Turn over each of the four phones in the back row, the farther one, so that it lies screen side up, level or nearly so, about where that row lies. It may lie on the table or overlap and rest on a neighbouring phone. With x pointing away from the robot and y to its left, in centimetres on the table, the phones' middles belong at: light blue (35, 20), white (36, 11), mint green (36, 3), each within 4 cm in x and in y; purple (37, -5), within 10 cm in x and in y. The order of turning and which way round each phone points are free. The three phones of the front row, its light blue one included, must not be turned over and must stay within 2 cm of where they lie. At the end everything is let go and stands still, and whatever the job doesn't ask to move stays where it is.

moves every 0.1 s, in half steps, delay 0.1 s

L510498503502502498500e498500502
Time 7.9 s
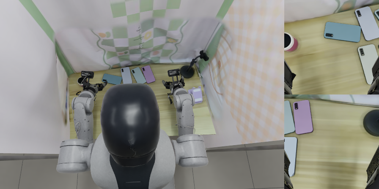C571 R550770371485559579598501518121e565765250 L428766368508558581600498492121e424761245

L534490515507508495500e493500507
L571480526512518490500e484500516
L604470535517528482500e476498525
L630464535520534477500e469496530
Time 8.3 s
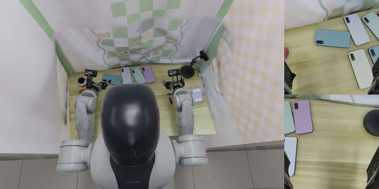C571 R550770371485559579598501518121e565765250 L441762373522550584598491480121e421760247

L648464527520536473500e463494535
L657464516519538468500e458492538
L657470502515538466500e456488542
L643480490511534463500e451484544
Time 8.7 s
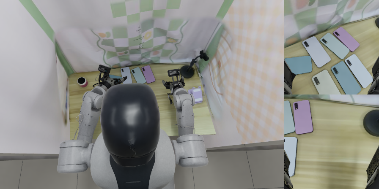C571 R550770371485559579598501518121e565765250 L468755376549531581587476457121e415759253

L624496481503528462500e450480541
L596516479495522465500e447476543
L567534481490514468500e448472541
L534552491486504472500e448468539
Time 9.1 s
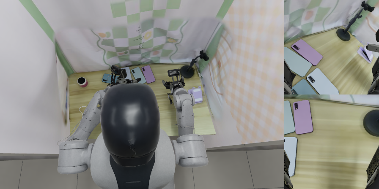C571 R550770371485559579598501518121e565765250 L492754373570511570565451442121e404754263

L504570501483496475500e451466535
L474580510482488483500e453466532
L449590517479482489500e456466528
L428588522481476493500e460466525
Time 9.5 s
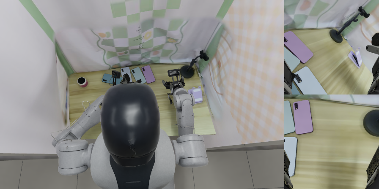C571 R550770371485559579598501518121e565765250 L489768375566509575560434455121e395748269

L416586522484474498500e465468519
L414576520488476500500e469472516
L419564517492478503500e476476513
L434546513493484503500e483482508
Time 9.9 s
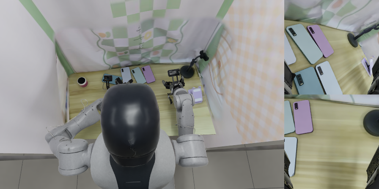C571 R550770371485559579598501518121e565765250 L472783379552515584565430472121e389742272

L459528506495490503500e489488505
L481510503e496494501
L496502501
hold
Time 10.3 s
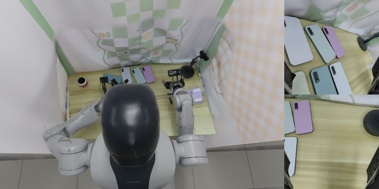C571 R550770371485559579598501518121e565765250 L467786380548517586567430476121e387741273

hold
hold
R486516516496498497462 L500500500500500500460
R471532530493496495462 L500500500500500500460
R462542541491494493473 L500500500500500500460
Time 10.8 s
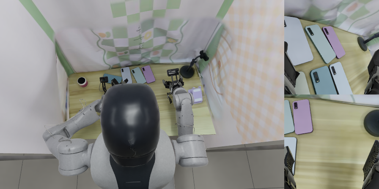C571 R549772373485561578598500519100e564765252 L467786380548517586567430476100e387741273

R459544545491494493492 L500500500500500500460
R457544546491494495500 L500500500500500500466
R469528530494496497500 L500500500500500500480
R471528530495496495500 L500500500500500500493
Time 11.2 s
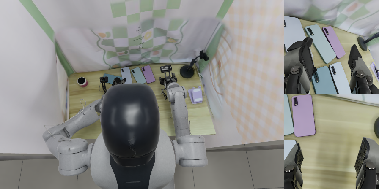C571 R541781381485566573597497523083e562765263 L467786380548517586567430476045e387741273

R466538538491496493500
R457546544489494494500
R469528532494496497500
R471528530495496495500
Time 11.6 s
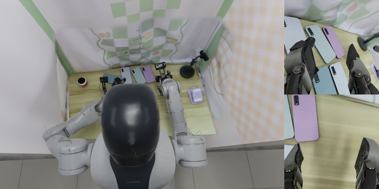C571 R535788388485571569596494526083e559764272 L467786380548517586567430476044e387741273

R466538538493496493500
R457546544491494493500
R469528530495496495500
R472530528493496495500
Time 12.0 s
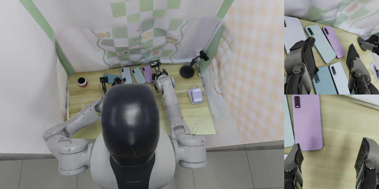C571 R529796395487575565595491529083e555761280 L467786380548517586567430476044e387741273

R467540536491494495500
R462544539491494495500
R472530528495496495500
R479528521
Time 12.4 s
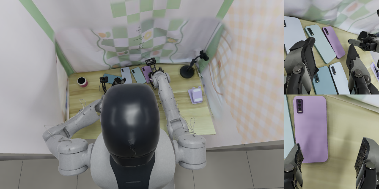C571 R523803401488579560594490533083e552758288 L467786380548517586567430476044e387741273

R483528520498498498500
R484528516
R486520514498498498500
R488518510
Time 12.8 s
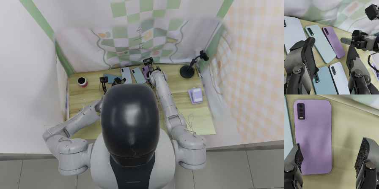C571 R520809404488580559593489534083e550756292 L467786380548517586567430476044e387741273

R491514509
R491512507
R491510507498500500500
R491510507
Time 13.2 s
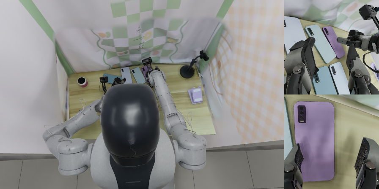C571 R519812406488580558593489534083e548754294 L467786380548517586567430476044e387741273

R493508509
R495508505
R495504503
hold
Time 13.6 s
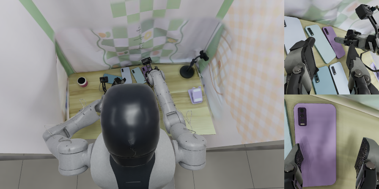C571 R518813407488581558593489534083e547753295 L467786380548517586567430476044e387741273

hold
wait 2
R500504500
R502508500
R502510500
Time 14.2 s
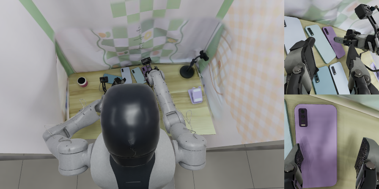C571 R518814407488580558593489534083e547753296 L467786380548517586567430476044e387741273

R502510500
R500508500
R500508500
R500508500
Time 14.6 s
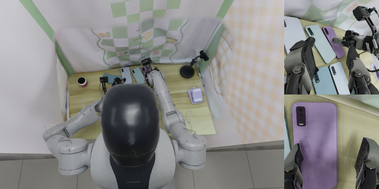C571 R518815407488580558593489534083e547753296 L467786380548517586567430476044e387741273

R500510500
R500510500
R500510500
R500500500
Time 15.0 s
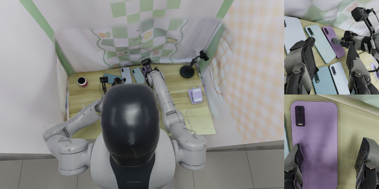C571 R518816408488580559593489534083e547753296 L467786380548517586567430476044e387741273

R500500500
hold
hold
R501508496
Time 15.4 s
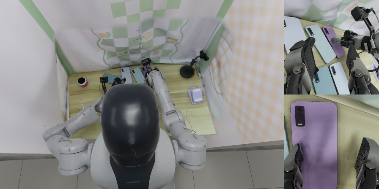C571 R518816408488580558593489534083e547752297 L467786380548517586567430476044e387741273

R501514492
R509514491
R517514492
R521514493
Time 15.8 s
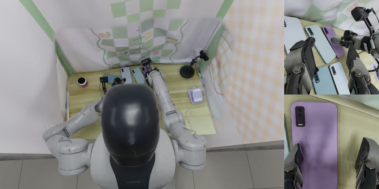C571 R518816408487579559593489535083e547753296 L467786380548517586567430476044e387741273

R525514493
R525514493
R525516493
R521516493
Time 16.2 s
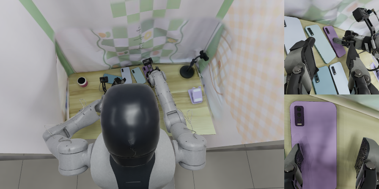C571 R521816409487579560593489535083e548753296 L467786380548517586567430476044e387741273

R517516492
R514516490
R512516490
R512516490
R512516490
R512516490
R512516490
R512516490
R511500493
R511486495
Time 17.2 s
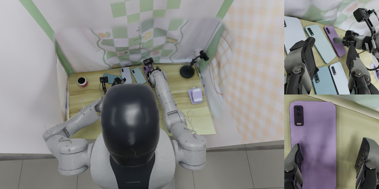C571 R522816408488580559593489534083e549753296 L467786380548517586567430476044e387741273

R495480505498500502500
R482480514499500506500
R476484513497500508500
R480488509497500506500
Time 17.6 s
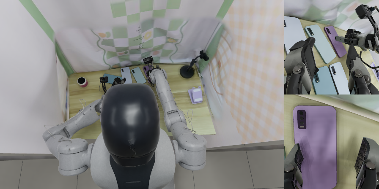C571 R520813410486581557593491534083e548752298 L467786380548517586567430476044e387741273

R485490508497500504500
R487494506
R487494506497500504500
R487494506
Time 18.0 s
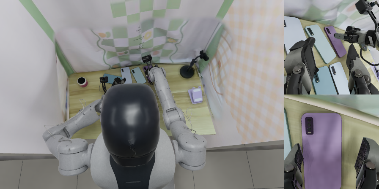C571 R517812411485581556594493535083e546750300 L467786380548517586567430476044e387741273

R487492508497502504500
R489494505
R496496501
hold
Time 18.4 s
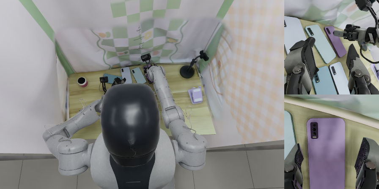C571 R516811412484582556594495534083e545749301 L467786380548517586567430476044e387741273

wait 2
R501502494
R500502488500498502500
R502506486
R504510488
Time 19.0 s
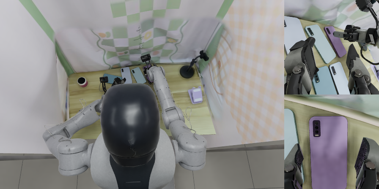C571 R515811410483581555594496535083e545750300 L467786380548517586567430476044e387741273

R503512490
R503510494
R503510496
R502514498
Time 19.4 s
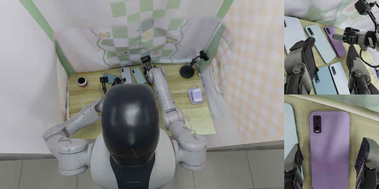C571 R515812409483581556594496535083e546751299 L467786380548517586567430476044e387741273

R504516499
R504516499
R502514500
R502512500
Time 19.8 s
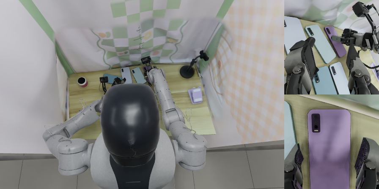C571 R516816409483581555594496535083e546751299 L467786380548517586567430476044e387741273

R500512500
R500510502
R500510500
R500508500
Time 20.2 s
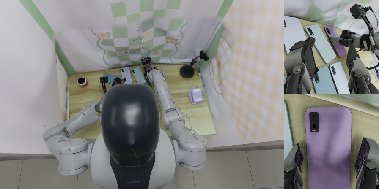C571 R516818409483582555594496535083e546750300 L467786380548517586567430476044e387741273

R498508502
R498508502
R500508500
R500508500
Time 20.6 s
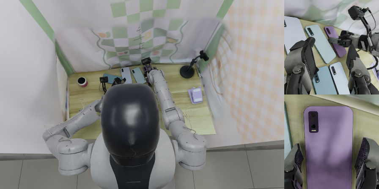C571 R516819409483581555594496535083e545750300 L467786380548517586567430476044e387741273

R500512500
R500500500
R500500500500500500500
hold
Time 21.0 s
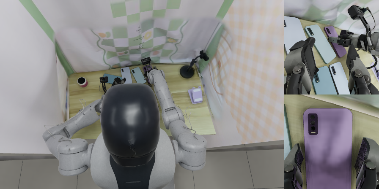C571 R516819410483581556594496535083e545749301 L467786380548517586567430476044e387741273

hold
hold
hold
R500502498500500500460
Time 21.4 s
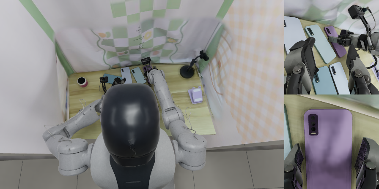C571 R516819410483581556594496535083e545749300 L467786380548517586567430476044e387741273

R500502500500500500460
R500502498500500500460
R500502498498500500460
R500502498498500500460
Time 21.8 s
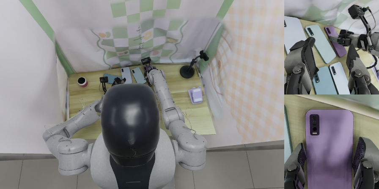C571 R516819410483581557594496535074e545749300 L467786380548517586567430476044e387741273

R500486502
R497472508
R487456506501510510490
R479446503501522522490
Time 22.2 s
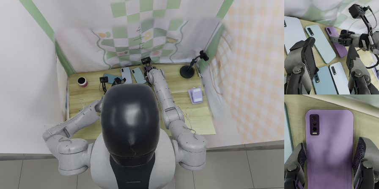C571 R516816410483582555595498532074e544750299 L467786380548517586567430476044e387741273

R467452493500528526490
R464464487500528526490
R456468486500526528490
R458468484500526528490
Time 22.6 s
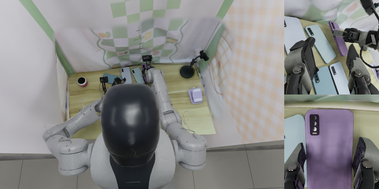C571 R509809407480579558598516512074e540752295 L467786380548517586567430476044e387741273

R456468484498526526490
R454470483498526526490
R452472483500526528490
R454472483500528528490e479508475
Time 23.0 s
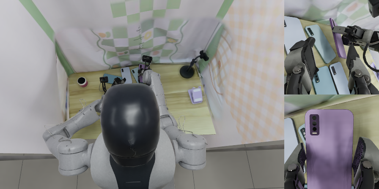C571 R501804403477576561594533493074e534754289 L467786380548517586567430476044e387741273

R456474482498528526490e485506478
R458472484499524522490
R456474484501526524490
R454472483500526528490
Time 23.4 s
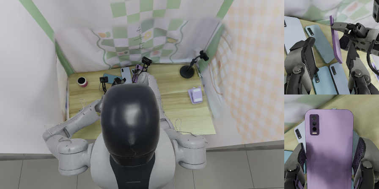C571 R494801400477573565584549474074e529755284 L467786380548517586567430476044e387741273

R454474479498526528490e477500475
R456474482498528528490e483500477
R473482490500514514490e495502489 Le500500500
R488490498e508504501 Le500500500
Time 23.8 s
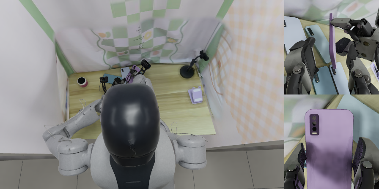C571 R486798396476571566569561460074e524755280 L467786380548517586567430476044e387741273

R484480498503512508490
R490480501503512508490e497500495 Le500500500
R484486498501502506490e508504501 Le500500500
R503492505e521506509 Le500500500
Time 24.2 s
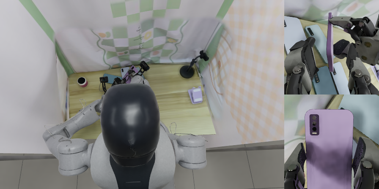C571 R483796395476570567564564457074e523755278 L467786380548517586567430476044e387741273

R492482501501512508490
R488480500501512510490
R469472493501504508490
R469468492
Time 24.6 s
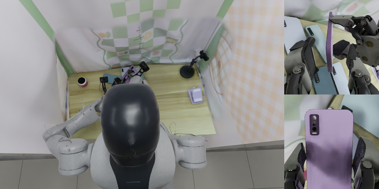C571 R482795394477569568559566454074e523755278 L467786380548517586567430476044e387741273

R475472494e509502505 Le500500500
R477472495e513504508
R484472498
R486474502
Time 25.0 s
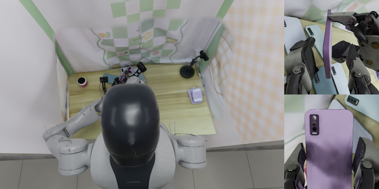C571 R477791392477569568559566453074e523755278 L467786380548517586567430476044e387741273

R491482505
R499488506
R499488506
R499488506
R499488506
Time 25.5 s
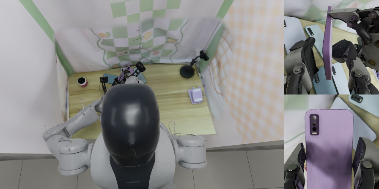C571 R476790392476569568559566453074e523755278 L467786380548517586567430476044e387741273

R499492504
R500494502
hold
hold
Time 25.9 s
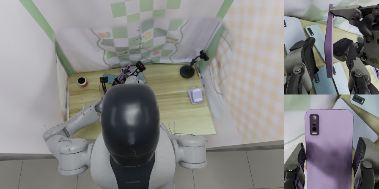C571 R476789392476568569559567454074e523755278 L467786380548517586567430476044e387741273

hold
hold
L500500500500500500460
L500500500500500500460
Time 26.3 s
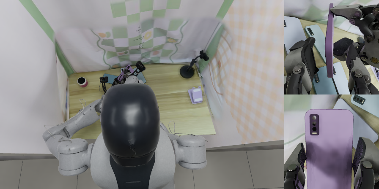C571 R476789392476568569559567454074e523755278 L467786380548517586567430476031e387741273

L500500500500500500469
L500500500500500500488
L500500500500500500493
L500500500500500500493
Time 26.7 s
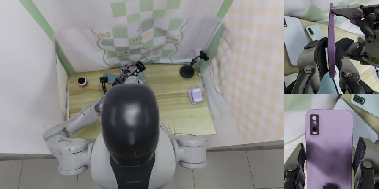C571 R476789392476568569559567454074e523755278 L467786380548517586567430477008e387741273

R500500500500500500528 L500500500500500500493
R500500500500500500528
R502498498500500500524 L500500500481494465493
R507498497500500500507 L500498500461486432493
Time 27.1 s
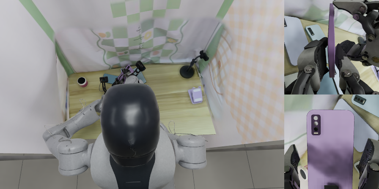C571 R475788392476568569559567454100e523755278 L467786379548517586560422482008e388742272

R509496495 L498498502452480414493
R511500493 L502496502447480406493
R509502495498498500500e520508505 L502496502445480403493
R508504497e519506507 L500496502447478404493
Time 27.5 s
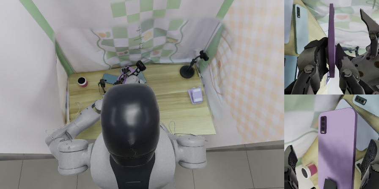C571 R476787391475568569558567455101e524755278 L467787379548519585499403522008e391746267

R508504501 L498496502447478404493
L500496500447480402493
R500506500 L500494502447480404493
R498508502 L500496502445478403493
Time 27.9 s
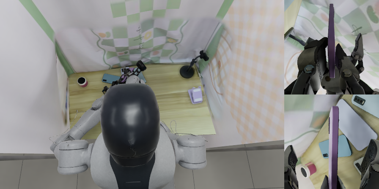C571 R477787392475568569559567455101e525756279 L467787379549519585442435548008e396750261

R494510501500498500500 L498494502447478404493
R492510501 L500492502447478402493
R494512501 L497494504447478402493
R492510503 L498494502447478404493
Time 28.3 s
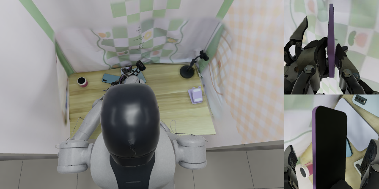C571 R475788392475568569559567456101e525755279 L468787379550519585414520546008e406756254

R493510503 L498494502454480415493
R494508501498498502500e507500509 L498492502460484426493
R498508500e509502507 L500492502478492458493
R504506501 L497492504496496487493
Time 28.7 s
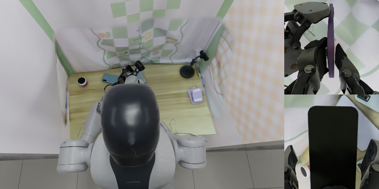C571 R474789393473568568559568456101e525755280 L467786379550519585433570524008e414759250

R502506500 L500494502
R502504500 L502496500
R502504498
R502504498
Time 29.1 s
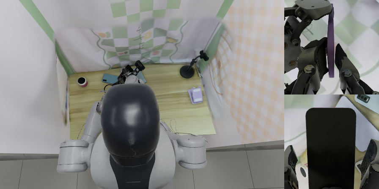C571 R474789393474568568559567456101e525755280 L467786379550518585433570524008e415759250

R502504498
R500504498
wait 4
R500502500500500500460
R502502500500500500460
R502500500500500500460
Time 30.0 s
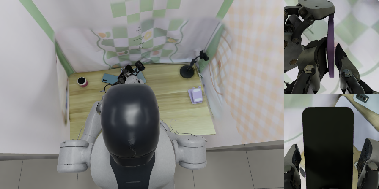C571 R474789392474568568559567456077e525755280 L468786379550518585433570524008e416759250

R502500500500500500460
R502502500500500500460
R502502500500500500460
L498500502500500500536
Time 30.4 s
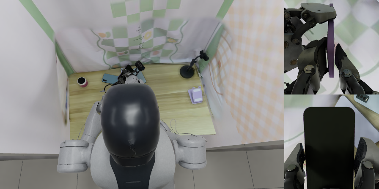C571 R474789392473568568559567456077e525755280 L468786379550518585433570524008e416759250

L498500502500500500536
R509506505 L500502500500500500529
R517512508 L500504498498500500510
R530522514 L500504498
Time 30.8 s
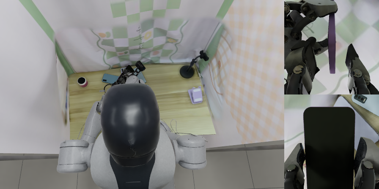C571 R476791393474568568559567456077e527756281 L467785380549517585433570525043e416759250

R536526517
R544526518500492488490 L496502497
R548520519501484476490 L491502495
R553514524502480470490 L481502489
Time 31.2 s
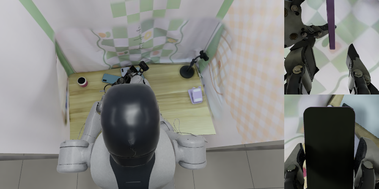C571 R484797395475571566566562459077e533757284 L467785379550518585433571524044e415759249

R553512522502478470490 L476502486
R557510522502478470490 L474502486
R555512522502478470490 L474502486
R555512522502478470490 L481502491
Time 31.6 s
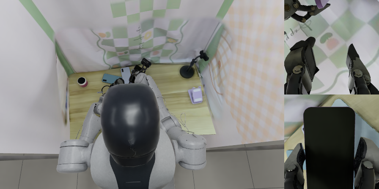C571 R494801398479576562583547470077e543756290 L462785377550517585434571524044e413759247

R556512520502478470490 L493502495
R556512520502478470490e525488522
R556514520500478470490e520488519
R550516517500480472490
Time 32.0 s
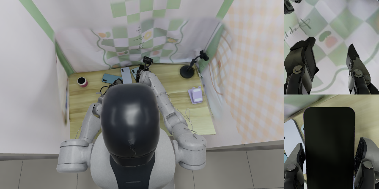C571 R505805401486580559595528485077e551754295 L461786376550518585433571524044e412758246

R552516520502480470490
R552520518500480470490
R550520517500480472490
R531510512501488482490
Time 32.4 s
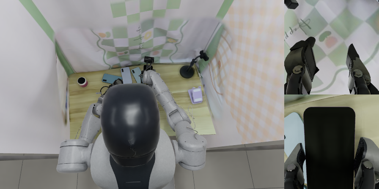C571 R515810404494582557600509499077e555751299 L461786376550518585433571524044e412758246

R523514509500488484490
R517520508501486482490
R521522509501488482490
R511510508501492490490
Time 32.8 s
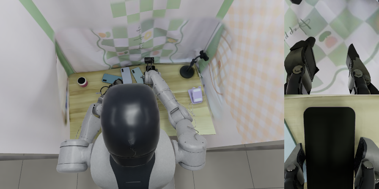C571 R519814405498583556600497507077e556750301 L461786376550518585433571524044e412758246

R503508507
R501510506
R498512502
R492510503
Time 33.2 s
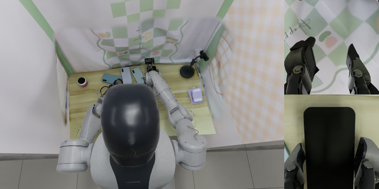C571 R521817405499582557600495508077e556749301 L461786376550518585433571524044e412758246

R492510503
R494510501
R493506503
R493502503
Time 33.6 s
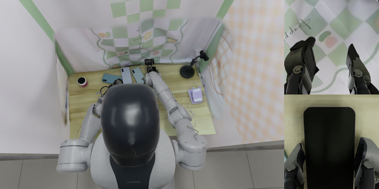C571 R520819406499582557600495508077e555749301 L461786376550518585433571524044e412758246

R494500501
R494500499
R494500499
R496500499
hold
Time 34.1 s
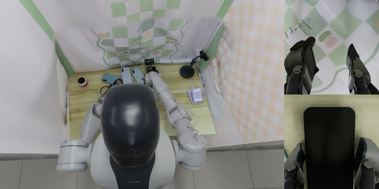C571 R520819406499582557600495508077e554749302 L461786376550518585433571524044e412758246

hold
hold
R498500500500500500514
R498500500500500500507
R500500500500500500505
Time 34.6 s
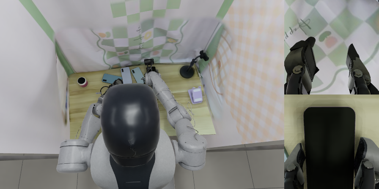C571 R519819406499582557600496508085e554749302 L461786376550518585433571524044e412758246

hold
hold
hold
R502482500
R502468500
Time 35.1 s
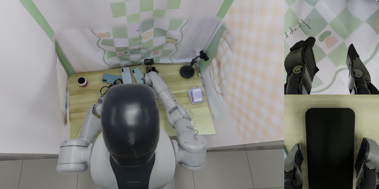C571 R519818405499583556600496508083e554749302 L461786376550518585433571524044e412758246

R473462502502486498500
R446466498502472498500
R450474499502476500500
R450484499502478500500
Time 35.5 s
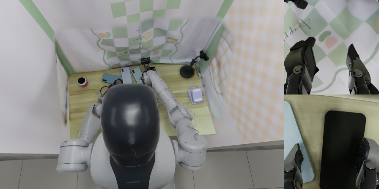C571 R512812405491582557598496521083e555748302 L461786376550518585433571524044e412758246

R442494496502476500500
R440494495502476500500
R464496497502486500500
R474502500500492500500
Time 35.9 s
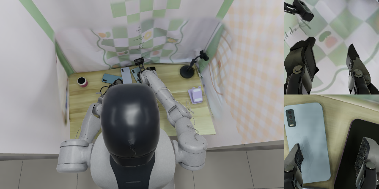C571 R502811404483581556594496535083e553747304 L461786376550518585433571524044e412758246

R472508498500492500500
R468506497500492500500
R474506498500492500500
R480504499502494500500
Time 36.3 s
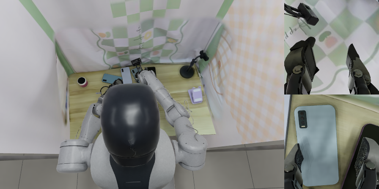C571 R497813404480582554591496540083e551747304 L461786376550518585433571524044e412758246

R484502500500496500500
R484504498500494500500
R484502498
R484504498500496500500
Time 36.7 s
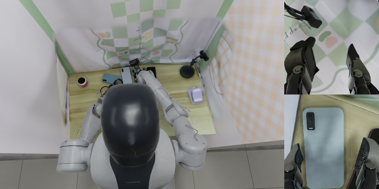C571 R495813404478581554590496543083e549746305 L461786376550518585433571524044e412758246

R486502500
R494500501
hold
hold
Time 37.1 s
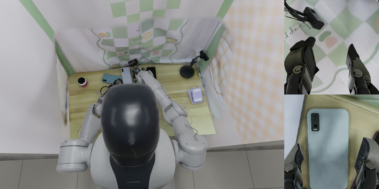C571 R493814403478581553590496544083e548746305 L461786376550518585433571524044e412758246

hold
R498506500
R498510500
R498512500
R498512500
R498514500
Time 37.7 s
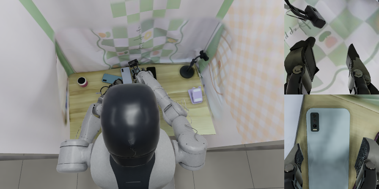C571 R493816404477581554590496544083e547745305 L461786376550518585433571524044e412758246

R498512500
R500512500
R498512500
R498510500
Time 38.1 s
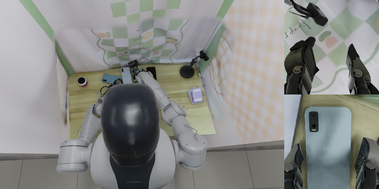C571 R493818404478581554590496544083e546745305 L461786376550518585433571524044e412758246

R498508500
R498506500
R500508500
R500510498
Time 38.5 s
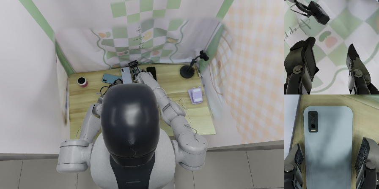C571 R493819404477581554590496544083e545745306 L461786376550518585433571524044e412758246

R500500500
R500500500500500500500
hold
hold
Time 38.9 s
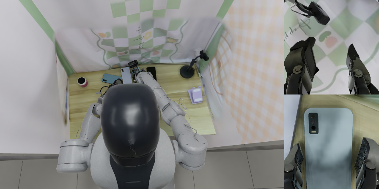C571 R493819404477581554589496544083e545745306 L461786376550518585433571524044e412758246

hold
hold
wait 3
R500500500500500500460
R500500500500500500460
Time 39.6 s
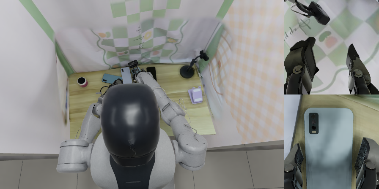C571 R493819404477581555589495544075e545745306 L461786376550518585433571524044e412758246

R500502498500500500460
R500502498500500500460
R502502498500500500460
R499488504
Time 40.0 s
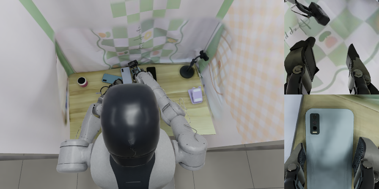C571 R492819404477581555589496545075e545745306 L461786376550518585433571524044e412758246

R499472508
R497462510499512510490
R494456511499526522490
R492462501496530528490 L502500502
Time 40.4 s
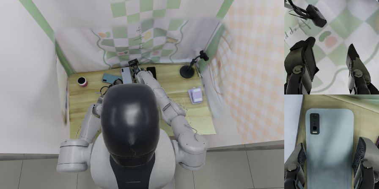C571 R492814405477580555593502536075e546746305 L461786376550518585433571524044e412758246

R493466495496530528490
R491466495498530526490 L505500505
R489466492496528526490 L509502505
R485468490496528528490 L511500506
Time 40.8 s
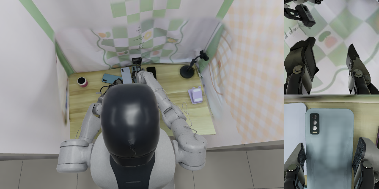C571 R492809403475578557597520515075e547750300 L462786377549518585433571524044e413758247

R483466490498530528490 L512500504
R481468489498530528490 L511500506
R480468487496528528490 L511500506
R480468487496528528490 L511498506
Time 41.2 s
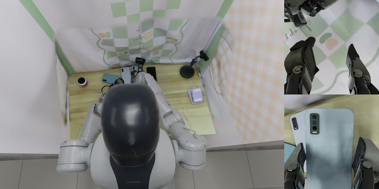C571 R489805400473575560592538493075e544754294 L464786378550518585433571524044e414759248

R479468489498530528490 L511498506
R480470487498530528490 L511500506
R478470487496530528490 L509500505
R478470487496530528490 L509500505
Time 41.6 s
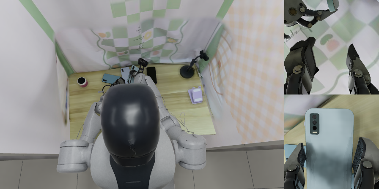C571 R487800397473573564580553473075e538756288 L465786378550518585433571524044e415759249

R475468488496530528490 L511500506
R475472488496530528490 L511500506
R475472490496530528490 L511498506
R471470490497516518490 L508498503
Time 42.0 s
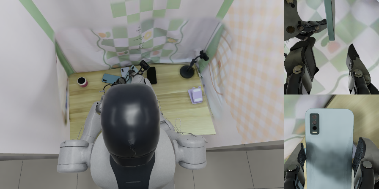C571 R483796395475570567562565456075e530757282 L467786379549518585433571524044e415759250

R471470492501504508490 L506500501
R476472497
R482478497
R486480498
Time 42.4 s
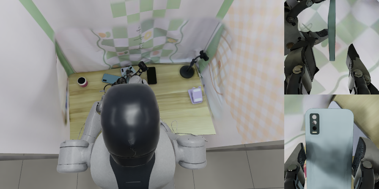C571 R478793393473570567559567454075e526756279 L467786380549518585433571524044e416759250

R488480500
R488480500
R488480500
R488478500
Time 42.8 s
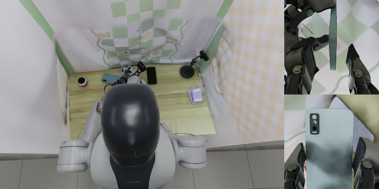C571 R476791392473570567559567454075e525755279 L467786380550518585433571524044e416759250

R492482501
R495486503
R497490504e507500507
R499490504e507500507
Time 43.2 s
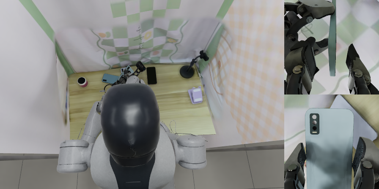C571 R475790391473570567558567454075e525755279 L467786380550518585433571524044e416759250

R501490506
R503490507
R499490504
R500494502
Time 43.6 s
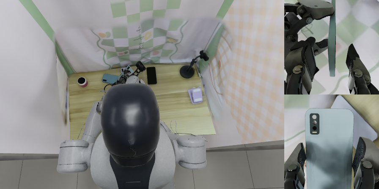C571 R475790392474569567559567454075e525755279 L467786380550518585433571524044e416759250

hold
hold
hold
hold
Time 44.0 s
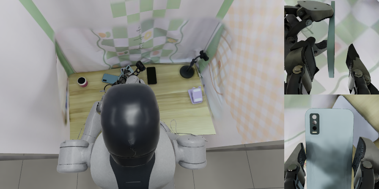C571 R475789392473569568559567455075e525755279 L467786380550518585433571524044e416759250

hold
L500498500500500500460
L500498500500500500460
L500498500500500500469
L500500500500500500489
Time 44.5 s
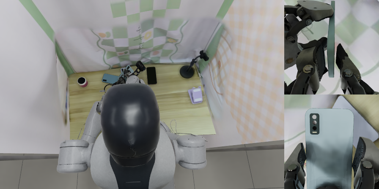C571 R475789392473569568559567455075e525755279 L467786380550518585433570524008e416759250

L498500500500500500493
L498500500500500500493
R500500500500500500528 L500500500502500502493
R500498500500500500528
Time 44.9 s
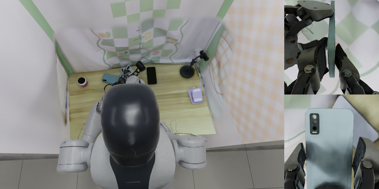C571 R475789392473569568559567455076e525755279 L467786380550518585433570524008e415759250

R502496500500500498524 L500500500519508535493
R507496497500502498507 L498500500539514568493
R508494497 L500498500550520586493
R509494495 L502498500553520594493
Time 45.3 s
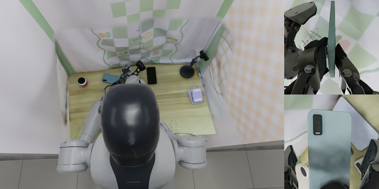C571 R476787392474568568559567455101e526756279 L467786379549518585415531542008e410757252

R507498495 L502498500555520597493
R507500497 L506496499555522597493
R505504497500500498500 L504496501555522597493
R502504498 L504496501555522597493
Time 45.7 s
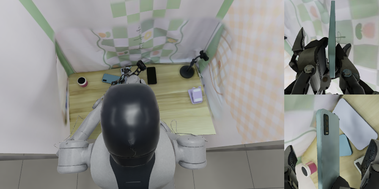C571 R477786392474568569559567455101e526756279 L467786379548519586428452550008e400753258

R498506498 L502498500555522597493
R498508500500502498500 L502500500555522597493
R494510499 L502500500555522597493
R490510499500500498500 L502498500555522597493
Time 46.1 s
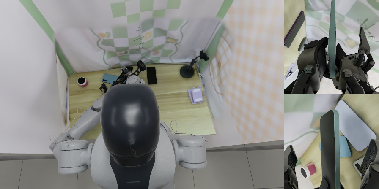C571 R477787392476568569559567455101e526756279 L467787380547519586481407531008e394748264

R492510501 L500496502555522597493
R492510501 L500496502557520597493
R492508501502502500500 L502494500551518584493
R494506501 L504496499542518573493
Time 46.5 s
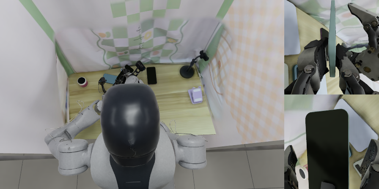C571 R475788393477567570560567456101e525755279 L467787380547517586555417487008e389743270

R494508497e506502503 L502496500523510540493
R498506498e507502505 L502494502507502511493
R502504500
L502496502
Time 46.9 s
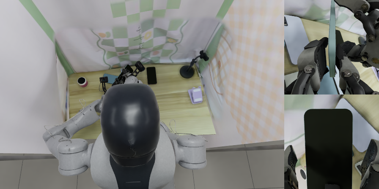C571 R475788392476567570559567455101e525755279 L467787380547518586568430478008e387741273

L500496502
hold
hold
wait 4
R498498500500500500460
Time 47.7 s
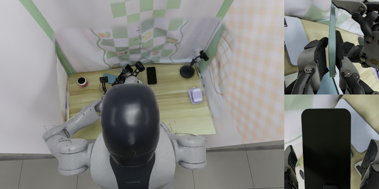C571 R475789392477567570559567455101e525755279 L467786380547518586568430477008e387741273

R498496502500500500460
R498498502500500500460
R500500500500500498460
R500500500500500498460
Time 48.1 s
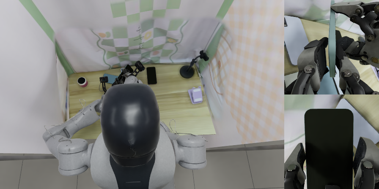C571 R474788392476567570559567456076e525755279 L467786380547518586568430477008e387741273

R500502500500500500460
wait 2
L502500500500500500536
L502500500500502500536
R510508503 L502502498500502500529
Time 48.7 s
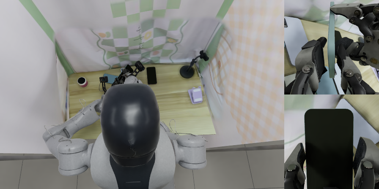C571 R474789392477567570559567455076e525755280 L467786380548517586567430476034e387741273

R519512509 L500504498500500500510
R533524513 L498506498
R538530516 L500506498
R536528515498492486490 L497504495
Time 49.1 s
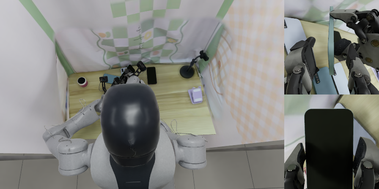C571 R479793394476567570559567456076e528756281 L466786380547517586568430476043e387741272

R530524516498482473490 L491502493
R525516522501476468490 L478502487
R527518522501476466490 L470500484
R527520522501476466490 L466500483
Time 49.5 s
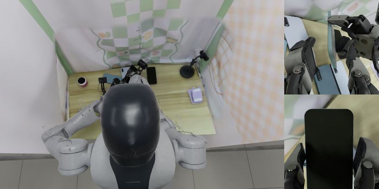C571 R484798396480572566575555463076e534755287 L464786378548517586567430476043e386740271

R525520522501476466490 L466498483
R525522522501476466490 L479500491
R521522521501476466490 L490500497
R521524521501476466490
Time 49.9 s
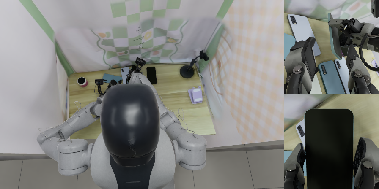C571 R489804400487577562592532479076e539752296 L459786376548517586568430476043e382738269

R519524521501476468490e494476529
R520524519499476467490e488476525
R510528512498478469490
R505526511501478468490
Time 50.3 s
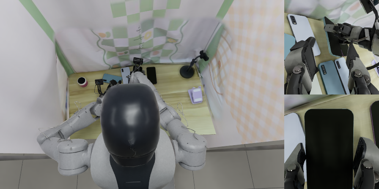C571 R492810403494580560599513493076e539748301 L459786376548517586568430476043e382738269

R503526508500480472490
R499514506499486480490
R497510504499494492490
R495508503
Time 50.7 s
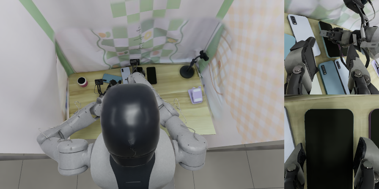C571 R494815404501580559600495505076e536743304 L459786376548517586567430476043e382738269

R498512502
R498510502
R496510501
R496510501
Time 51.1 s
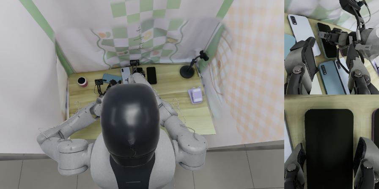C571 R494818404501581559600495505076e534742305 L459786376548517586567430476043e382738269

R496508501
R496502501
hold
hold
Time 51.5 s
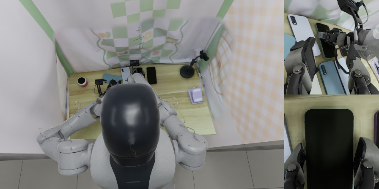C571 R493819404501580560600495505076e533741305 L459786376548517586567430476043e382738269

hold
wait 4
R498502498500500500514 L497504506495494503540
R498502498500500500507 L493510509489490507540
R498486498500498500505 L490514513482484512540
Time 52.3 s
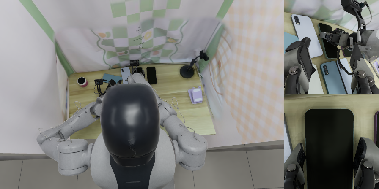C571 R493819404500580559600496505083e534742305 L458788376544522587570431482075e382738269

R500468500 L485516518480480513528
R515448492509500509500 L491510519482482512516
R525440477514498518500 L492510517482482512506
R534456473512498516500 L496506514487486508500
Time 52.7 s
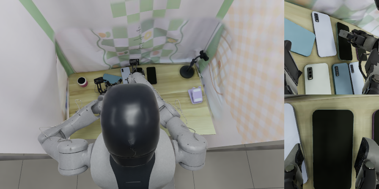C571 R493810401493578562600503507082e542748301 L453792379527539588579438503102e384738271

R537462467512498518500 L496506514487488508500
R538458459511498522500 L492512515482484510500
R540466461510500518500 L496506516487486508500
R540466459512500518500 L496508516487488508500
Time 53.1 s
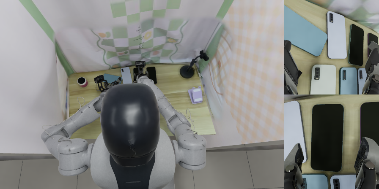C571 R500803394483572567598516508082e557757289 L451795382515549586581445518102e387740274

R539460455513498522500 L490516515482484512500
R540468459510498518500 L492508515486486510500
R542470458510500518500 L496508516487486508500
R541464453513498522500 L488514516484484510500
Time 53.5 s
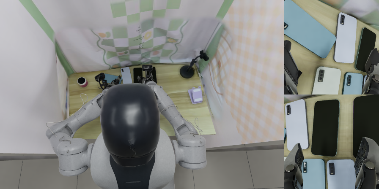C571 R505796387472565571595528512082e567760279 L449798383503559581583453531102e391742278

R540470457510500518500 L494510515487486508500
R543474456510500518500 L494510515486486510500
R539464451513498522500 L492514515482484512500
R541474455510500518500 L494512515485486508500
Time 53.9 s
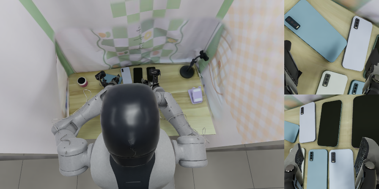C571 R512789377460552576589543517082e575762264 L447801385490569572580463547102e397739287

R526488475503500507500 L479512521483482518500e512404613
R511496493 L470512526481480521500
R502496500e495502495 L478512527479478523500e563420598
R502496500e493502495 L480512529479478521500
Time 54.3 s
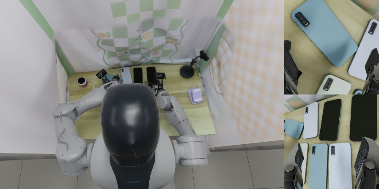C571 R515788374459550576587546517082e579761258 L443806387472577557575480563102e404726305

L482512530479480521500
R500496500 L480512525481480520500
L487500522490490513500
L490502517497496508500
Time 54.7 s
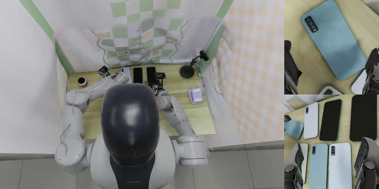C571 R515787374459550576587546517082e578761257 L440810390458580542568496574102e418717315

L488512510495496505500
L493516507495496505500e545488510
L493510509497496506500e543486510
L492502513499498506500
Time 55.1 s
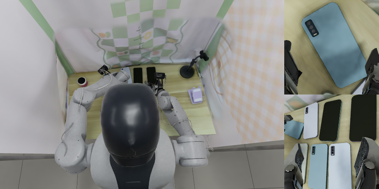C571 R515787374459550576587546517082e578761257 L439813392454581537565501576102e427716317

L492504511497498504500
L495508507497498504500
L495508505497498504500
L500504502e526496502
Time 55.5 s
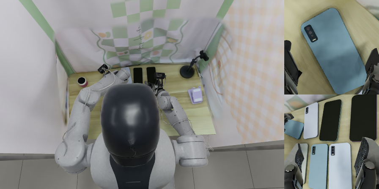C571 R515787374459550576587546517082e578761257 L437814393452580535563504577102e431716318

Le516492504
L497494506
L499496504
L499496504
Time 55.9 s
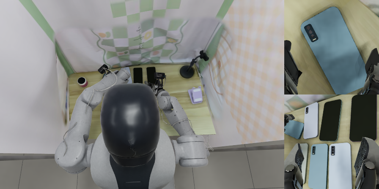C571 R515787374459550576587546517082e578761257 L437814393452580535563504577102e434715318

hold
hold
hold
hold
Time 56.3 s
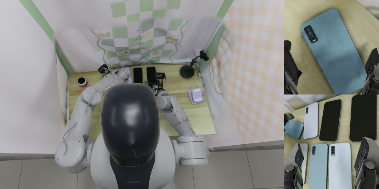C571 R515787374459550576587546517082e578761258 L437814394452580535563505577102e434715318

R492496501502498502500e502500502
R471488504507494505500e506498513
R441480506510486512500e514494528
R421476505514482516500e522488544
R415472502516480518500e529482555
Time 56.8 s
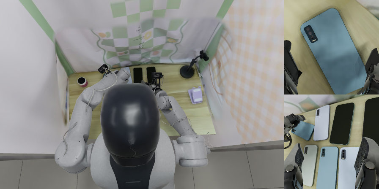C571 R505783375449540576581552527082e581760262 L437814394452580535563505577102e434715318

R420480497514480518500e534476559
R436488497511484520500e538470562
R460500498507490519500e538464562
R487514504504498517500e538460558
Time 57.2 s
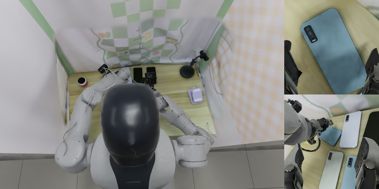C571 R490778374436524573568562540082e587755273 L437814394452580535563505577102e434715318

R514524512502504512500e539458554
R540530520501510510500e536458546
R557532526499514506500e533460539
R563532527497514504500e528464530
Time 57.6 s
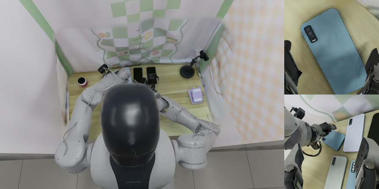C571 R496783377439517577563569535082e593748282 L437814394452580535563505577102e434715318

R557524524500512502500e521472521
R542516518500510498500e512482512
R519510509e505492507
R508504503
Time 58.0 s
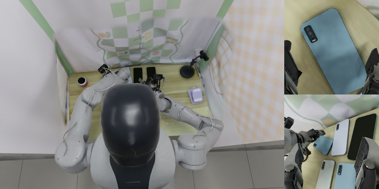C571 R503786380443517581565569531082e596744285 L437814394452580535563505577102e434715318

R506504503
R506502503
R506502503
R506502503
R506502503
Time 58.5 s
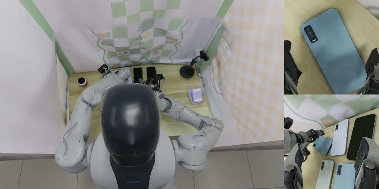C571 R503786380443517581565569531082e596744285 L437814394452580535563505577102e434715318

R504502501
hold
hold
hold
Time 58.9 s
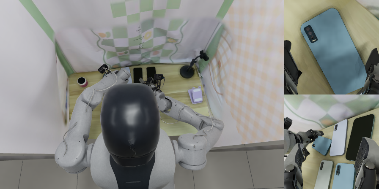C571 R503786380444517581565569531082e596744285 L437814394452580535563505577102e434715318

L500506500
L498512502
L496514501
L496514499
L498516500
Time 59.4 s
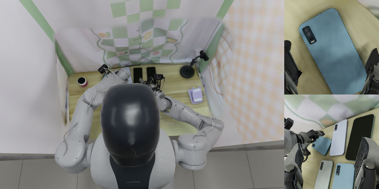C571 R503786380444517581565569531082e596744285 L437816394452580535563504577102e436717317

L498516500e521504497
L498512500e520500499
L495504503
L497506504
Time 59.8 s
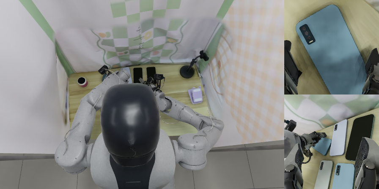C571 R503786380444517581565569531082e596744285 L437818394452580535563504577102e439718316

L500510500
L500512498
L498510498
L498512498
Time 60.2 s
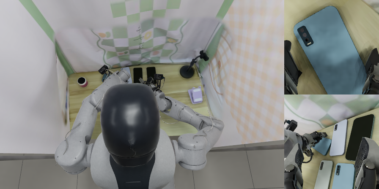C571 R503786380444517581565569531082e596744285 L437820394452580535563504577102e441720315

L500512498
L500512498
L501516496
L500500500
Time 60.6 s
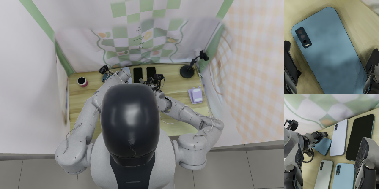C571 R503786380444517581565569531082e596744285 L437820396451580536563504577104e443722314

L500500500
hold
hold
hold
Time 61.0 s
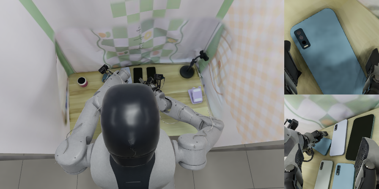C571 R503786380444517581565569531082e596744285 L437820396452580535563504577103e443721314

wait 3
L499498492502506502491
L500494488502510502491
L500494488498508498493
L501496496498518498500
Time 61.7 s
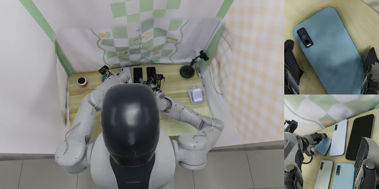C571 R503786380444517581565569531082e596744285 L437820394452579538567505574094e438717317

L499498504500528498500
L495498505500532500500
L495498503500532502500e480460513
L496498501500534502500e484462512
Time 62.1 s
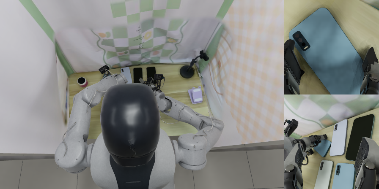C571 R503786380444517581565569531082e596744285 L437819395463579548582503558094e431711319

L494498501498534502500
L494500501498532502500
L496500501500532500500
L496502499498534500500
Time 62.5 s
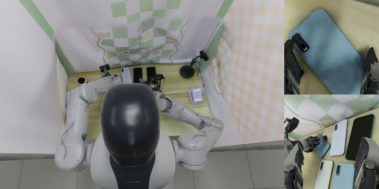C571 R503786380444517581565569531082e596744285 L438819397475579556593504536094e428705321

L494502497498532502500
L493502495498504502500
L493502493498476500500
L501502494498464498500
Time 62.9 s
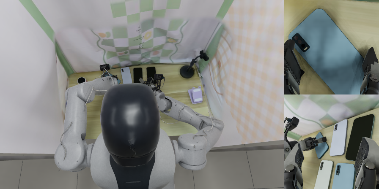C571 R503786380444517581565569531082e596744285 L436819396477579556595505532094e427704321

L507500497500466498500
L506498501500466498500
L506498501500466498500
L506498501502466498500
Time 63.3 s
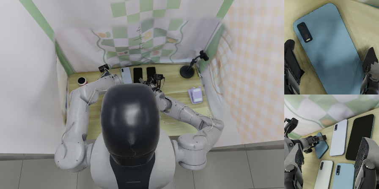C571 R503786380444517581565569531082e596744285 L436819396464580548584505554094e431708320

L506498499502466498500
L506500501500480498500
L506500503500494498500
hold
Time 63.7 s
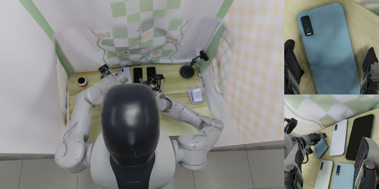C571 R503786380444517581565569531082e596744285 L437818396457580543575505566094e435712319

hold
hold
L498502500500498500460
L498502500500498500460
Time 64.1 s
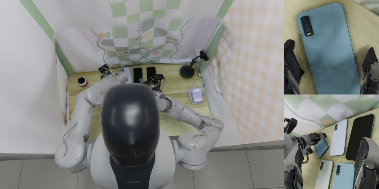C571 R503786380444517581565569531082e596744285 L436818396457579543575505566082e435713319

L500502498500500500460
L502502498500500500460
L502502498500500498460
L502502498500500498460
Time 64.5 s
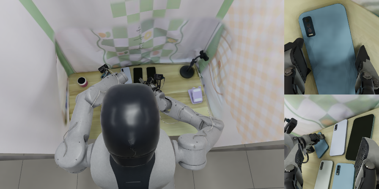C571 R503786380444517581565569531082e596744285 L436818396457579543575505566072e435713319

hold
hold
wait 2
L502500498498514500490
L504500501498528500490
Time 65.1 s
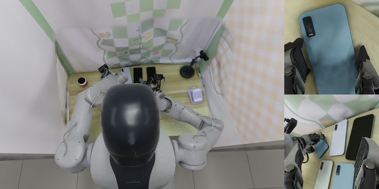C571 R503786380444517581565569531082e596744285 L437818396459580545577504564072e434711319

L498500500500534502490
L494500499500534502490
L492500497500520502490
L492500497
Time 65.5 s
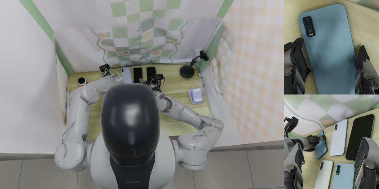C571 R503786380444517581565569531082e596744285 L437818396469580552588504547072e430707320

hold
hold
hold
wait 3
L494500499498486502514
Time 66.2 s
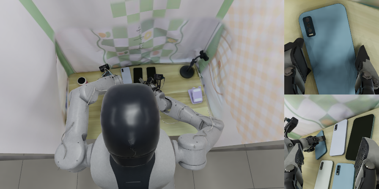C571 R503786380444517581565569531082e596744285 L437818396469579552589504546072e430707320

L492500499498474502512
L500504502500470498510
L503502505502470498500
L503500505502482500500
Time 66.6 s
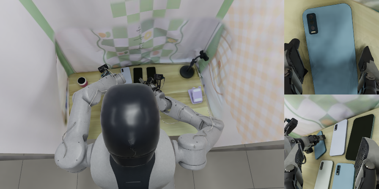C571 R503786380444517581565569531082e596744285 L435819396458580544577506563082e433711319

L507500505
hold
hold
hold
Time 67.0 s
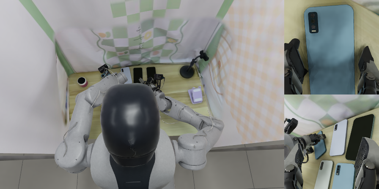C571 R503786380444517581565569531082e596744285 L435819396457579543576506565082e435713319

hold
R500500500500500500462 L502498502500500500460
R500500500500500500462 L500498500500500500460
R500500500500500500474 L500500500500500500460
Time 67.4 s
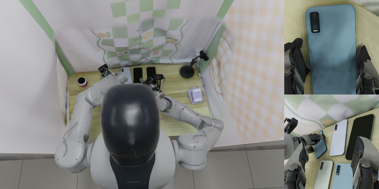C571 R503786380444517581565569531052e596744285 L436819396457579543576506565075e435713319

R500500500500500500492 L500500500500500498460
L500500502500500498460
hold
hold
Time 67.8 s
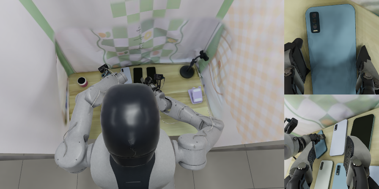C571 R503786380444517581565569531044e596744285 L436819396458580543576505565075e435712319

hold
L495484503
L493470507
L517454508506500489490
L544448506511500477490
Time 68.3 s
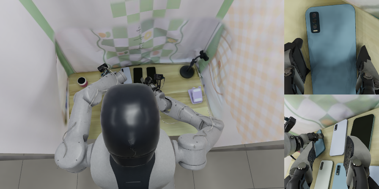C571 R503786380444517581565569531044e596744285 L436815397460580544576502565075e432708320

L546458501509500479490
L551466499511500479490
L561470499512500475490
L557474498509500479490e488476502
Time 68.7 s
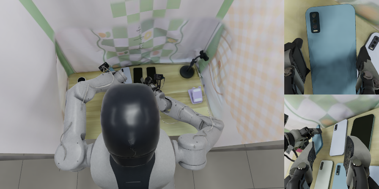C571 R503786380444517581565569531044e596744285 L448808396474582551575484564075e426701321

L557474500511500479490
L565476499512502475490
L557480496509502479490
L557478498511500479490
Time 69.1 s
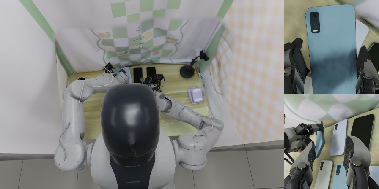C571 R503786380444517581565569531044e596744285 L460804396487581557572468562075e424698321

L567476497512500475490
L559480496509500479490
L557482494509500479490
L565482495512500475490e488518496
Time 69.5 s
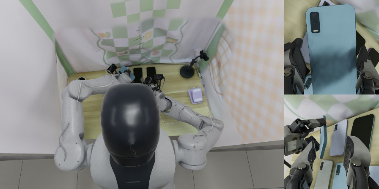C571 R503786380444517581565569531044e596744285 L472799396499577564566453558075e422698321

L559484494509502479490e488518496
L558482492509502477490
L555478494509500477490
L552480491509500481490
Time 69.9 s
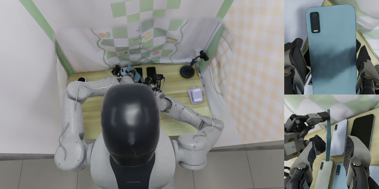C571 R503786380444517581565569531044e596744285 L484796395512571569557438554075e421701321

L533486495506500489490
L527486492
L525482493
L527480494
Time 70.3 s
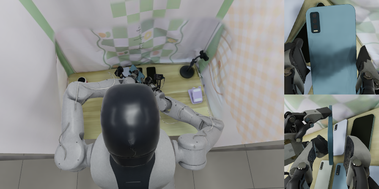C571 R503786380444517581565569531044e596744285 L489793393515569571554435553075e422702321

L521484497
L517486496
L515488496
L514488498
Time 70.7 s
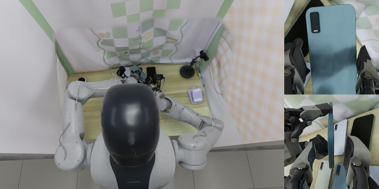C571 R503786380444517581565569531044e596744285 L492791393515569571554434553075e423701321

L514488498
L514486498
L512490498
L508494499
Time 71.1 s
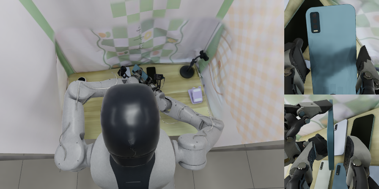C571 R503786380444517581565569531044e596744285 L494789392515569571554434552075e424700321

L504496499
L502496500
L502496500
hold
hold
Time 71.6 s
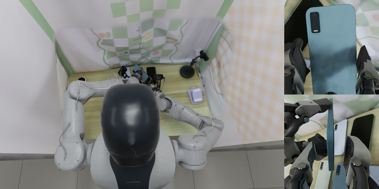C571 R503786380444517581565569531044e596744285 L495789392515569571554434552075e424700321

hold
hold
R500500500500500500460
R500500500500500500460
R500500500500500500469
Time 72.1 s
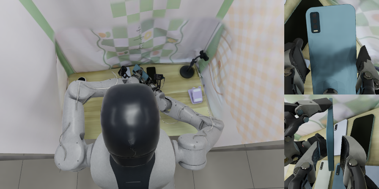C571 R503786380444517581565569531012e596744285 L495789392515569571554434552075e424700321

R500500500500500500488
R498498500500498502493
R498498500500498502493
R498498500500500500493
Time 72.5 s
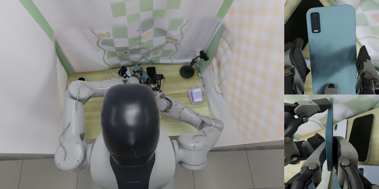C571 R504786380443517581565569531008e596743285 L495789392515569571554434552074e424700321

hold
hold
hold
hold
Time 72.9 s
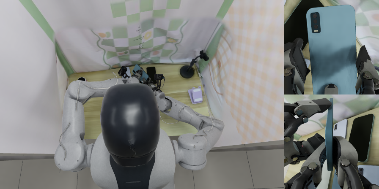C571 R504786380444517581565569531008e596743285 L495789392515569571554434552074e424700321

L500500500500500500528
R500500500500500502493 L500500500500500500528
R500500502477506533493 L496498499500502500524
R502500502456514564493 L492496499500502500507
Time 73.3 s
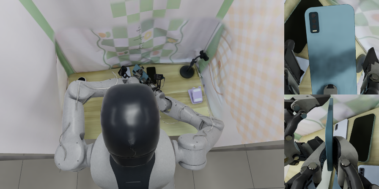C571 R503786380443517580558577525008e596745284 L495788392516569571554434552100e424700321

R504500503446520581493 L490496499
R504504501439520588493 L490496497500502500500
R504504501437520590493 L492498497
R506502503439522590493 L492500499502502502500
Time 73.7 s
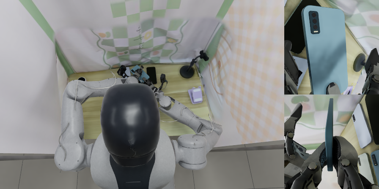C571 R503786380443517581501598480008e593749279 L493787392517568571555433551101e422699321

R504502501438522592493 L496504497
R504502501438522592493 L496506499
R504502501439522590493 L498508500500502502500
R502502500439520590493 L500510502
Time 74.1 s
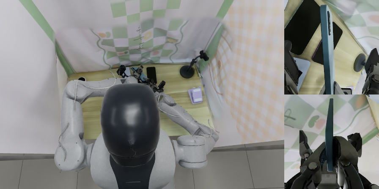C571 R503785380445516582439559447008e588754272 L493787393517567572556433550101e422698321

R502502500438520592493 L502512502500504500500
R504502501438522592493 L506514501
R504502501436522592493 L504516501
R502502500437520590493 L506514501500502502500
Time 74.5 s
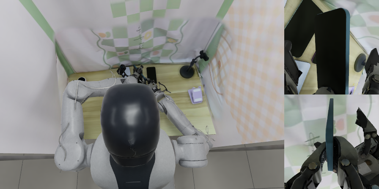C571 R504786380446518582416481449008e580760264 L494788394518567572556433548101e423699321

R502498500446518581493 L504514501
R500498500453516572493 L504514501500502502500
R500500500474510539493 L502510498
R502500500494504511493 L501506496
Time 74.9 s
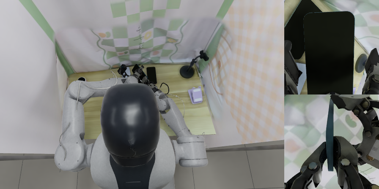C571 R504786381445518582433431471008e572763259 L494789395518567572557433547101e424700321

L501506496
L501506496
L501506496
L500504498
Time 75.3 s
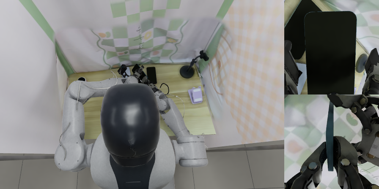C571 R504785381446518582434431471008e571763258 L494790395518567572557433547101e424700321

hold
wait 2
L496498497
L494494497504498503500
L494494499
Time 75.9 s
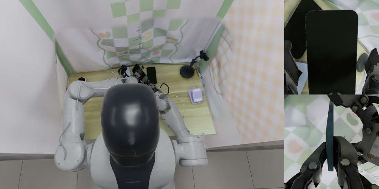C571 R504786381446518582434431471008e571763258 L494790394517567572558433547101e424700321

L498496500
hold
L500496502
L500496502
L500496502
hold
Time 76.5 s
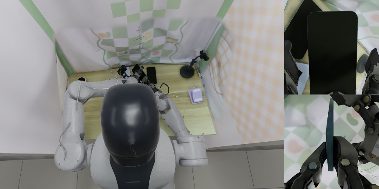C571 R504786381446518582434431471008e571763258 L494790394517566573558433547101e424700321

hold
hold
L500500500500500500460
L500500500500500500460
L500500500500500500460
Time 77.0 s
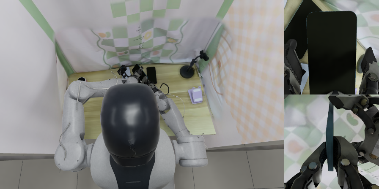C571 R504786381446518582434431471008e571763258 L494789394517566573558433547083e424700321

L500500500500500500460
L500500500500500500460
L500500500500500500460
R498500500500500500537
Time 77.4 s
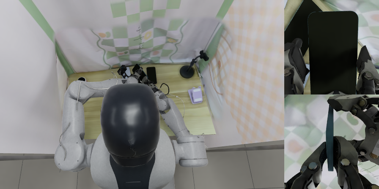C571 R504786381446518582434431471008e571763258 L494789394517566573558433547077e424700321

R498500500500500500537 L498500502
R498500500500500500529 L489508505
R500502500498500500510 L481514507
L466524511
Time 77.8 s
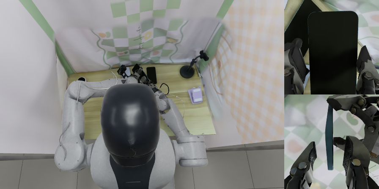C571 R504786381446518582434431471043e571763258 L492790395517566573558433547077e423700321

L460530514
R506498499 L447532515496508514490
R513498496 L440530512494518525490
R524502489 L433520515497520532490
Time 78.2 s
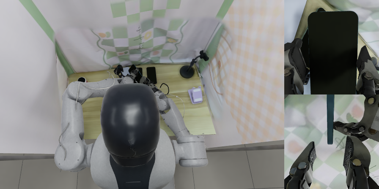C571 R504785380446518582434430471043e572763258 L483797396517569570567440544077e421700321

R532504486 L431518514497520532490
R536504485 L434520511495520532490
R536504485 L432518510495520532490
R523504491 L434518511495520532490e494492499
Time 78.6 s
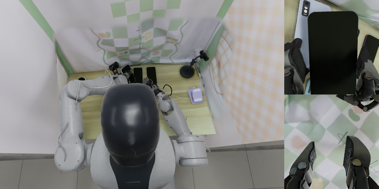C571 R510785378446518582434430471043e575762255 L470801398511575565584458534077e420697321

R511504495 L436518509495520532490e496496499
L436522509495520532490
L434524507495520532490
L438524509497520532490
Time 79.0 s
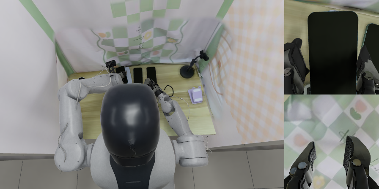C571 R511786377446518582434431472043e576762254 L457806399503579562595479521076e421696321

L440526508495520532490
L463516505497512520490
L473520504498510516490
L478526501497512518490
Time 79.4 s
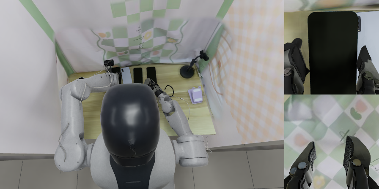C571 R512786377446518582434431472043e576762254 L449810400497580560599495511076e423696322

L476528501497512518490
L484522502498508514490
L492518501499504508490
L500518500
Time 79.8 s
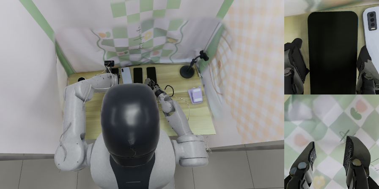C571 R512786377446518582434431472043e576762254 L445814401493580559600505505076e426699322

L500518500
L500516500
L500514500
L500514500
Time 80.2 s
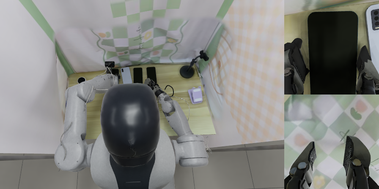C571 R512786377446518582434431472043e576762254 L445817401493580559600505505076e427702321

L502512500
L500508498
hold
hold
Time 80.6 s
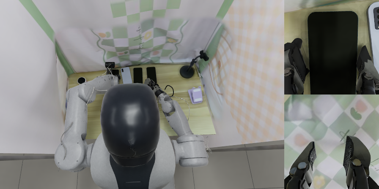C571 R512786377446518582434431472043e576762254 L445819401493581559600505505076e428704321

hold
L502500500500500500514
L502500500500500500507
L502500500500500500506
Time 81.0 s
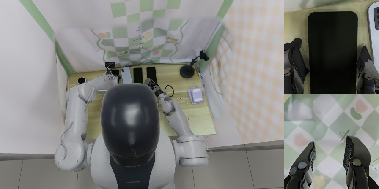C571 R512786377446518582434431472043e576762254 L445819401493581559600505505084e428704321

hold
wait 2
L500484500
L500468500
L523460507506494501500
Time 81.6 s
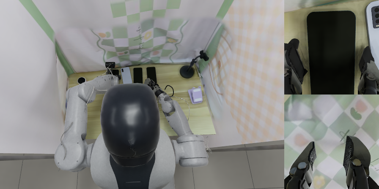C571 R512786377446518582434431472043e576762254 L446817400493581559600505505084e428703321

L550462515510488503500
L554480506504492501500
L553490510506492499500
L545496512506490501500
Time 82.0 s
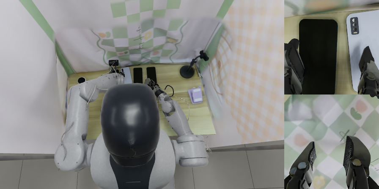C571 R512786377446518582434431472043e576762254 L453811403486577562599508513084e433701322

L560500506506492501500
L534500503504494501500
L528504502
L521506505502496500500
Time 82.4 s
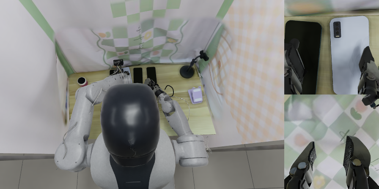C571 R512786377446518582434431472043e576762254 L461811404483575564598508517084e439705320

L526508504
L522508501500496500500
L516506502
L516506502502498500500
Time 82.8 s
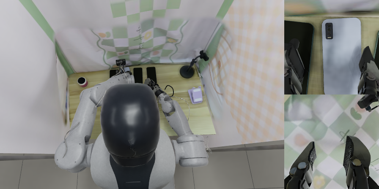C571 R512786377446518582434431472043e576762254 L465812405481574564598508519084e443708319

L514506502
L514506502502498500500
L510504501
L506504499
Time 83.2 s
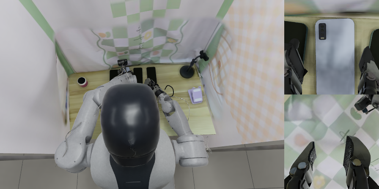C571 R512786377446518582434431472043e576762254 L468813406480573565598508521084e446711318

hold
hold
hold
L500506498498498500500
L500512498496498499500
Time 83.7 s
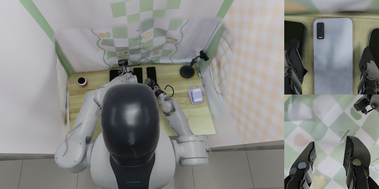C571 R512786377446518582434431472043e576762254 L468813405480574565597508521084e446712317

L500512498496500497500
L500512500
L496512499496500499500
L498514498
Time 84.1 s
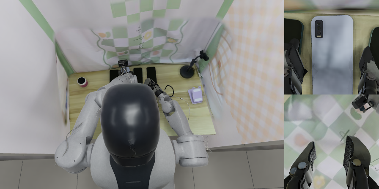C571 R512786377446518582434431472043e576762254 L468816405481576562597507521084e448714316

L502512500
L500514500
L500510500
L500508500
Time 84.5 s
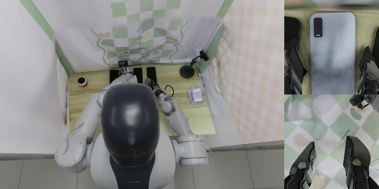C571 R512786377446518582434431472043e576762254 L468818405481576562597508521084e449717315

L502508500
L500510500
L500510500
L500510500
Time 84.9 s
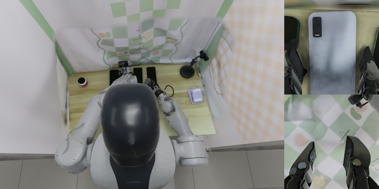C571 R512786377446518582434431472043e576762254 L468819406481576563597507521084e450719314

L501512496
L500500500
L500500500500500500500
L500500500
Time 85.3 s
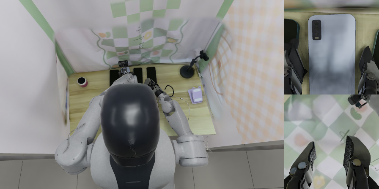C571 R512786377446518582434431472043e576762254 L468819406481575563597508521084e451721313

hold
hold
hold
L500500500500500500460
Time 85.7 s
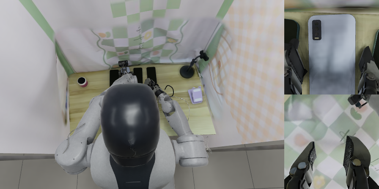C571 R512786377446518582434431472043e576762254 L468819406480575563597508521084e451721313

L500500500500500500460
L502502498500500500460
L500502498500500500460
L500502498500500500460
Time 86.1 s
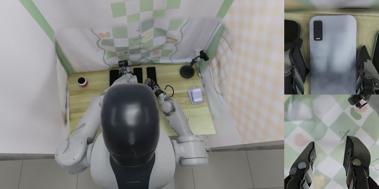C571 R512786377446518582434431472043e576762254 L468819407480575564597508521075e450720313

L499486504
L499472508
L501456508502492486490
L503448508506486475490
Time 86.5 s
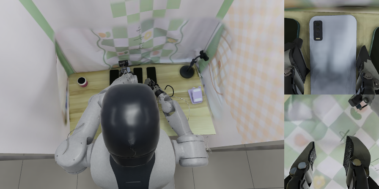C571 R512786377446518582434431472043e576762254 L469816406482576563597504523075e447715316

R498500502 L510450499507482469490
R495500503 L517454492507482469490
R489500505 L522460489507484469490
R485502506 L524460489507482469490e441486506
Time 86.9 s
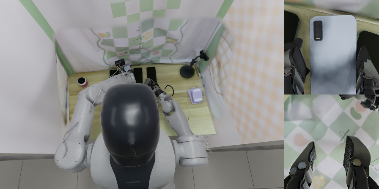C571 R511785378446518582434431472043e576762254 L472808404492576564592482534075e437707320

R483502508 L524464487507482469490e443496502
R483500508 L528468486507482467490
R483500508 L527472482505482468490
R483500508 L527470484505482468490
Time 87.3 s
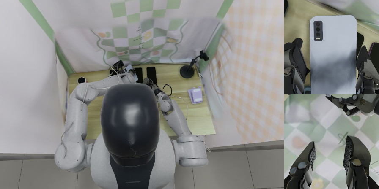C571 R508785379446518582434431471043e574763256 L478802400500575567580460544075e427706320

R485500508 L528470486507484469490
R485500508 L529472484507484469490
R485502508 L529474484505482468490
R483502508 L528472486505482468490
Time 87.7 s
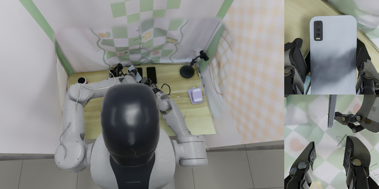C571 R505786380446518582434431471043e572763257 L484797397509571570563442551075e422707320

R489500505 L525472492505490482490
R493500503 L521478493
L518478499
L518480501
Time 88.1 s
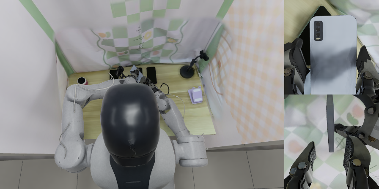C571 R504785381446518582434431471043e571763258 L489794394511569571556436553075e420708319

L514482502
L512484502
L512484502
L510484501
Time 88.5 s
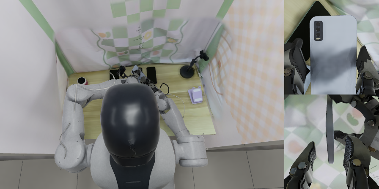C571 R504786381446518582434431472043e571763258 L491792394511569571556436553075e421707319

L510484501
L508486503
L505488505
L501492504
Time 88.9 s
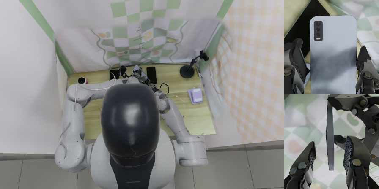C571 R504786381446518582434431472043e571763258 L493790393512569571556436553075e422707320

L501492504e496506497
L499492504
L497498504
L495500503
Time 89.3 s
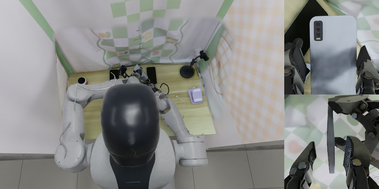C571 R504786381446518582434431472043e571763258 L493789394512569571556436553075e422707319

hold
hold
hold
R500500500500500500460
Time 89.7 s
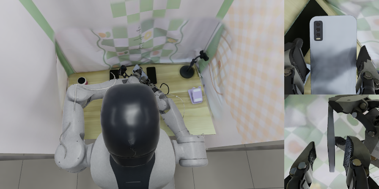C571 R504786381446518582434431472043e571764258 L493790394512569572556436552075e421707319

R500500500500500500460
R500500500500500500469
R500500500500500500489
R502500500500500500493
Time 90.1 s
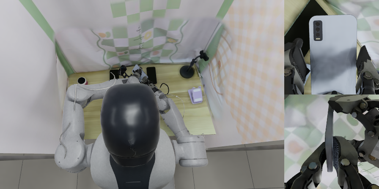C571 R504786381446518582434431472008e571764258 L493790394511569572556436552075e421708319

R502500500500500500493
R502500500502500498493 L500498500500500500527
L500498500500500500527
R500500498523492467493 L496496497500500500524
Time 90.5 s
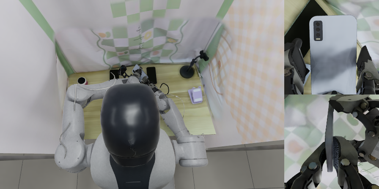C571 R504786381446518582433431472008e572763259 L493789394511569572556436552095e421707319

R498496498544486436493 L495494495500500500507
R500494500556480417493 L495492495
R498492502563478412493 L495492493
R500494502566478408493 L497494493500498500500
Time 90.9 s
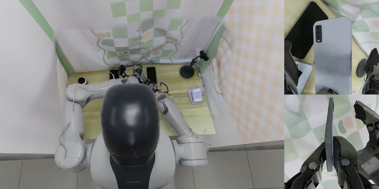C571 R504786381446517582416491447008e579760263 L491788393511568572556436552101e420707319

R500498500564480408493 L497496495
R500496500564480408493 L501500494
R498496500562478408493 L503502496500500502500
R500494502562478408493 L505502497
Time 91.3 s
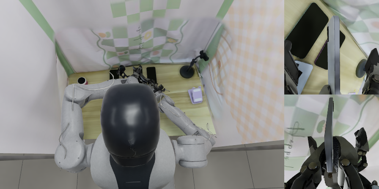C571 R503787380445517582445566450008e587755271 L490787393510568573556436552101e419707319

R500492502564478408493 L507504497
R498492502566478408493 L507508497
R498492500563478410493 L508510497500498500500
R498494502563480410493 L511512495
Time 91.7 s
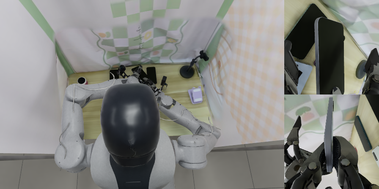C571 R503787380444517581501598480008e593750277 L491787394509568573556436552101e420707319

R500494502564480408493 L511512495
R498494502556482419493 L508510497500500502500
R500494502548484430493 L508510497
R498494500527490464493 L507508497
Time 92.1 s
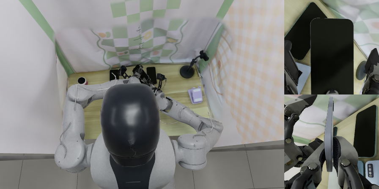C571 R504787380444517581562573527008e596745283 L493789394508567574556436553101e422708319

R498494500507496491493 L505506497
R498494500 L503504496
R500494502 L503504494
R498496500 L503504494
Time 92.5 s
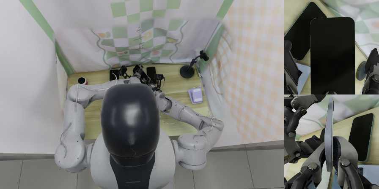C571 R504787380443517581565570530008e596744285 L493789394508567574556436553101e423708319

L503504494
L503504496
L503502496
hold
hold
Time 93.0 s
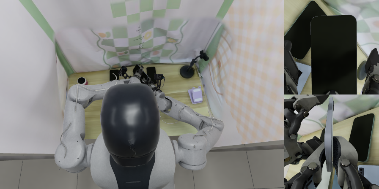C571 R503786380443517581565570531008e596744285 L493789393508567573556436553101e423708319

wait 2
L506502503498502498500
L510504503495504495500
L505502505
L499496506
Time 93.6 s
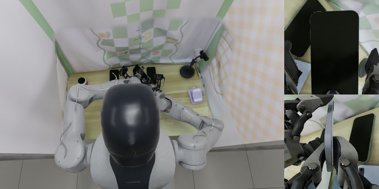C571 R503786380443517581565570531008e596744285 L495790393511569571556436553101e423708319

L499496504
L499496504
L499496504
L499496504
L500498502
hold
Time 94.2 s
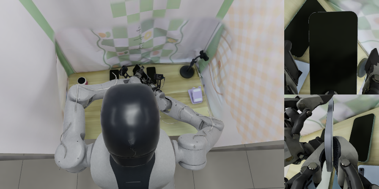C571 R503786380443517581565570531008e596744285 L495790393511569571556436553101e423708319

hold
L500498502500500500460
L500498502500500500460
L500500502500500500460
L500500500500500500460
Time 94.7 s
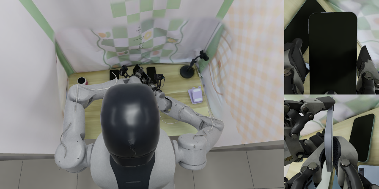C571 R503786380443517581565570531008e596744285 L495790394511569571556436553077e423708319

L500500500500500500460
L500500500502500500460
R500500500500500500537
R500500500500500500537
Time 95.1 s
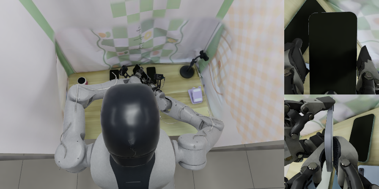C571 R503786380443517581565570531014e596744285 L494790394511569572556436553077e423708319

R500502500500500500529 L490508503
R502502500500500500510 L481516505
L466526509
L460532512
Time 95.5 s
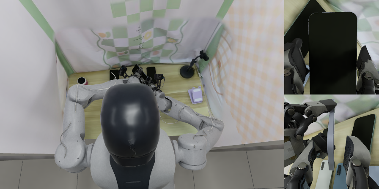C571 R503786380443517580564570531043e596744285 L492792394511569572556436553077e422709319

L460532514498510514490
L462528513496518528490
L465518515497522532490
L471516516499524532490
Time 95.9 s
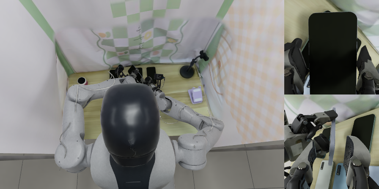C571 R503786380443517581565570531043e596744285 L485798396509572569568445549077e422708319

L467518518499524532490
L469518518497524532490
L467518518497522532490
L469520518499522532490
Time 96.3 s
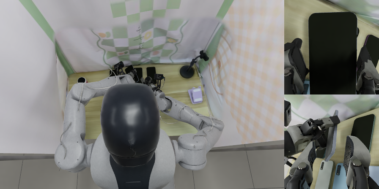C571 R504786380443517581565570531043e596744285 L477803400503575566587466535077e426705321

L471522516499524532490
L472524514499524532490
L472526514499524534490
L474528514497524534490
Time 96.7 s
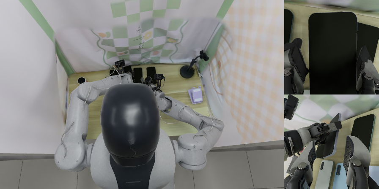C571 R504786380443517581565570531043e596744285 L471808402497576565597487520076e432705321

L482530510497522532490
L487530506498520528490e529528492
L493526503499514520490e521526491
L496522501499506508490
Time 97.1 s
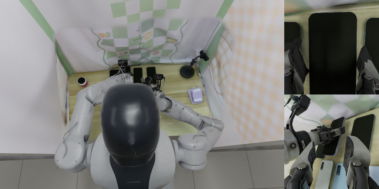C571 R504786380443517581565570531043e596744285 L468814404491576564600507506076e438709320

L500518500
L500516500
L502514500
L502514498
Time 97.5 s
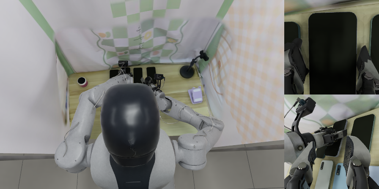C571 R504786380443517581565570531043e596744285 L468817404491576564600507505076e440712318

L500514500
L500514500
L502506500
hold
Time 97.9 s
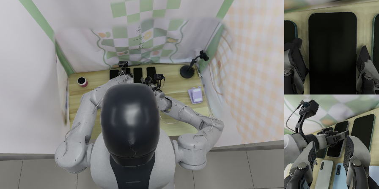C571 R504786380443517581565570531043e596744285 L468819404491576564600507505076e441714318

hold
hold
R504496499 L502500498500500500514
R509492495 L502500498500500500506
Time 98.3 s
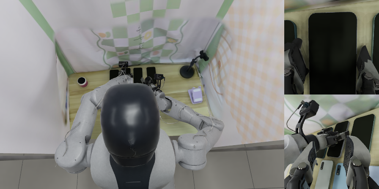C571 R504786380443517581565570531043e597743285 L468819404491576564600507505077e441714318

R514484490 L502484500500500500505
R520478489 L502468500
R520480491 L485450492
R518482490 L470440482502500498500
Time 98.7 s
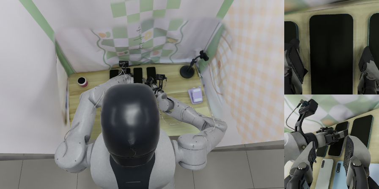C571 R507783378443517581565569531043e600741283 L468814403491576564600508505083e438708319

R513486492 L469442477
R515486492 L467444475501498496500
R515484492 L464446469
R515484492 L460450470501500496500
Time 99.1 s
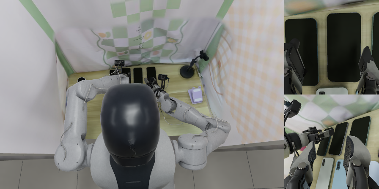C571 R510780377443517581565569531043e603739281 L461803398492575565600506505083e426696322

R513484492 L462450470e432452492
R515484492 L458450468501500496500
R513484492 L462450470
R515484492 L460452468503498496500
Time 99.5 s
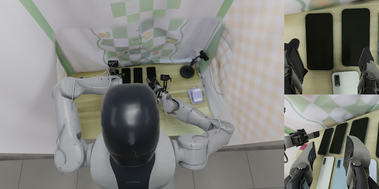C571 R513778375443517581565569531043e606736280 L453793392494575566600504505083e414686320

R516484490 L458450468
R515486492 L456456465
R513484492 L458452468500500498500
R513484492 L456452467503500496500
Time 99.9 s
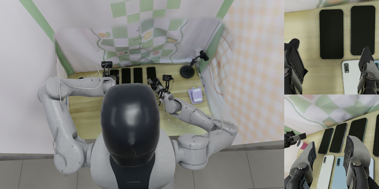C571 R516775373443517581565569531043e609733278 L446784385495575566600503505083e404677315

R513484492 L460456472
R507490495 L475474480e482466481
R505490497 L480478485e490468484
R505490497 L478478483
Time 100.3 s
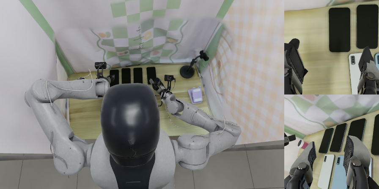C571 R518773372443517581565569531043e611731277 L440777381496574567600502505083e397671310

R507490497 L478478483500500498500
R505492497 L482484485
R503492496 L485488490
R503492496 L489490492
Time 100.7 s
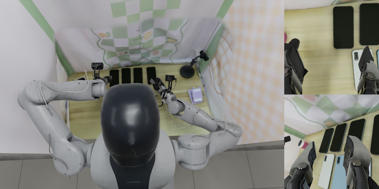C571 R519772372443517581565569531043e612730276 L436774378496574567600501505083e394667307

R502494498 L491490493
R502494498 L491490491
R502494498 L491490491
R502494498 L489492492
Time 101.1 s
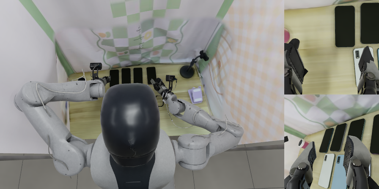C571 R520772371443517581565569531043e613729276 L435772377496574567600501505083e393665306

R500494500 L493496495
R498494500 L496500497
R498496500
hold
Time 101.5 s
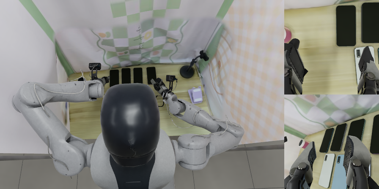C571 R520772371443517580565569531043e613729276 L434771376496574567600501505083e392665305

hold
hold
hold
hold
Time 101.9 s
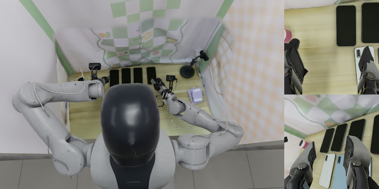C571 R520771371443517581565570531043e613729276 L434771376496574567600501505083e392665305

hold
hold
hold
hold
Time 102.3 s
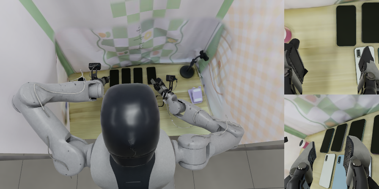C571 R520771371443517581565570531043e613729276 L434771376496574567600501505083e392665305

hold
hold
hold
hold
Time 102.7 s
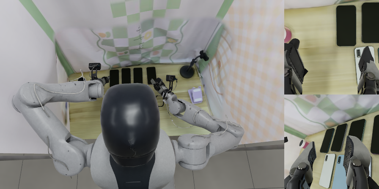C571 R520771371443517581565570531043e613729276 L434771376496574567600501505083e392665305

done
